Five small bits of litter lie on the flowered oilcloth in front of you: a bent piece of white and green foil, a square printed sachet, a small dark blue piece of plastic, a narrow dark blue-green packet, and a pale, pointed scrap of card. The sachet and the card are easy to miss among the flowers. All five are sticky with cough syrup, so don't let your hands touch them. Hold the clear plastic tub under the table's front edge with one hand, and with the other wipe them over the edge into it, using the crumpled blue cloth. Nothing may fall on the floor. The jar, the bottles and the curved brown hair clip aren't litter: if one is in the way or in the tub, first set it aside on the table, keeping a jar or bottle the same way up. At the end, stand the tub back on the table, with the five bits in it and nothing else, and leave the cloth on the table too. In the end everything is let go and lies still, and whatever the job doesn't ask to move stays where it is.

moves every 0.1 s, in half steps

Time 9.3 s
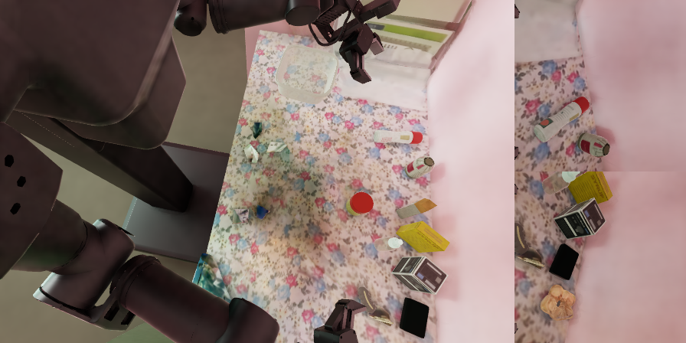C570 R553636214581558508508503400107e435602249 L584639372572558463456498410107e460602387

R466508505496482501500 L469506501504498501490
R434516510493464504500 L437510504507496504490
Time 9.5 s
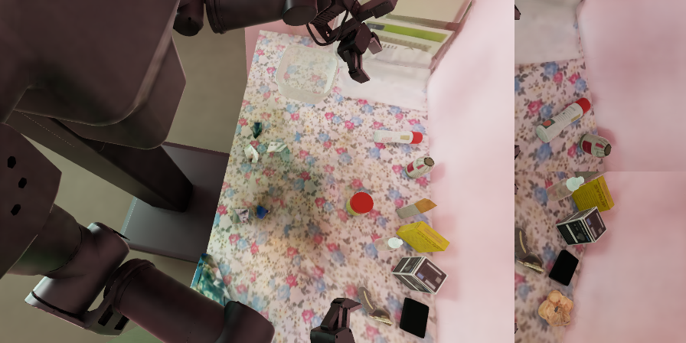C570 R550636216580557515517502402107e431601246 L580639373573559465457500410102e456602387

R404528507490454509500e410462418 L397520502510494507475e404480521
R394530507490448507500e410452411 L376524502512492507480e383468527
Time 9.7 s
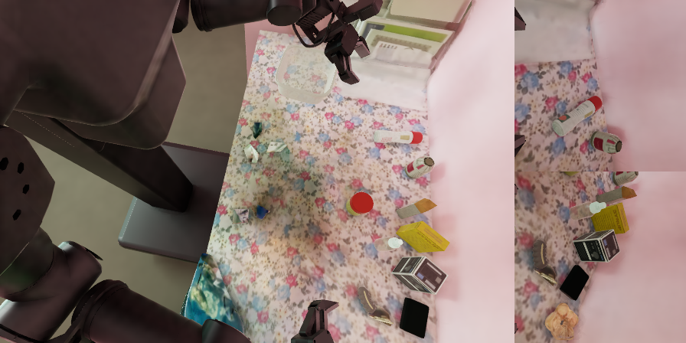C570 R541638217576559527535499406107e423598239 L571640373573561470460503409088e447600389

R390536507488444510500 L359530503515494510470
R392536508489446512500 L357532503513494511479
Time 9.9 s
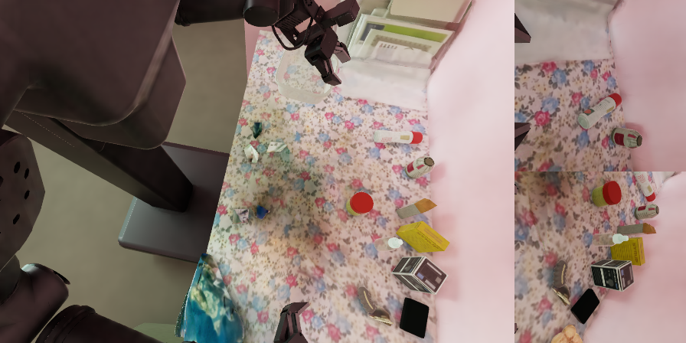C570 R530641219567562540553496415107e416593231 L558643374572565475462507408071e435596390

R398530506488446510500 L361528500513492511470e382436515
R398530506490444509500 L361528502513492511480e388422524
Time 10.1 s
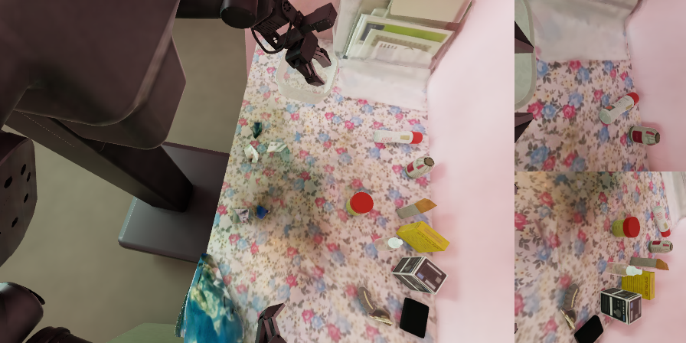C570 R521643220557565550569495428107e412588225 L545645374571568481465511407054e424590391

R400528506490446507500 L384524500511496509478
R402528507488446508500 L402522501509496508487
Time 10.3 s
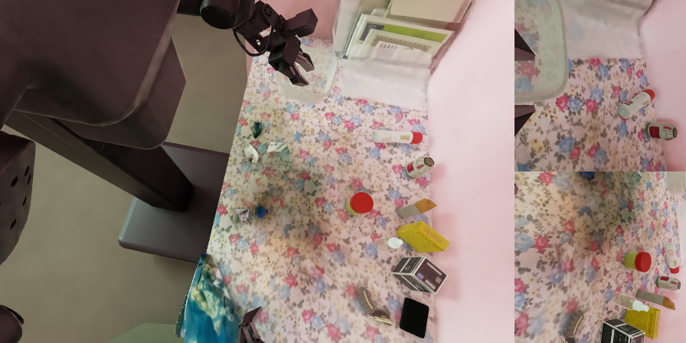C570 R511645221545568557582493444107e410584220 L534647375570570485466514407041e416583392

R401528510488444510500 L446512499504498505492e468460528
R400528508490444509500 L477506498e496478543
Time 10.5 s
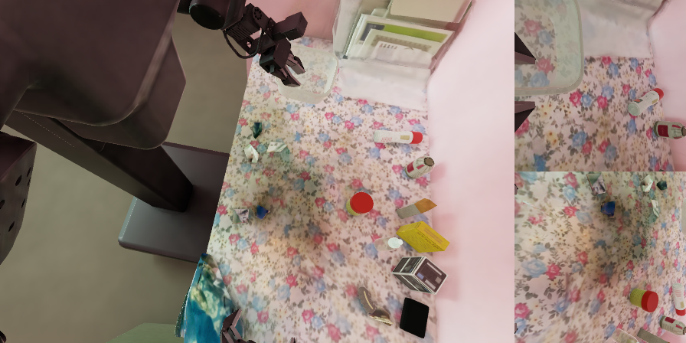C570 R504647222534571561590493457107e410581217 L530648374569571486468513406037e413580393

R400528508490446509500
R398528508490446507500
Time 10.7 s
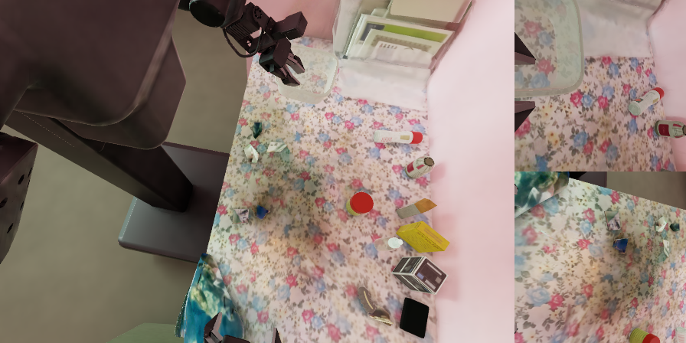C570 R491650223517575565598494481107e410578213 L530648375569571486467514407036e414579397

R396526509490444507500 Le510490535
R395526509488444510500 Le513488544
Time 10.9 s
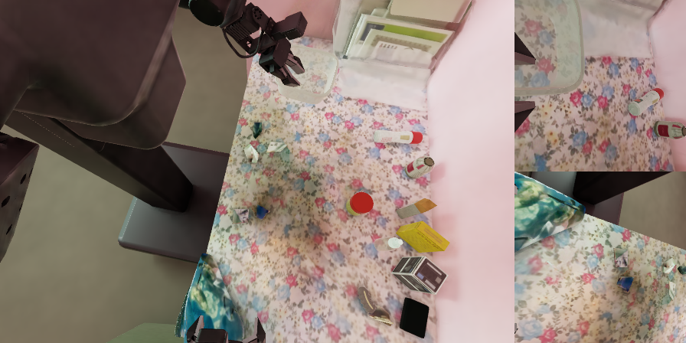C570 R481652224502577563600496502107e410575210 L530648375569571486467513406036e414579399

R405524508490450507500
R413520508493458506500
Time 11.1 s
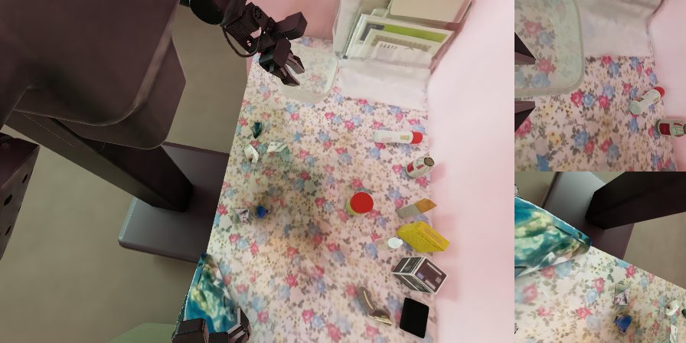C570 R472655225490579560598498519107e410573208 L530648375568572486466514407036e415578401

R449512504497478505500
R482506501499494502500 Le509492524
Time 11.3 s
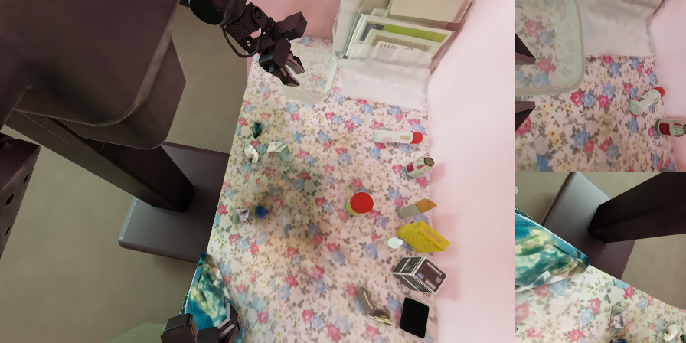C570 R468656225485580559597499525107e410572207 L530648374568572486467514407036e415578401

R496502499 Le509494524
hold
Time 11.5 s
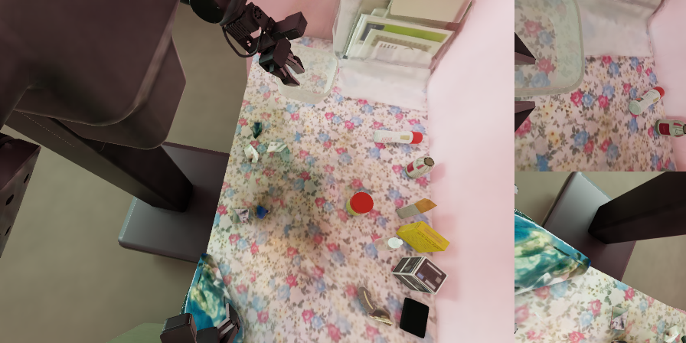C570 R468656225485580558597500525107e410572207 L530648375569571486466514407036e416578403

hold
hold
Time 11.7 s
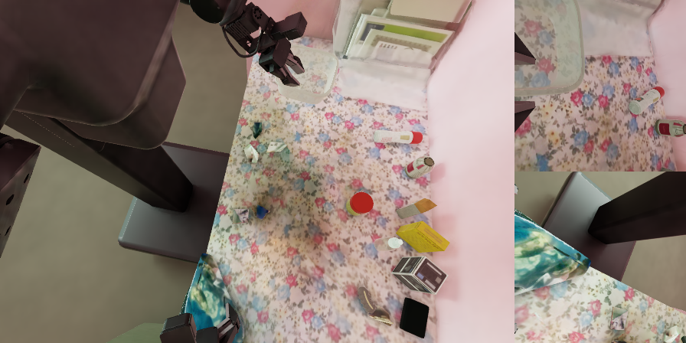C570 R468656225485580558597500525107e410572207 L530648374569571486467514407036e416578403

hold
hold
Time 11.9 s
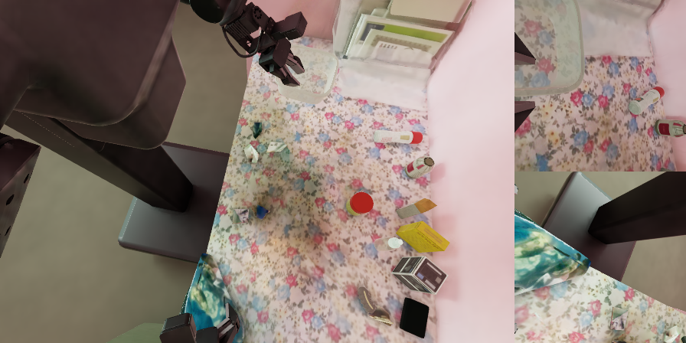C570 R468656225485580558597500525107e410572207 L530648374569571486467514407036e416578404

hold
hold
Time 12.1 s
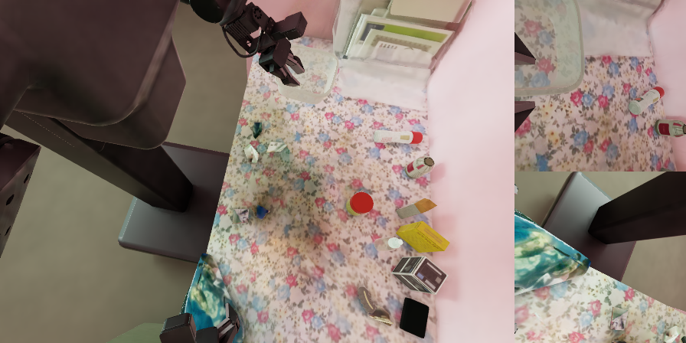C570 R468656225485580558597500525107e410572208 L530648374569571486467514407036e416578404

hold
R499530502 L516532491
R496558507500498500500 L531562483
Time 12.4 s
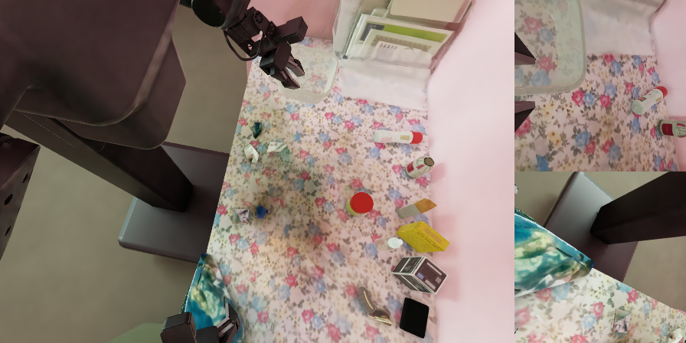C570 R467660226485580558597500526107e411574208 L531652374568572486467514407036e418580403

R495582512 L531572485
R499592513500498500500 L523568492e541528507
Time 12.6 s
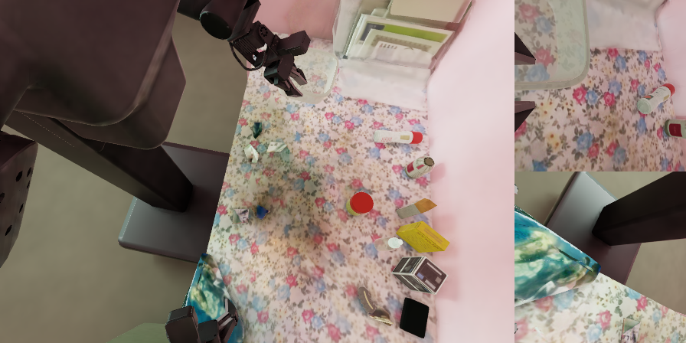C570 R466669227484580557596500527107e415578210 L533660372568572486467513407036e422583403

R501580512 L512542497500500500464e528512517
R507564510 L506514498502502499464
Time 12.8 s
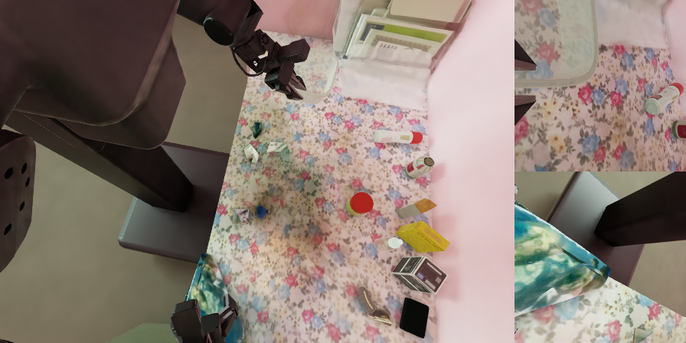C570 R465676228484580557596500527107e420582212 L534663372568572486467514407015e424584404

R518524499502500499480 L506498498501500498475
R529490492502500501480 L502498499500500500495
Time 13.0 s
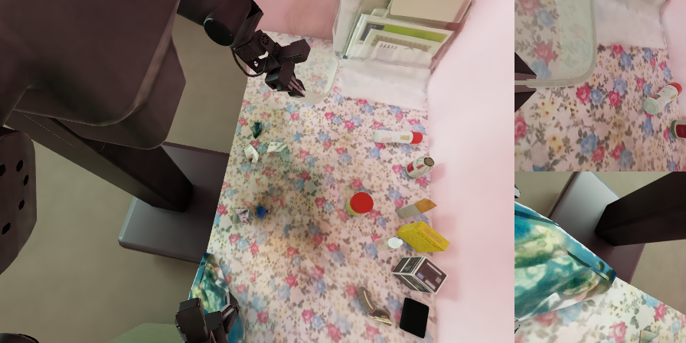C570 R467678228483580558596500528098e423584213 L534663372569571486467514407004e425584405

R523480487500500500464 Le509496516
R513484488498502499474 Le509496518
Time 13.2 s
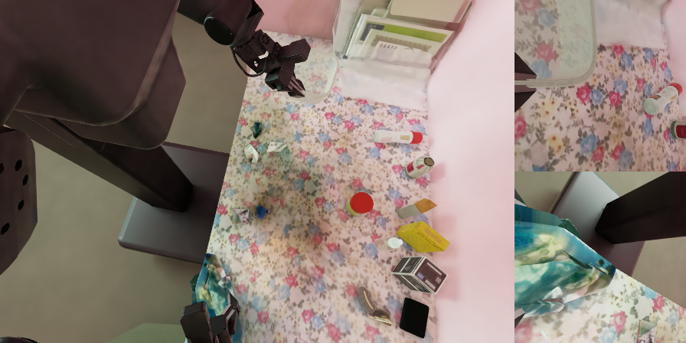C570 R470676227484580558596499527080e423583212 L534663372568572486467514407004e425584406

R504488491498500501466 L502480501
R495494491499500502475 L502462499
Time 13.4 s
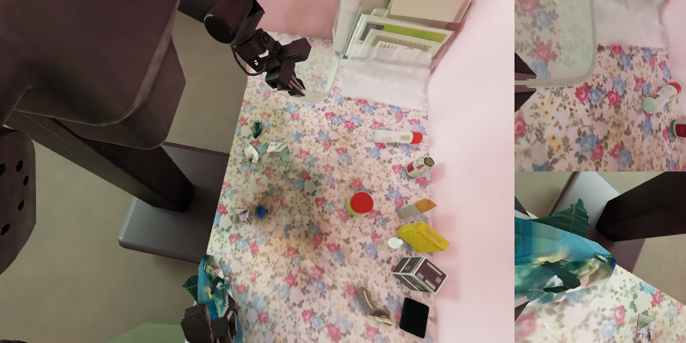C570 R471674226485580558596498527064e423582211 L534661372568572486466514407004e425584406

R493488496499500502491 L502454499
R489484497 L501456502
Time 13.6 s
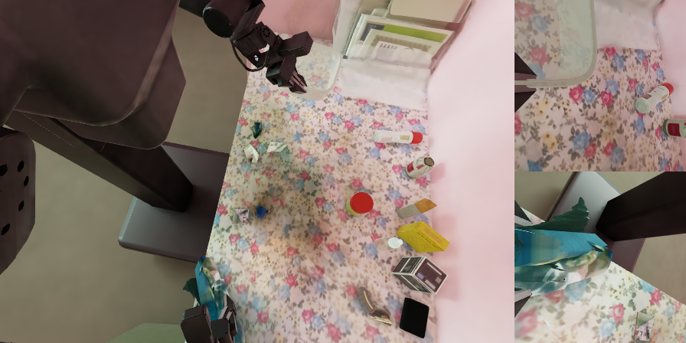C570 R470673226485580558596499527058e422582211 L535657371568572486466514407004e424583407

R489476499501500504504 L501472502
R496472499 L501488502
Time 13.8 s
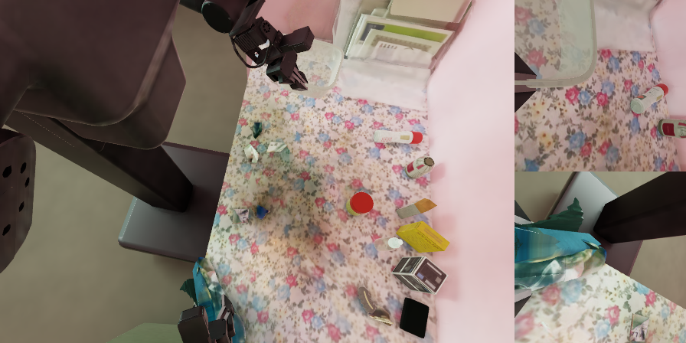C570 R470670226484580558596500527060e420580210 L535654372568571486466514407004e424582407

R499480496500500500481
R498488494498500501479
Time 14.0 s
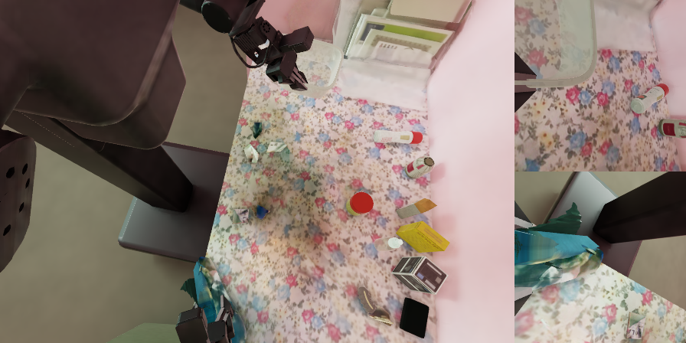C570 R470668226484580558596499527050e419579210 L535654372568572486466514407004e424582408

R499494496498500501463 Le506494515
R499496498500500500474 Le507494517
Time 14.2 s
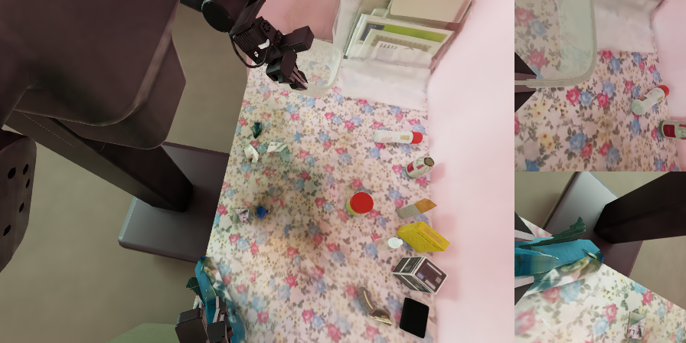C570 R470668225484580558596499527031e418579209 L535654372568572486467514407004e424582408

R499498498501500502484
R499500498501500502492
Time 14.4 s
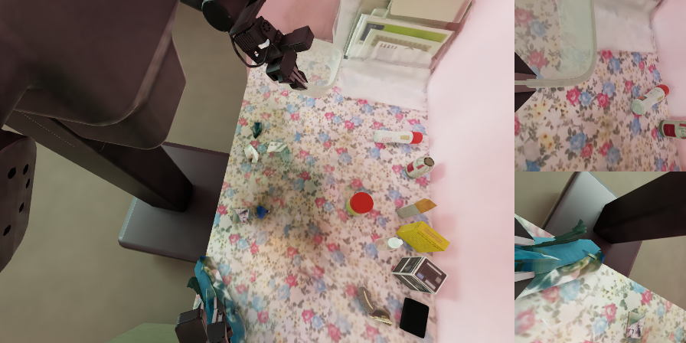C570 R470668225484580558596500527024e418579209 L535654372568572486466514407004e425581409

R499500498500500500493
R499500498500500500495
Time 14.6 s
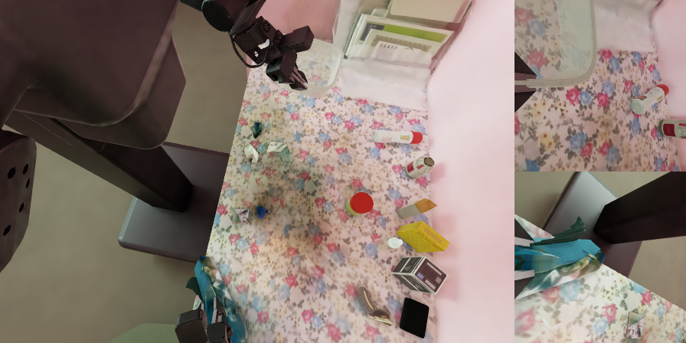C570 R470668225484580558596500527023e418579209 L535654372568572486466514407004e425581409

R500500500500500500495
hold
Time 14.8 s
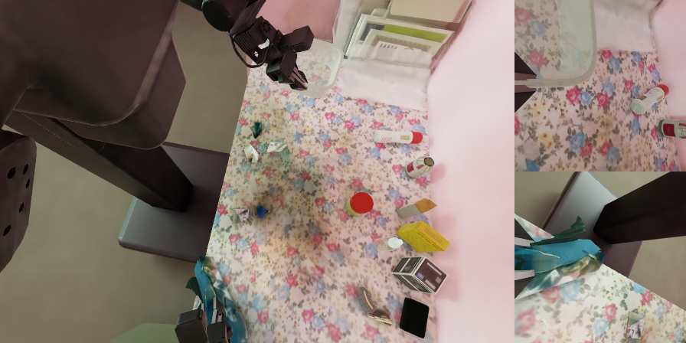C570 R470668225484580558596500527023e418579209 L535654372568572486466514407004e425581409

R500500500500500500506
hold
R511478501 L467500493500512500497
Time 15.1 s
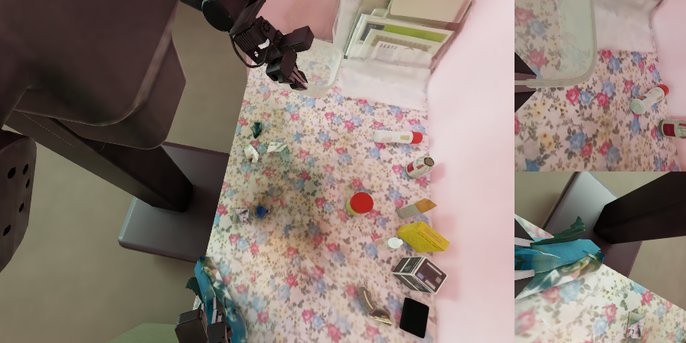C570 R470667225484580558596500527023e418579209 L534654371569571485465514407004e424580410

R520456505500502500500 L434500486500524500497
R558466513500508500500 L389506482501538502497
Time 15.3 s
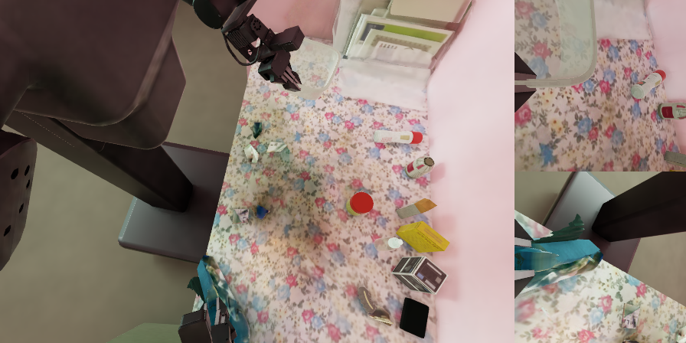C570 R473663225484580558597501525023e418578209 L527653369568570477456514411004e422574415

R589488520500512500500 L365506478501546502497
R619494531501514498500 L348512479504548505497
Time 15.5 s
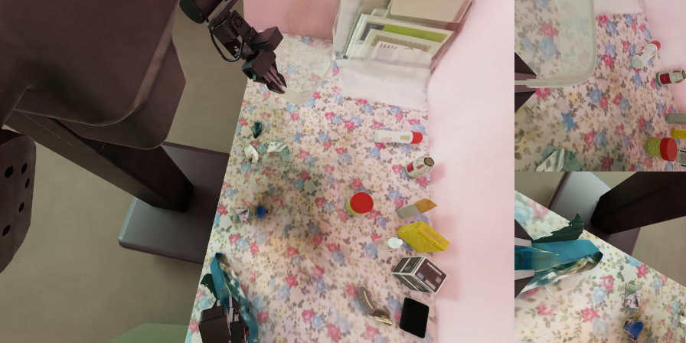C570 R479663227486580558598502521022e420579209 L518652367565569469445515418004e419567420

R630492532501514496500 L348512479504550507497
R630494542501514496500 L350510478502552506497
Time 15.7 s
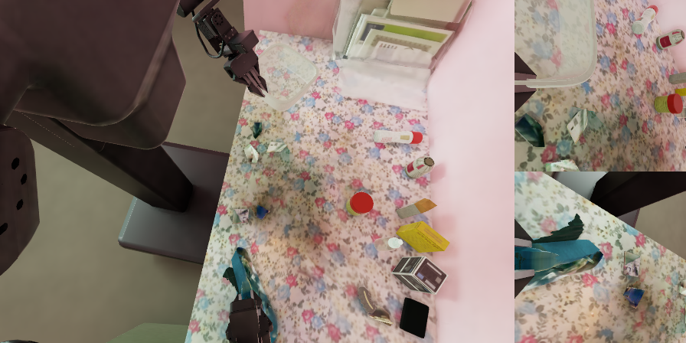C570 R495662231490580559599501514022e428584212 L501652363557570456428515432004e419556426

R627496551501516498500 L351508480502552506497e508432537
R609494575501516498500 L351508480502552506497e513444530
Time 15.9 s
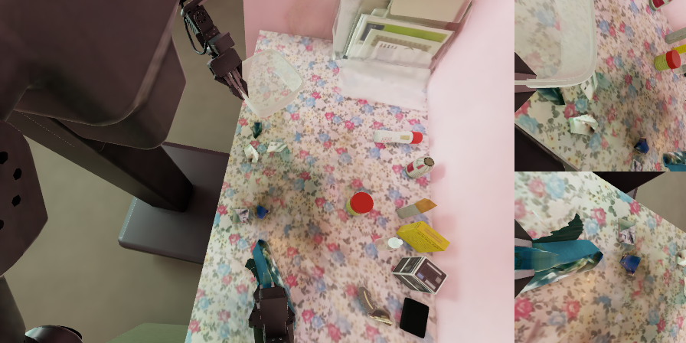C570 R504663234493580559600501510022e433587214 L490653361549570449419515443004e420550429

R591494595501516498500 L355506479501550504497
R566494616503516497500e511530545 L355506479501552504497
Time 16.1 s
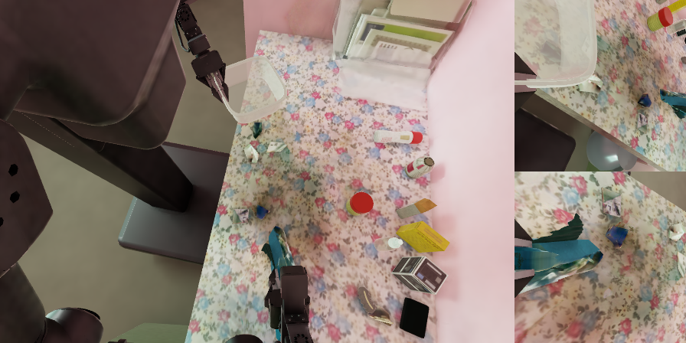C570 R514663246498580560600501501022e436592220 L472653358536570439408515463004e422545433

R548494626503514497500e500528550 L357504478501550504497
R532494628501512498500 L359502478501550504497
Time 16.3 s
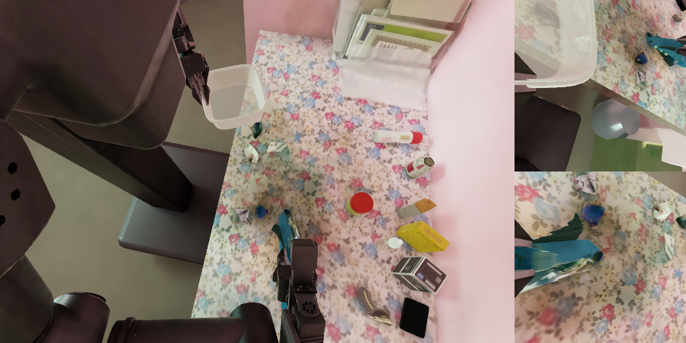C570 R518662254501580559600501497022e436594223 L462653356527571435404515477004e425543435

R527496632501512498500 L360502477501550504497
R523496610502510499500 L364506476501548502497
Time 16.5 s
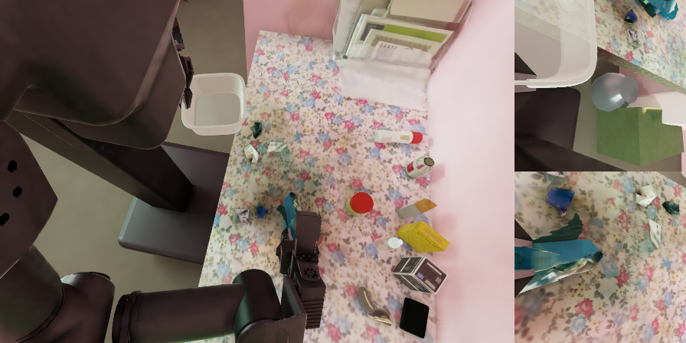C570 R522663269505581559600500491022e436597231 L444653353511571431401515499004e427543436

R519494590504508499500 L369510477501544502497
R511496547 L411550480501530502497
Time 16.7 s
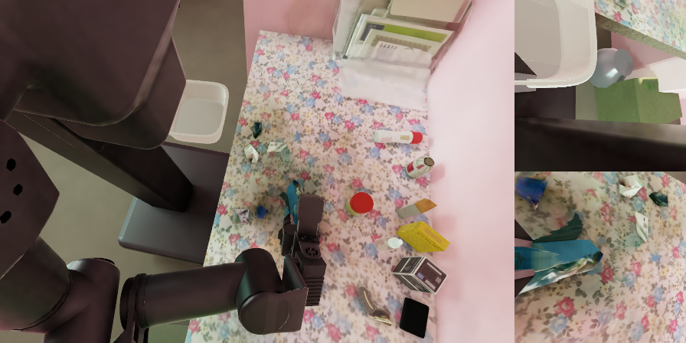C570 R523662276507580559599500488022e436599235 L432655351500571430402514513004e427545436

R504494520 L451586483501516502497
L495618483501506498497
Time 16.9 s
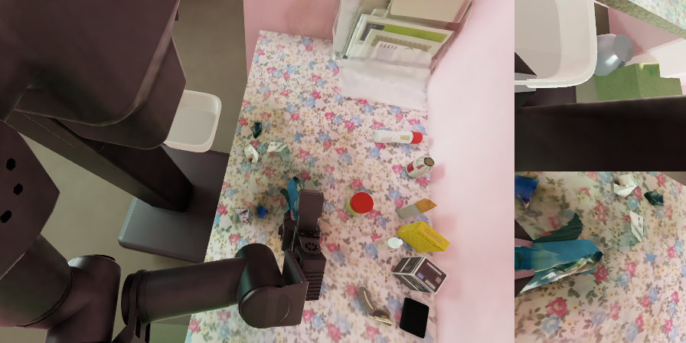C570 R523662278507580560599500488022e437599236 L427665349496571430403513518004e425553432

L512632482
L522636481
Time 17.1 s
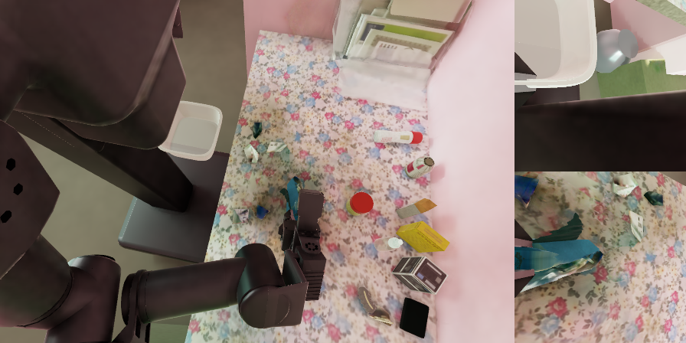C570 R524662278507580560599500488022e437599236 L426674348496571430403513519004e424561428

L525632478
L541590453
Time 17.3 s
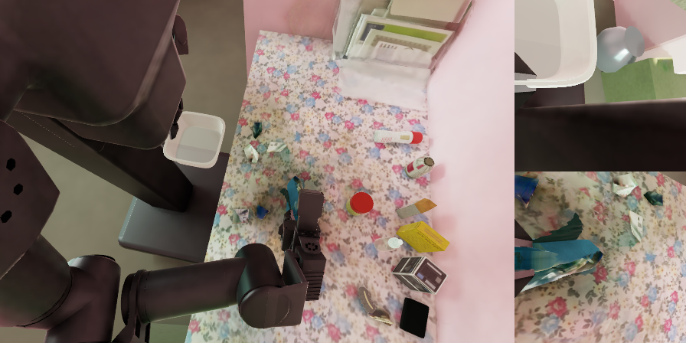C570 R524662278507580560599500488022e436599236 L428689346496572430403513519004e426573420

L557552430
L567518400
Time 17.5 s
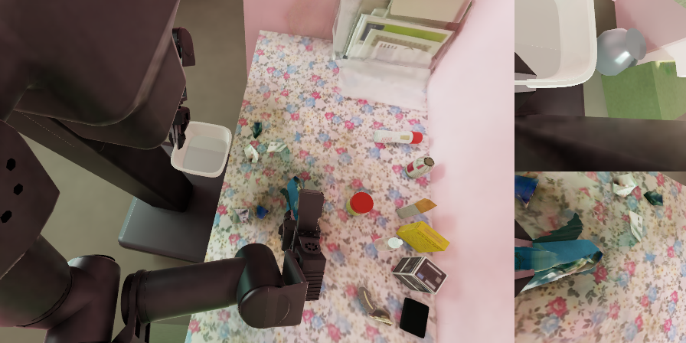C570 R524662278507580560599500488022e436599236 L434693338496572431403513519004e427579415

L569504385498502499497
Re503496489 L548494363496508499497
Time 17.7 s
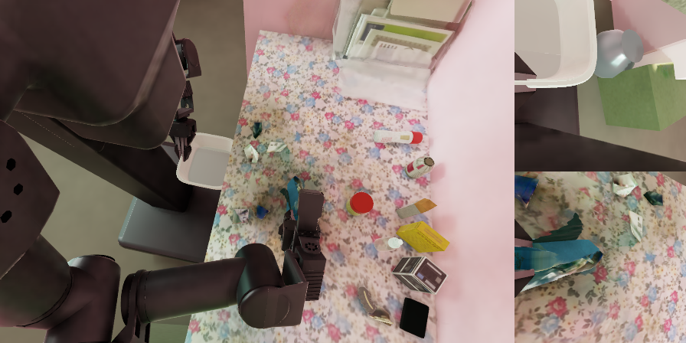C570 R524662278507580560599500488022e436599236 L439694327495572431403513521004e427583409

Re503496489 L525496360498514499497
L499494357498518499497
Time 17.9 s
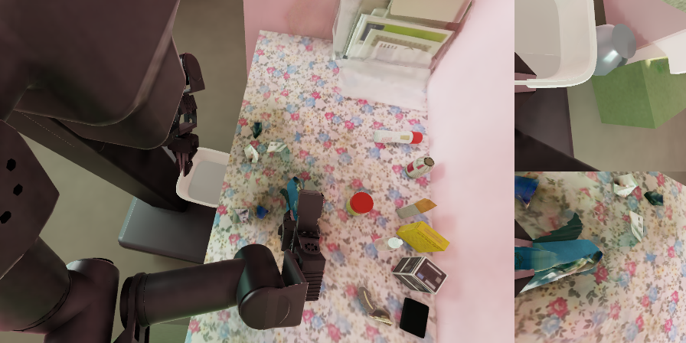C570 R523662277507580560599500488021e436599235 L439693313490572431405513527004e427587402

L489494358498520499497
L487498381498518499497
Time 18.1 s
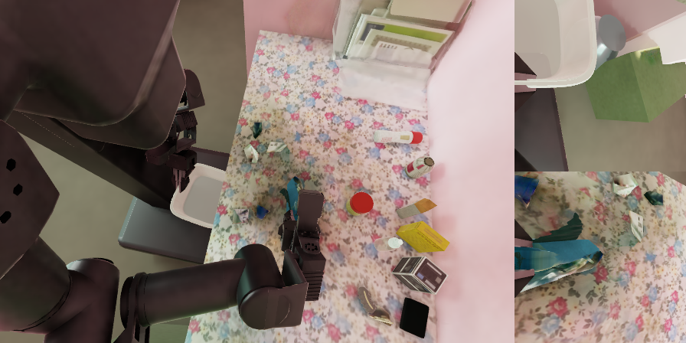C570 R524662277507580560599500488021e437599235 L437693300485571432407514534004e428591395

L492498405498516499497
L498500451500508500497
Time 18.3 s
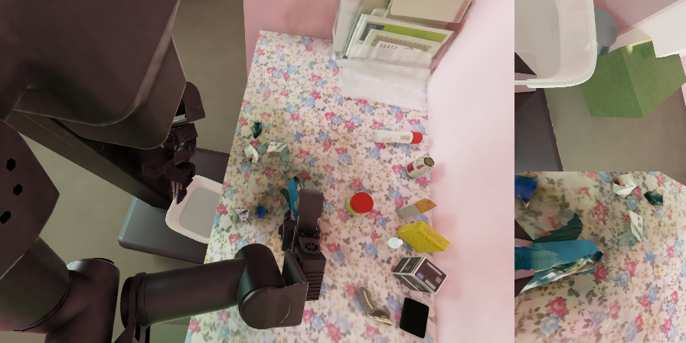C570 R524662278507580560599500488021e437599235 L437693293482571432409514538004e430593390

L503500480e515510494
Le512504505
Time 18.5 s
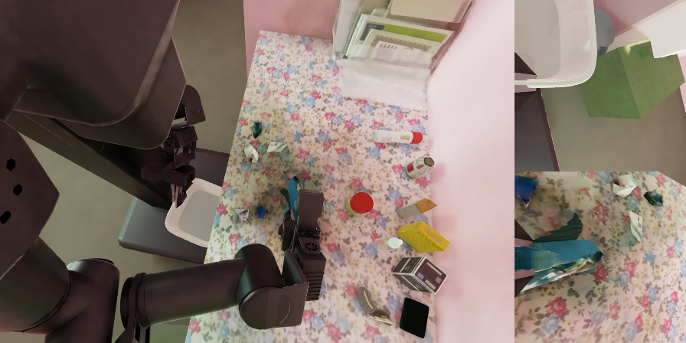C570 R523662278507580560599500488021e437599235 L436693291482571432409514538004e430594389

hold
hold
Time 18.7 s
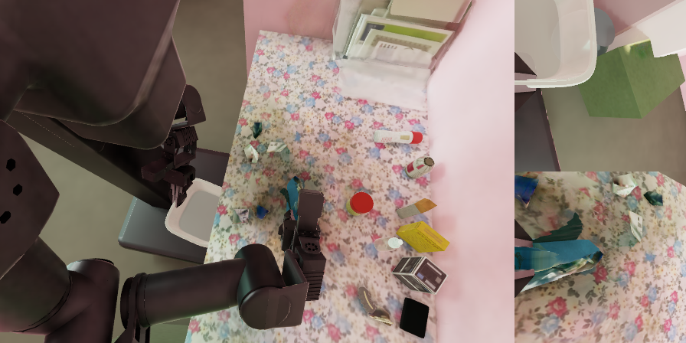C570 R524662278507580560599500488021e437599235 L437693291482571432409514538004e431594389

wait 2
R487514512500500500506
R476526524
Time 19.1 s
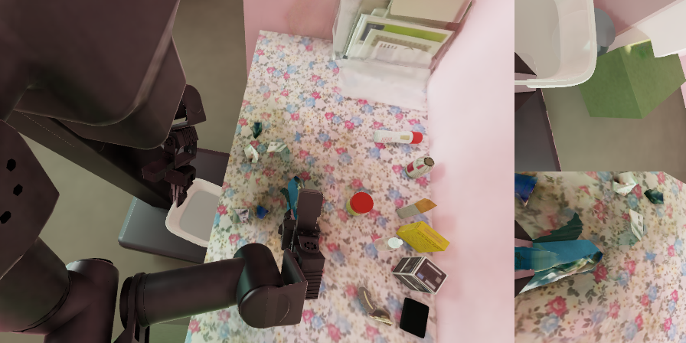C570 R524662278508580560599499488021e436599235 L437693292482571432409514538004e431594389

R462536526
R459540518
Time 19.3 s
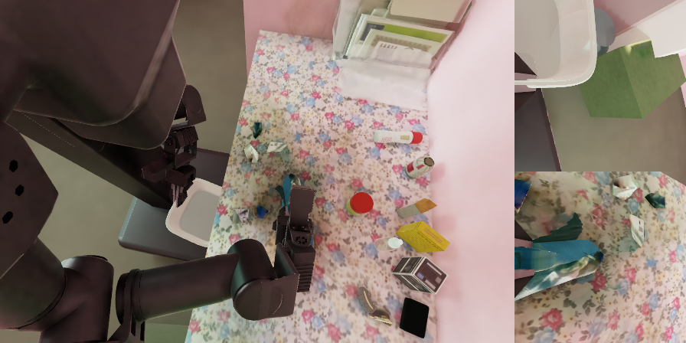C570 R520666281508580560599499488021e434599236 L437693292482571432409514538004e431594389

R443528512 Le515504510
R427514513 Le518506512
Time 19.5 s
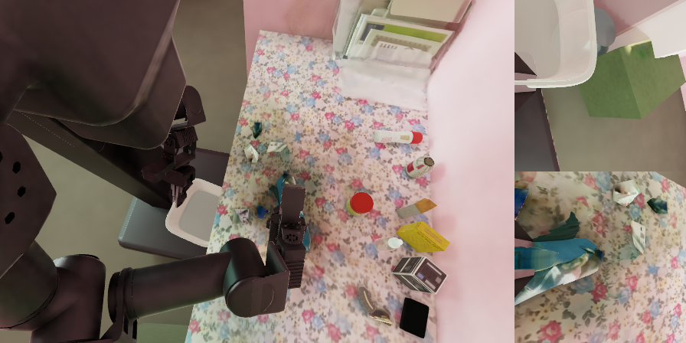C570 R515667282509579560599498488021e430598236 L437693291482571432409513538004e432595390

R408510514
R404510515
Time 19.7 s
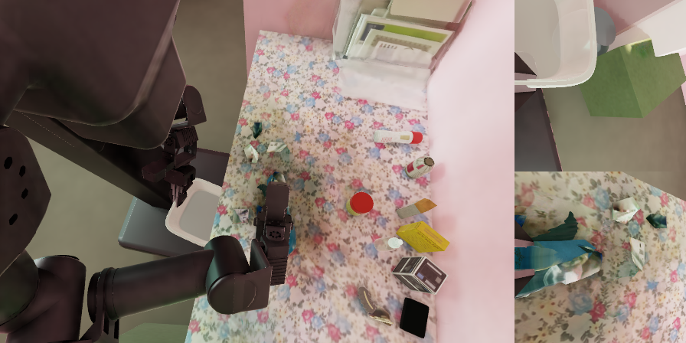C570 R508668284509579560599498488020e423597236 L437693292482571432409514539004e433595390

R401510516
R402508513
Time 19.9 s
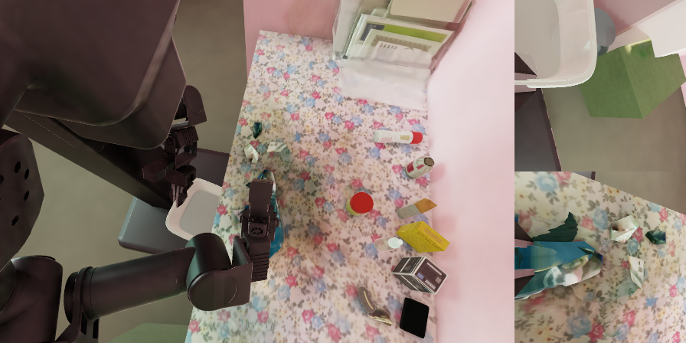C570 R499668286509579560599498488020e416594236 L437693291482571432409514539004e433595390

R404508513
R408508514 Le517506510
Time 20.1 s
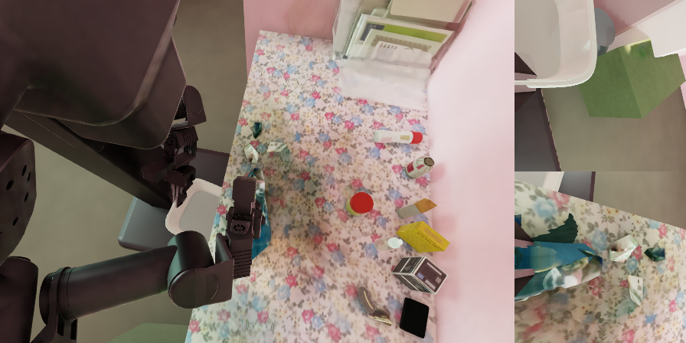C570 R491668287509579560599498488020e409592235 L437693291482571432409513538004e434595391

R416508511 Le520506511
R422508510
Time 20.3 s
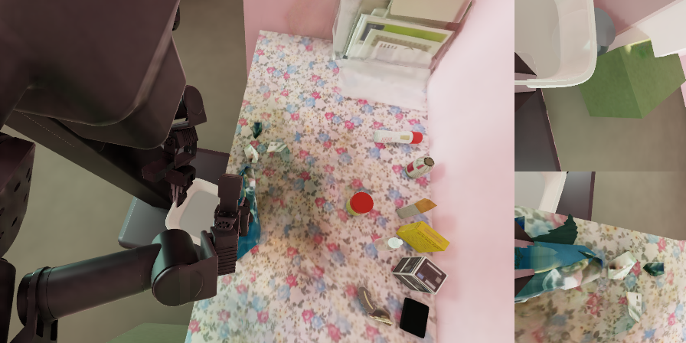C570 R485668289509579560599498488020e404589235 L437693292482571432409514539004e435596391

R426506509
R426504509
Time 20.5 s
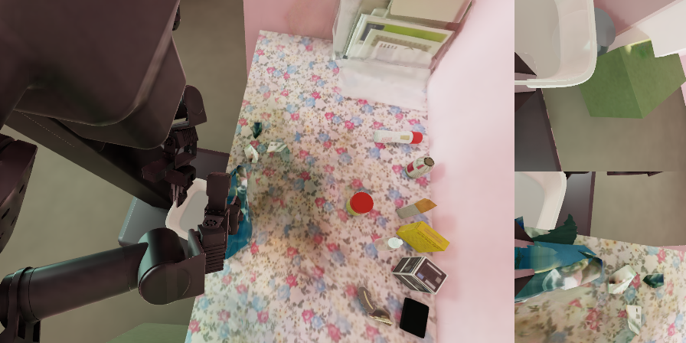C570 R478668290509579560599498488020e400586235 L437693292482571432409514539004e435596392

R428502510
R430502510
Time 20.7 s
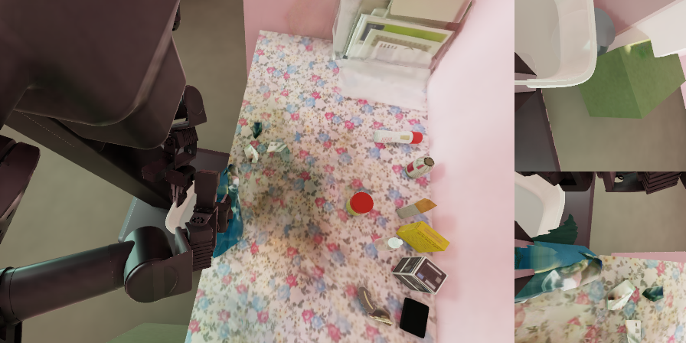C570 R472668291508579560599499488020e396583235 L437693291482571432409514539004e435596392

R482484501
R533466491 Le515504508
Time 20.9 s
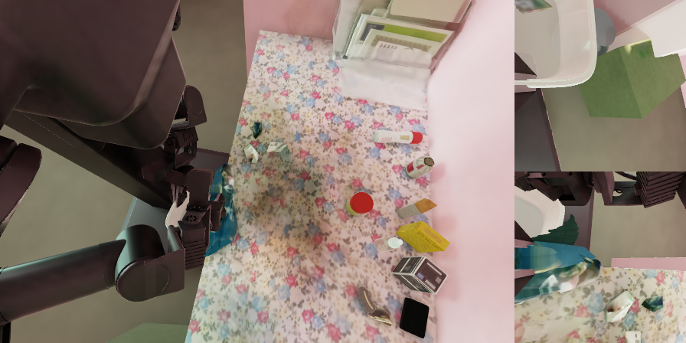C570 R471666291506580560599501489020e395582234 L437693291482571432409514538004e436596392

R595466481 Le515504508
R623476479499498498500
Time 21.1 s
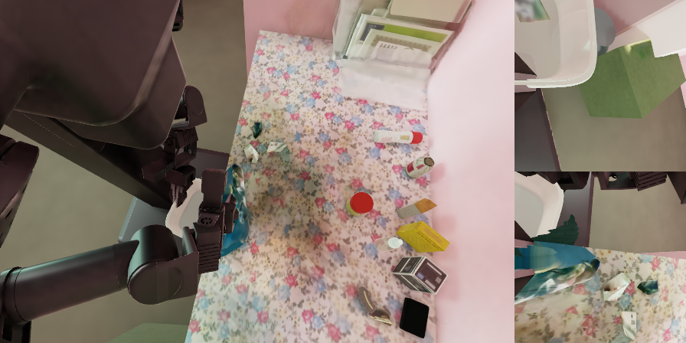C570 R480663289506580560599501489020e401586234 L437693291482571432409514539004e437596392

R639488477e606562493
R641496478499496496500
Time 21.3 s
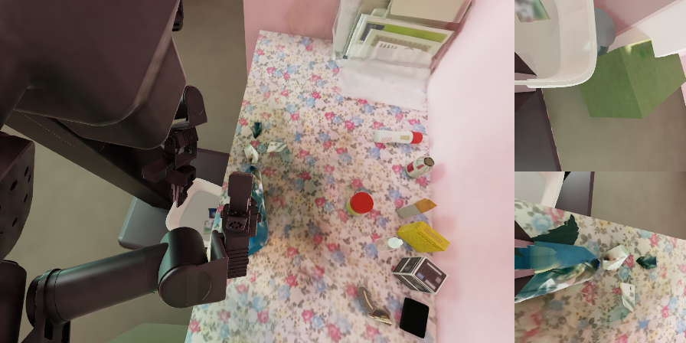C570 R493662287505580560599501490020e411592234 L437693292482571432409514539004e437596392

R641498478499494496500
R642496480
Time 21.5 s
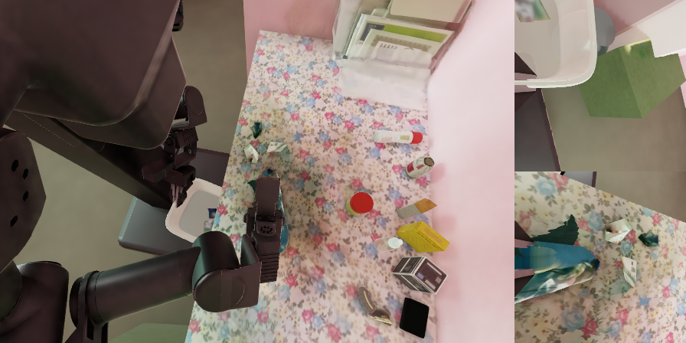C570 R503662285504580560600501491020e420595234 L437693291482571432409514539004e437596392

R637496500499496498500 L508500535500496500497
R631496521499492498500 L518500570500492500497
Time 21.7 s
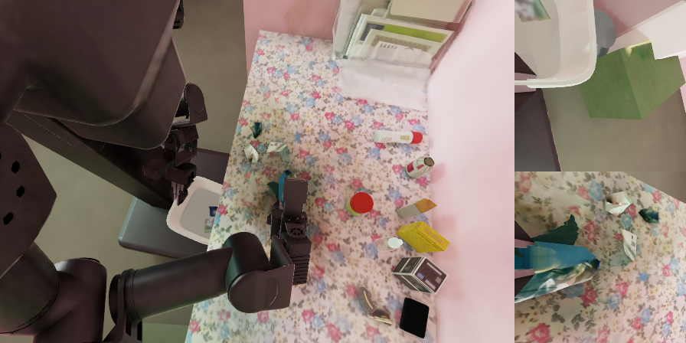C570 R519662285504580560600501493020e435599236 L438693295483571431408514537004e437595396

R599494570501488498500 L520502600502490499497
R569496603499486498500 L521502610502488499497
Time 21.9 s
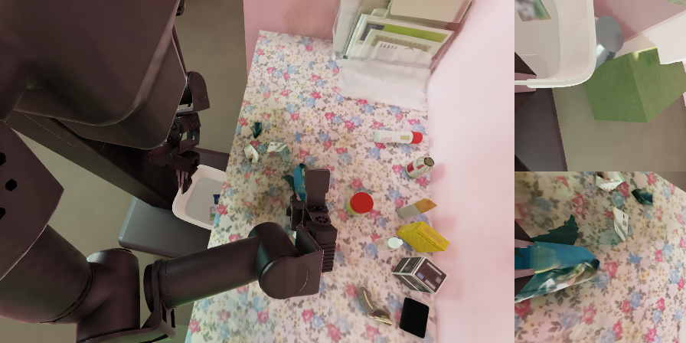C570 R529662292502580560600500497020e446600240 L441693305486571431407514533004e438592403

R539498630500484500500 L520502615502486499497e514464577
R531498632500484500500e576498549 L523502616500486500497
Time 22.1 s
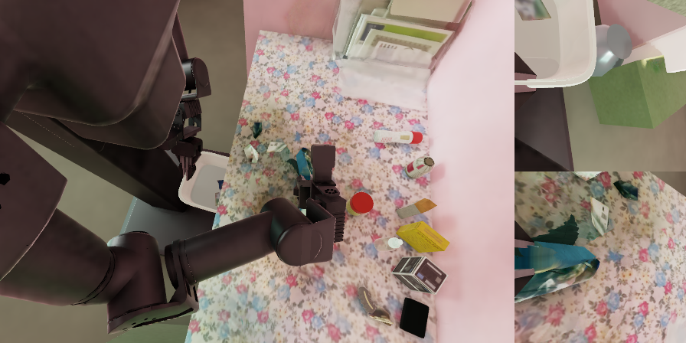C570 R532662305499580560600500502020e453601246 L443693316490571430405514527004e439589410

R525498632502486499500e577492545 L521502617500490500497
R524498628500484500500 L523502616502490499496
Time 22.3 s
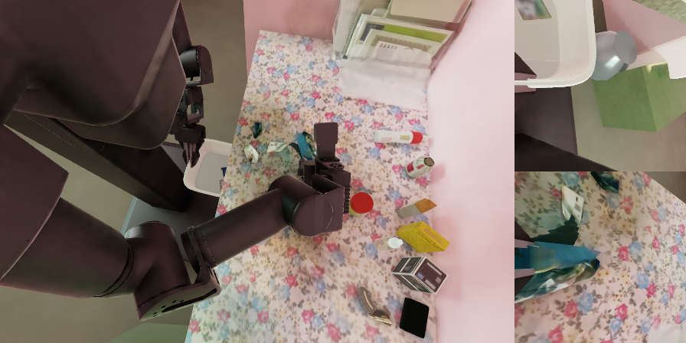C570 R535662318496580560600500507020e460600250 L446693327493571429404514523004e441585416

R519498609500486500500 L519504605502490501497
R518496586500490500500 L516504593502490501497
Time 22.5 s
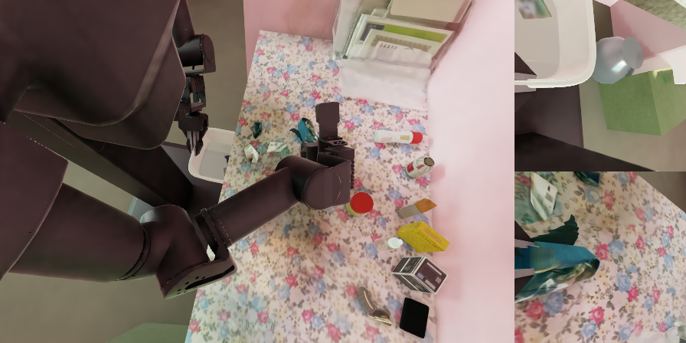C570 R536662329493580560599500511020e466599256 L448693336496571429403514520004e442582421

R510500543e537488512 L508504556502494499497
R504498515e521492494 L500504523
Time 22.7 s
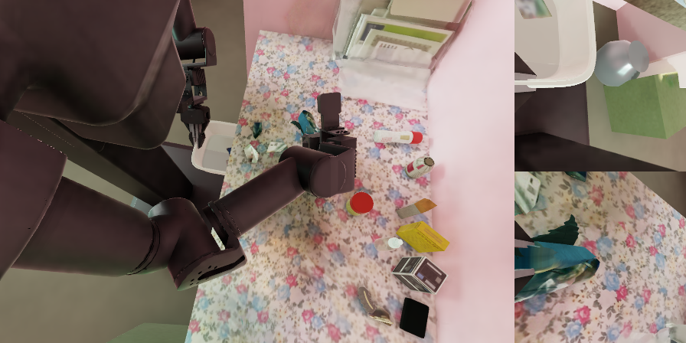C570 R537662333492579561599500512020e469598258 L449693341497571430403514518004e443581423

R502504493
R500502500
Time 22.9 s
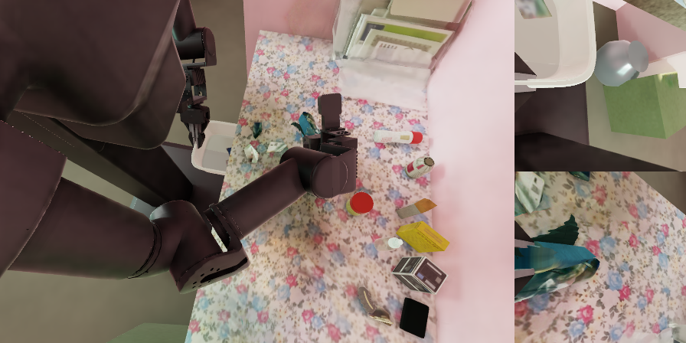C570 R538662332492580560599500513020e470598257 L449693341497571430403514518004e443581423

hold
hold
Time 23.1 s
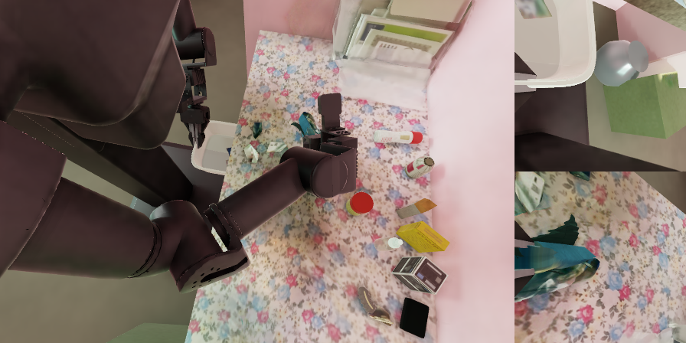C570 R538662332492580560599500513020e470598257 L449693341497571430403514518004e443581423

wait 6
R486514502
R472528504
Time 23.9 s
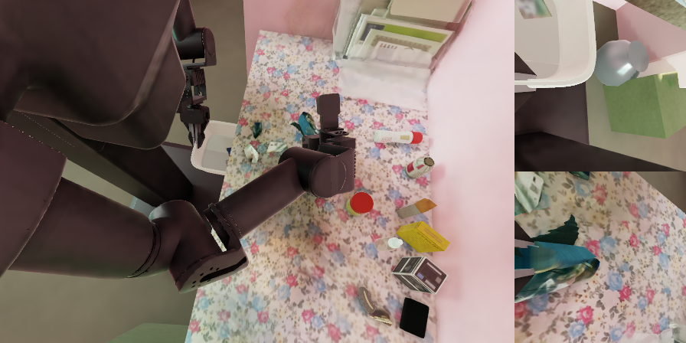C570 R536663333493580560599500512020e469598257 L448693341497571430403514518004e443581423

R462536505
R464538504e493502481
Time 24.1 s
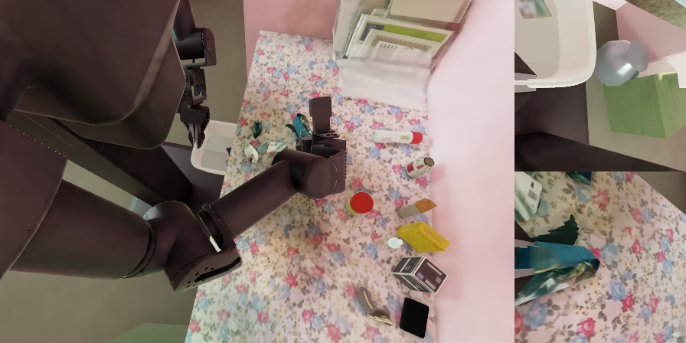C570 R533667334493579561599500512020e467599257 L448693341497571430403514518004e443581423

R450524508e484504471
R437510505
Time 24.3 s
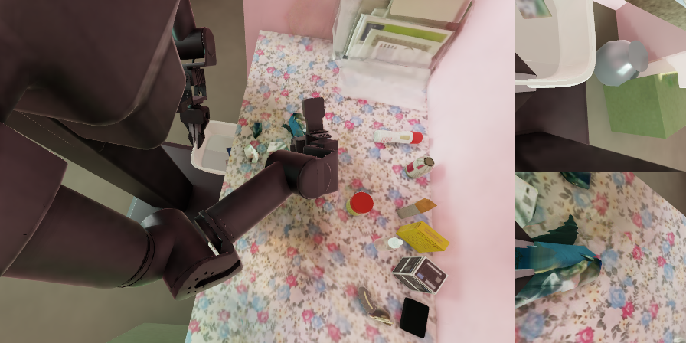C570 R529668335494579560599499512020e465599254 L448693341497571430403514518004e443581423

R418508511
R412508513
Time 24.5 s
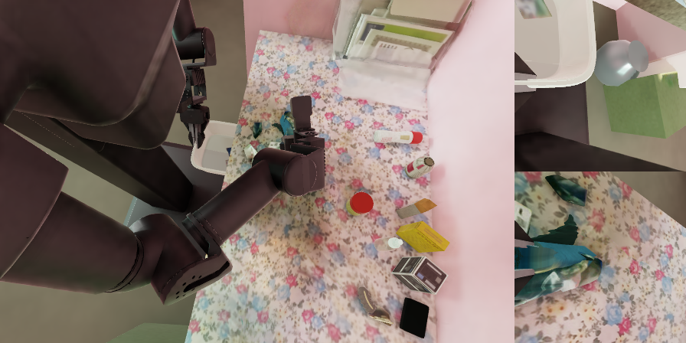C570 R522668336494580560599499512020e460601252 L448693341497571430403514518004e443581423

R412508513e453508474
R412508513e457504473
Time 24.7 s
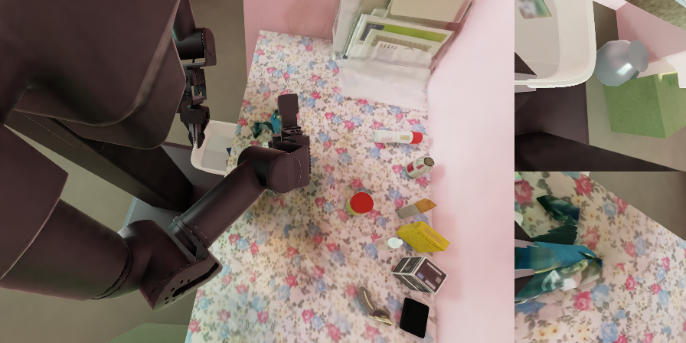C570 R514668337494579561599499512020e456601250 L448693341497571430403514518004e443581423

R420508510
R428506510
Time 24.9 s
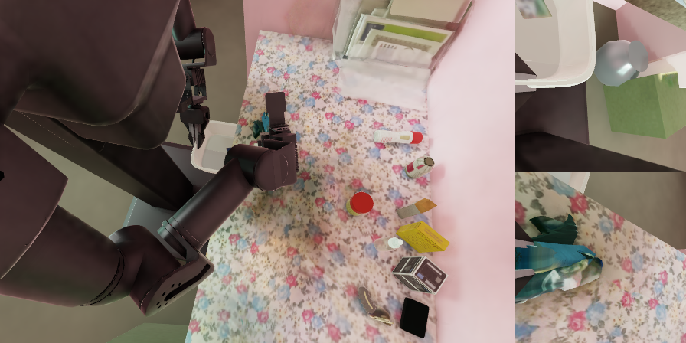C570 R508668339494579560599499512020e452602248 L448693341497571430403514518004e443581423

R436506508
R440506507
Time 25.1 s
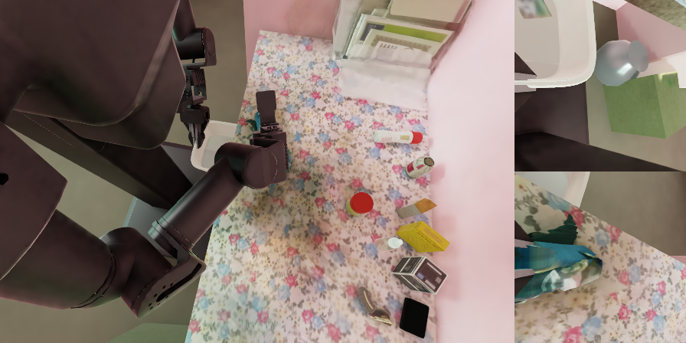C570 R502668340493579560599499512020e448602248 L448693341497571430403514518004e443581423

R441506506
R441506506e475498486
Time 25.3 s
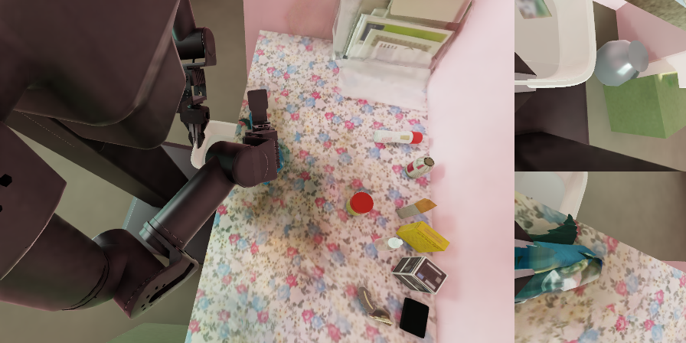C570 R498668341494579560599499512020e446602247 L448693341497571430403514518004e443581423

R441506506e477498486
R440506507
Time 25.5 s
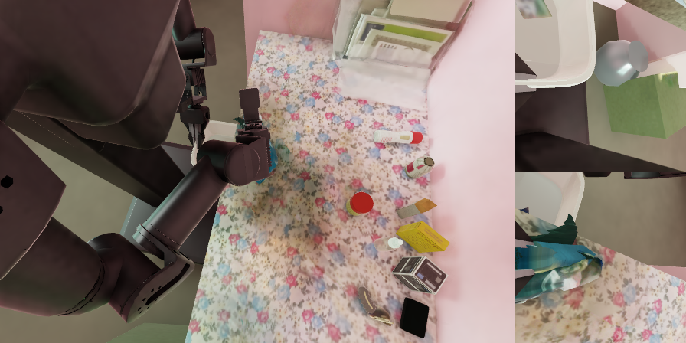C570 R493668342494579560599499512020e443602246 L448693341497571430403514518004e443581423

R440506507
R440506507
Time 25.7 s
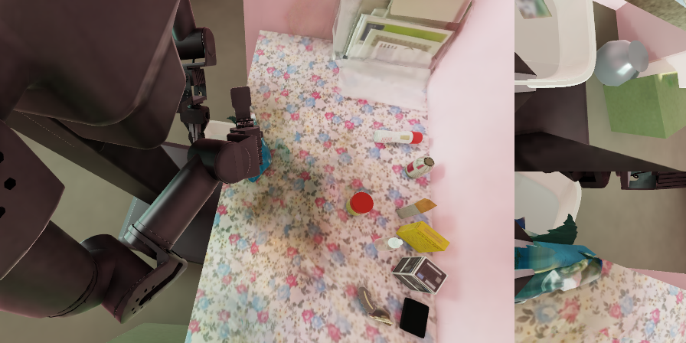C570 R488668343494579561599499512020e441602245 L448693341497571430403514518004e443581423

R441504506
R441504504
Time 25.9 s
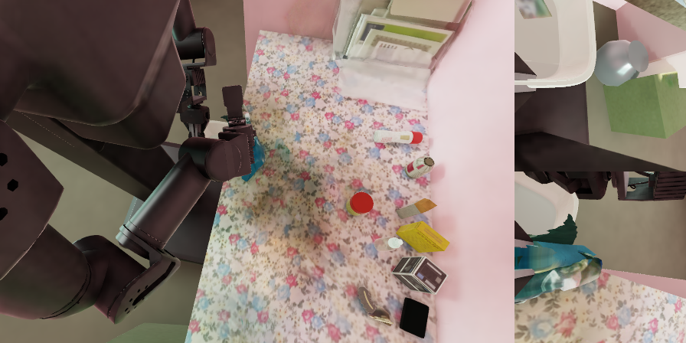C570 R485668343493579560599499512020e438602245 L448693341497571430403514518004e443581423

R441502506
R443500506
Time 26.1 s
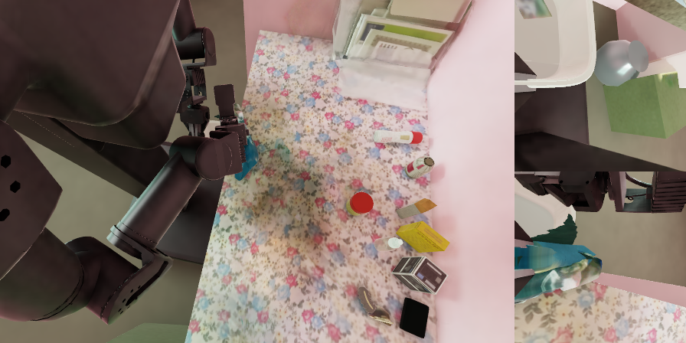C570 R478668344493580560599499512020e435602245 L448693341497571430403514518004e443581423

R493488491
R543478477
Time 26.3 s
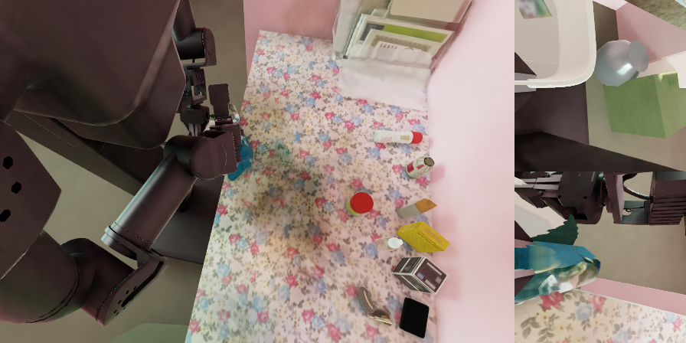C570 R477667343491579560599501513020e435601244 L448693341497571430403514518004e443581423

R592470449
R603466429499504496500
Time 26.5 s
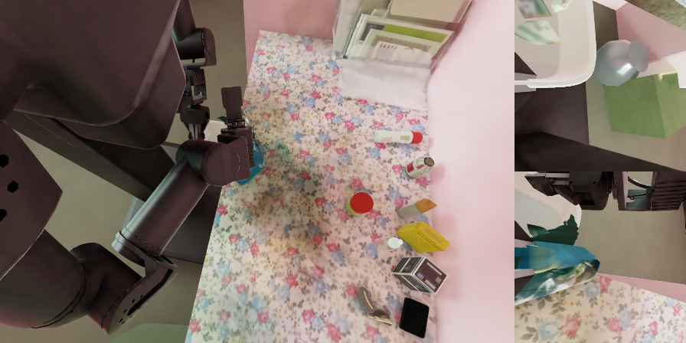C570 R486664338491579560599501513020e438601241 L448693341497571430403514518004e443581423

R582478395499508496500
R552488375499510498500
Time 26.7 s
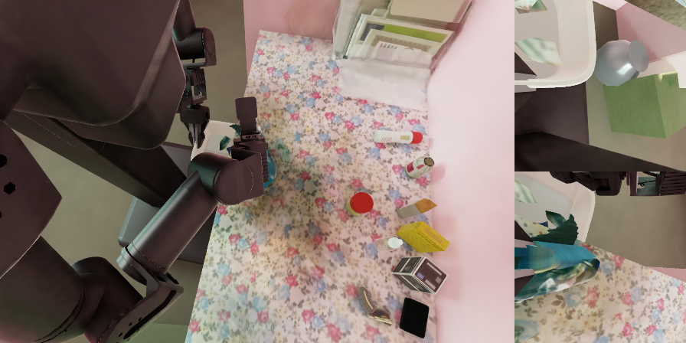C570 R493662327494579561600500510020e439599234 L448693341497571430403514518004e443581423

R533502360498512499500
R528500363499512498500
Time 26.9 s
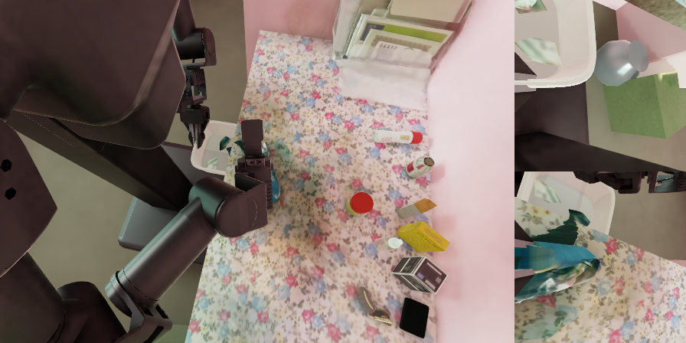C570 R496662314496579561600500506020e437595226 L448693341497571430403514518004e443581423

R528500363498512499500
R529500361498512501500
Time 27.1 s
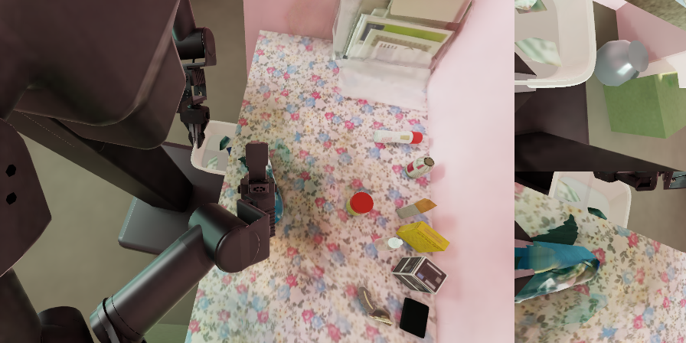C570 R499662301499579561600500502020e435590218 L448693341497571430403514518004e443581423

R529500363498510501500
R530504358498512499500
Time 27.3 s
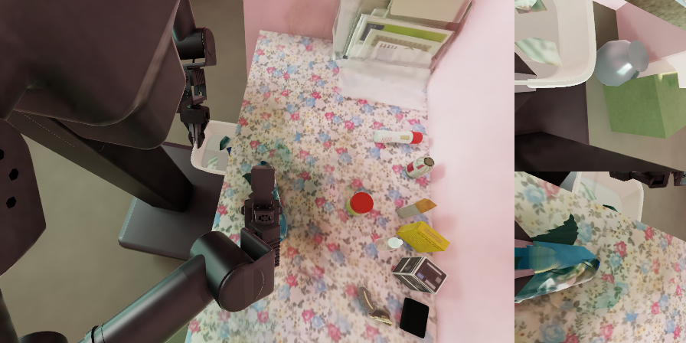C570 R502661287501579561600500498020e433586212 L448693341497571430403514518004e443581423

R529502361498512499500
R526504359496512501500
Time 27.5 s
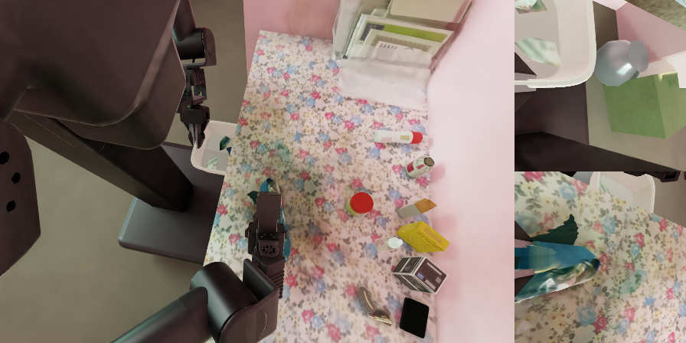C570 R504662274503579561600500494020e432581207 L448693341497571430403514518004e443581423

R523502383498510499500
R517502406498508499500
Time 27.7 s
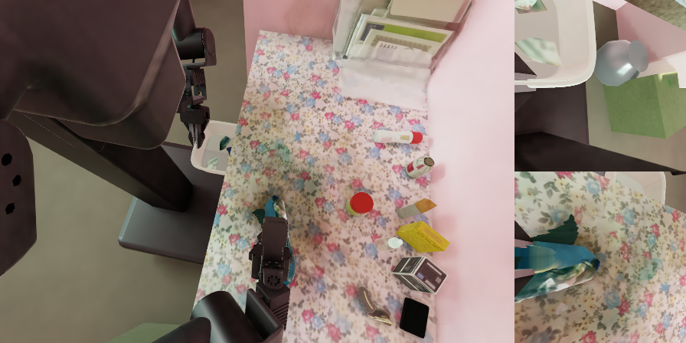C570 R507662263506579561600500491020e432578204 L448693341497571430403514518004e443581423

R507502450
R503502480
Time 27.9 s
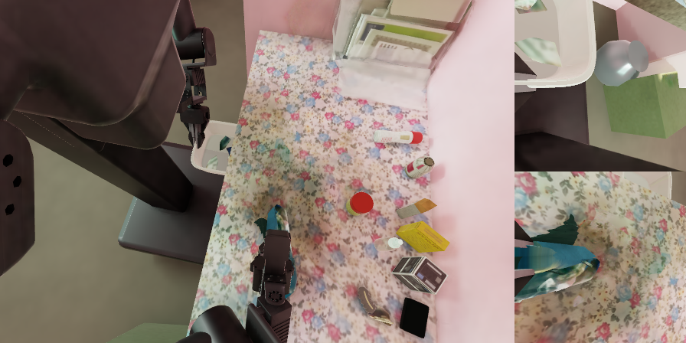C570 R507662258507580560599500489020e432576203 L448693341497571430403514518004e443581423

hold
hold
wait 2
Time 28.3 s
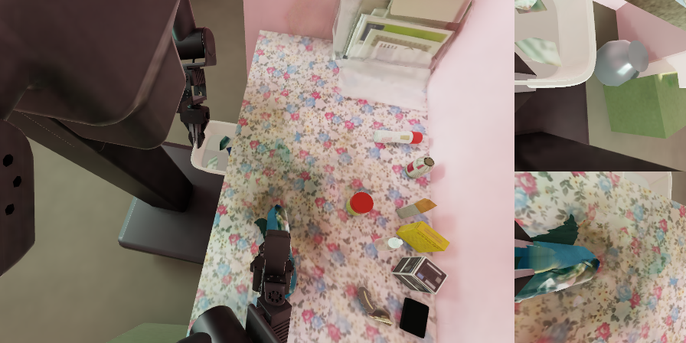C570 R507662258507580560599499490020e432576203 L448693341497571430403514518004e443581423

R498520501 L466500514
R498540501 L433500529
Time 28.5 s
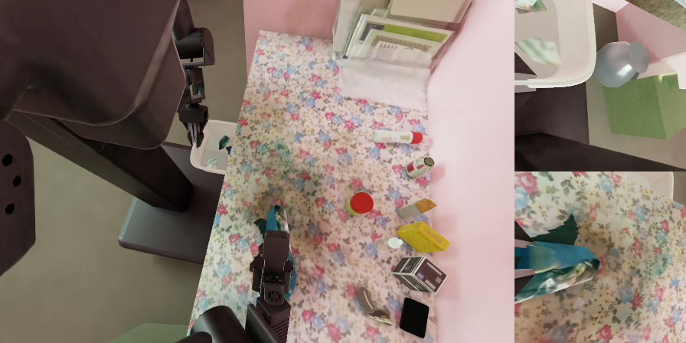C570 R507665259506580560599500490020e432577204 L446693343499571430403515518004e442580423

R502530499500500500536 L401494541
R506508500500500500536 L394488545
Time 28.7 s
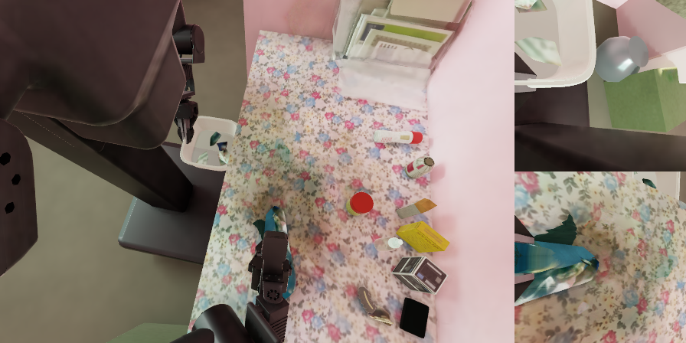C570 R507667259506580560599500490038e433579205 L437692347499571430403516518004e440577424

R506500498500500500540 L427444529
R504500499500500500533 L463404515
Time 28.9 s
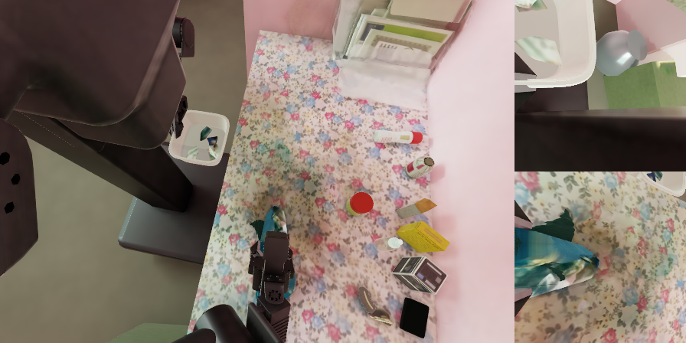C570 R507667259506580560599500490063e433579205 L431686349498571430403515518004e439572428

R502496499500500500537 L491372505
R502492499499500498525 L491362505
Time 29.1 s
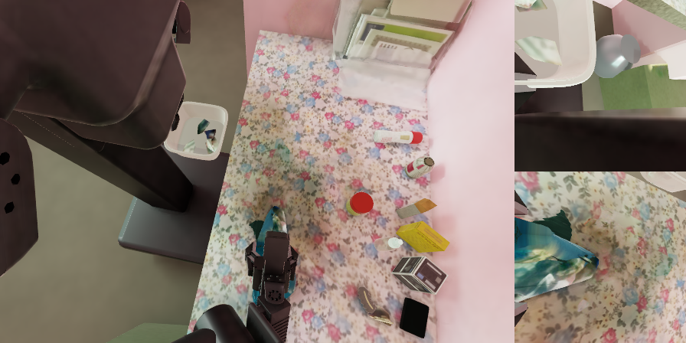C570 R507667259506580560599500490086e433579205 L431673349498571430403515518004e440563435

R500470492499500498517 L502368499
R499450482498500501507 L509380493499500504497
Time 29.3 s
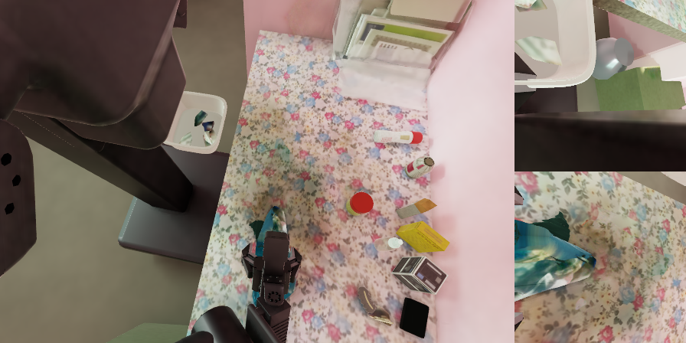C570 R507665258506579560599500490095e432578204 L431663349498571430403515518004e443556439

R498424471498500501509 L552426479501494502497
R497408468500500500507 L587466463501488502497
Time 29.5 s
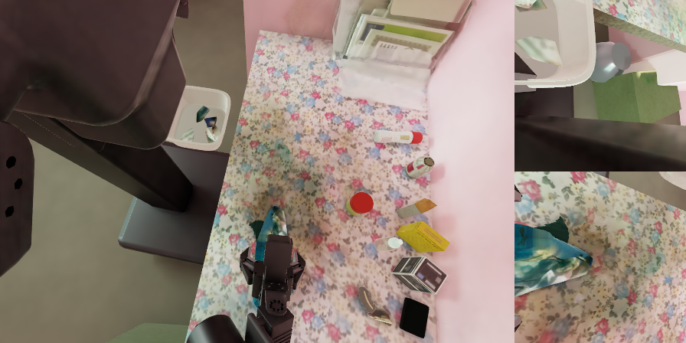C570 R507655255506579560599500489101e431572199 L437655346499572430402513515004e448551442

R495420468499498498508 L619492451499484498497e491520492
R495438474 L634500445499482496497e481536483
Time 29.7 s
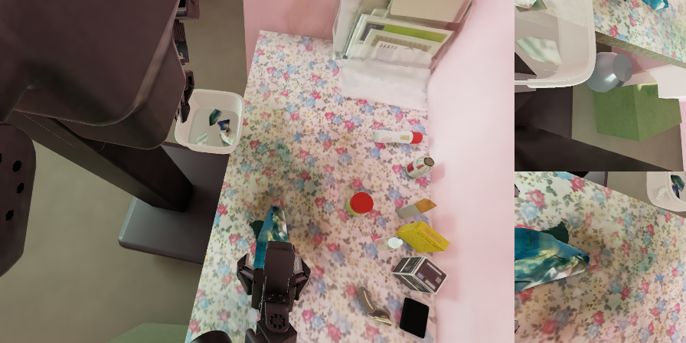C570 R507648253507579560599500490104e430567196 L446654343501572430401512511004e447553442

R496468487 L640502444499482496497
R500490494 L644500442497482497497
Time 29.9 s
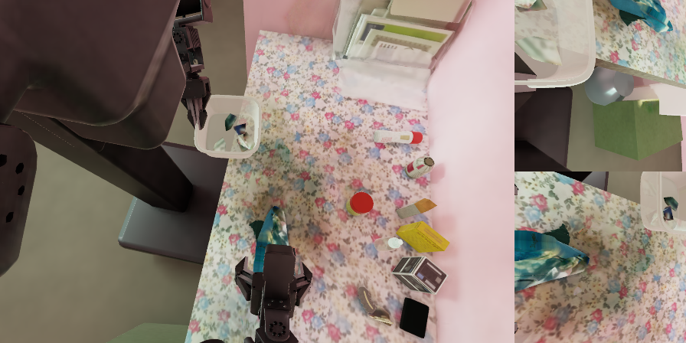C570 R507644251506580560600499490106e429563194 L462655337506572431401512503004e445559439

L646500442497482497497
L646498442498482494497
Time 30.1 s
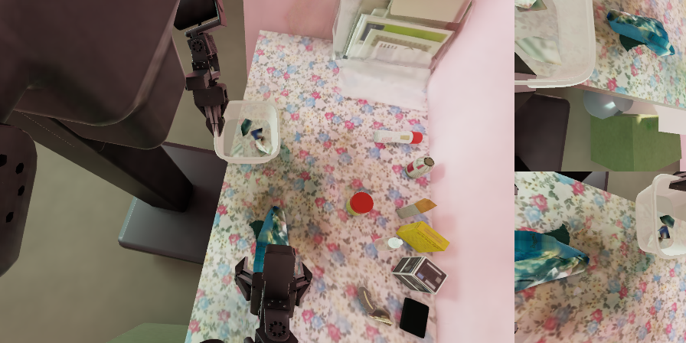C570 R507644251506580560600499490106e429563194 L475656332510572432401512497004e444565435

L638500444498482494497
L628504447497482497497
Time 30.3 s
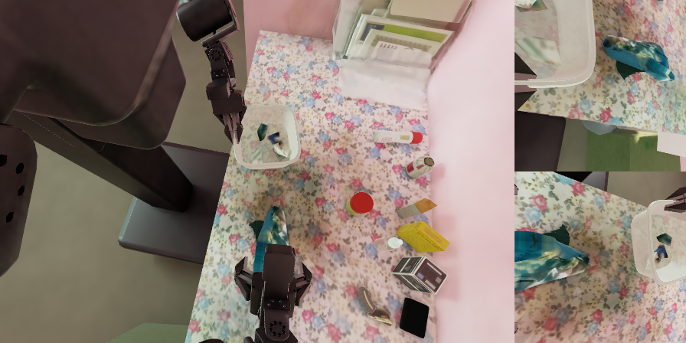C570 R507644251506580560600500490106e429563194 L487656326515572432401513491004e444573430

L586528465499488498497
L546548481
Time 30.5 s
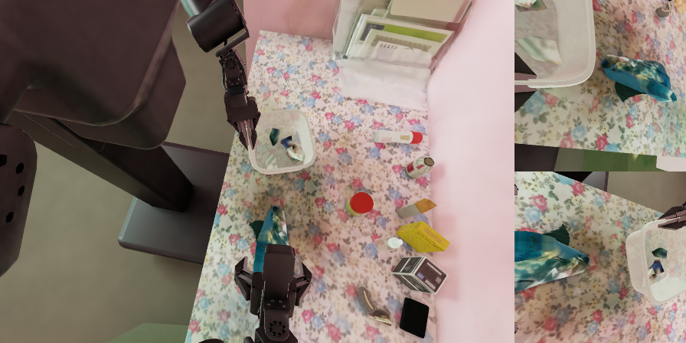C570 R507644251506580560600500490106e429563194 L495660324518572433402514487004e445579425

L512536492500500500533
L505510496499500498533
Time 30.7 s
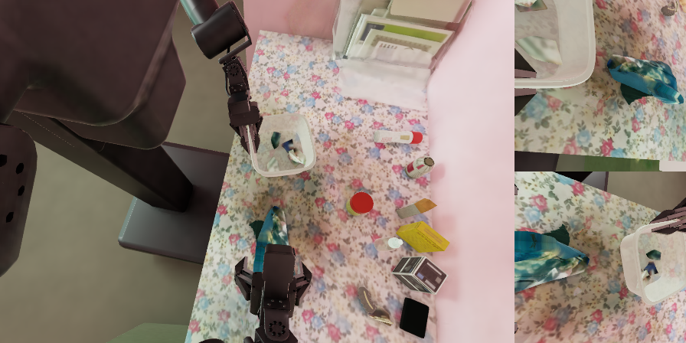C570 R507644251506580560600500490106e429563194 L496663323519571433402514487019e446581424

L501500498499500498526
L498502499500500500508
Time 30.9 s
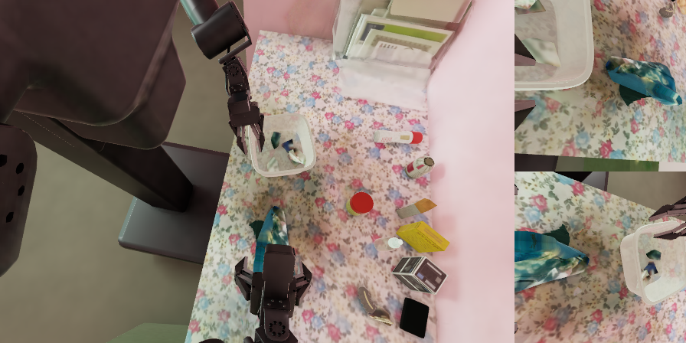C570 R507644251506580560600499490106e429563194 L496663323519571432402515487035e446581424

hold
hold
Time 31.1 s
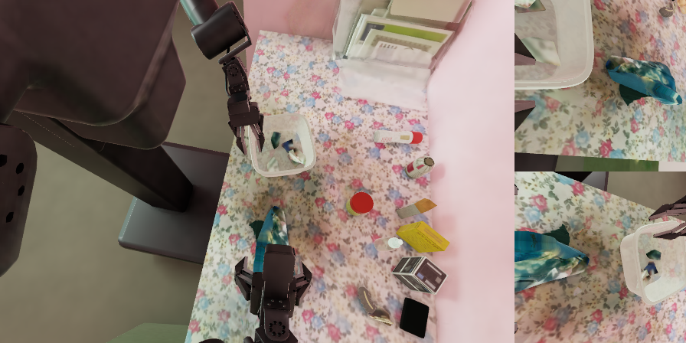C570 R507644251506580560600499490106e429563194 L496663323519571432402514487035e445580424

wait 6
L499466511
L499432519
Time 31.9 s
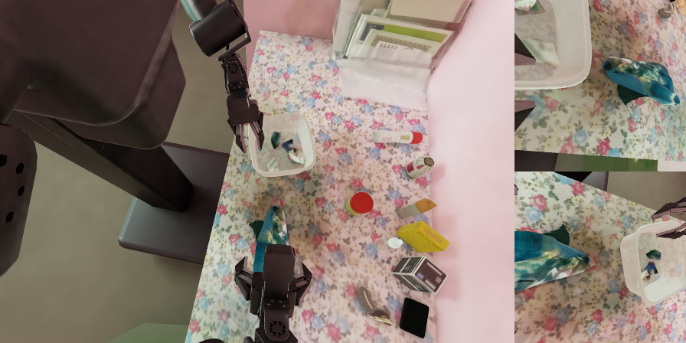C570 R507644251506580560600499490106e429563194 L496659324519571433402514487035e445578426

L496418537500502500524
L491422550500502500524
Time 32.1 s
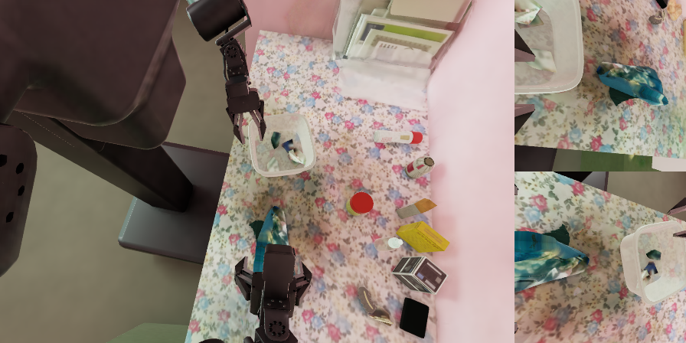C570 R507644251506580560600499490106e429563194 L496650327519571432402514487048e446572431

L489442555502500499537
L488456551502500501525
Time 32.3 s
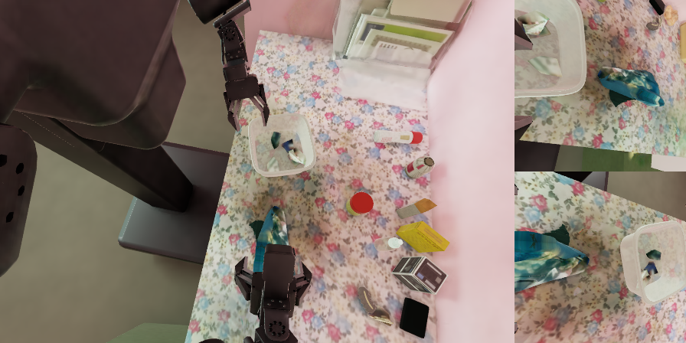C570 R507644251506580560600499490106e429563194 L495645333520571432402514487070e446566435

L490478530501502502516
L495492512
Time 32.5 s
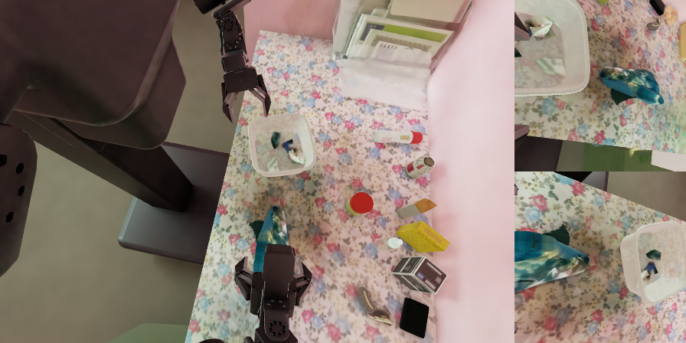C570 R507644251506580560600499490106e429563194 L495643335519571432402514487079e447562438

hold
hold
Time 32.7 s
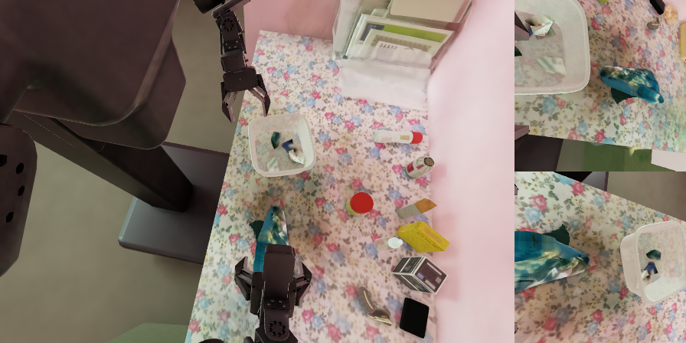C570 R507644251506580560600499490106e429563194 L494643335519571432402514488079e447561438

hold
hold
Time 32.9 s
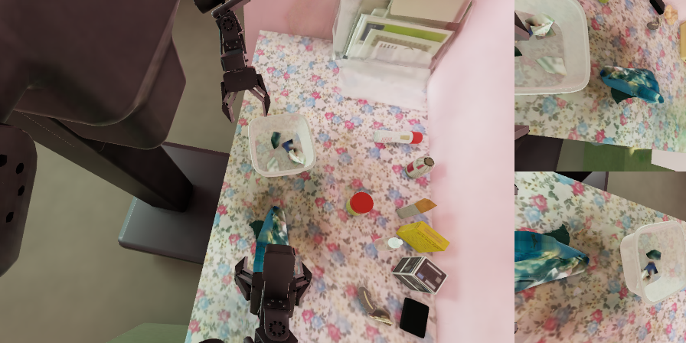C570 R507644251506580560600499490106e429563194 L494643335519571432402514488079e447561438

hold
hold
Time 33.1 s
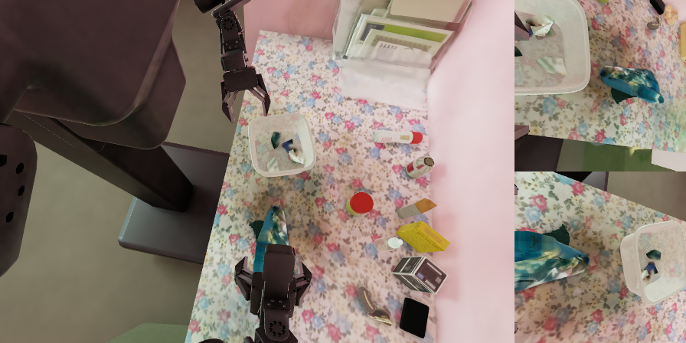C570 R507644251506580560600499490106e429563194 L494643335519571432402514488079e447561438

hold
hold
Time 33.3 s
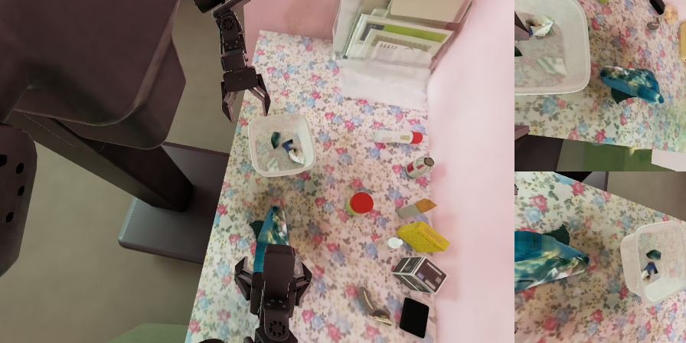C570 R507644251506580560600499490106e429563194 L494643335519571432402514488079e447561438

hold
hold
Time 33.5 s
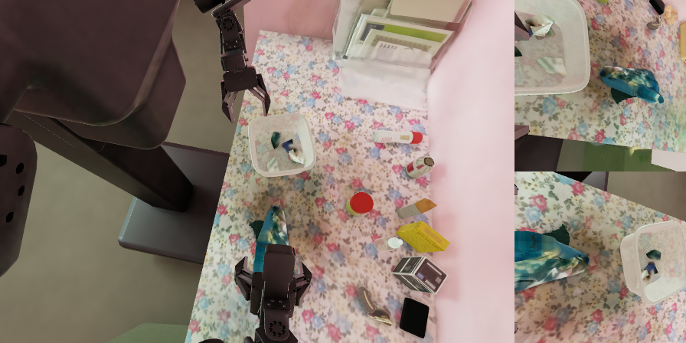C570 R507644251506580560600499490106e429563194 L494643335519571432402514488079e447561438

hold
hold
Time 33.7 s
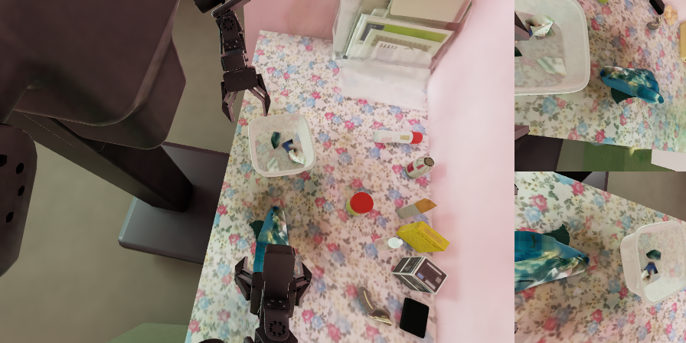C570 R507644251506580560600499490106e429563194 L494643335519571432402514488079e447561438

done
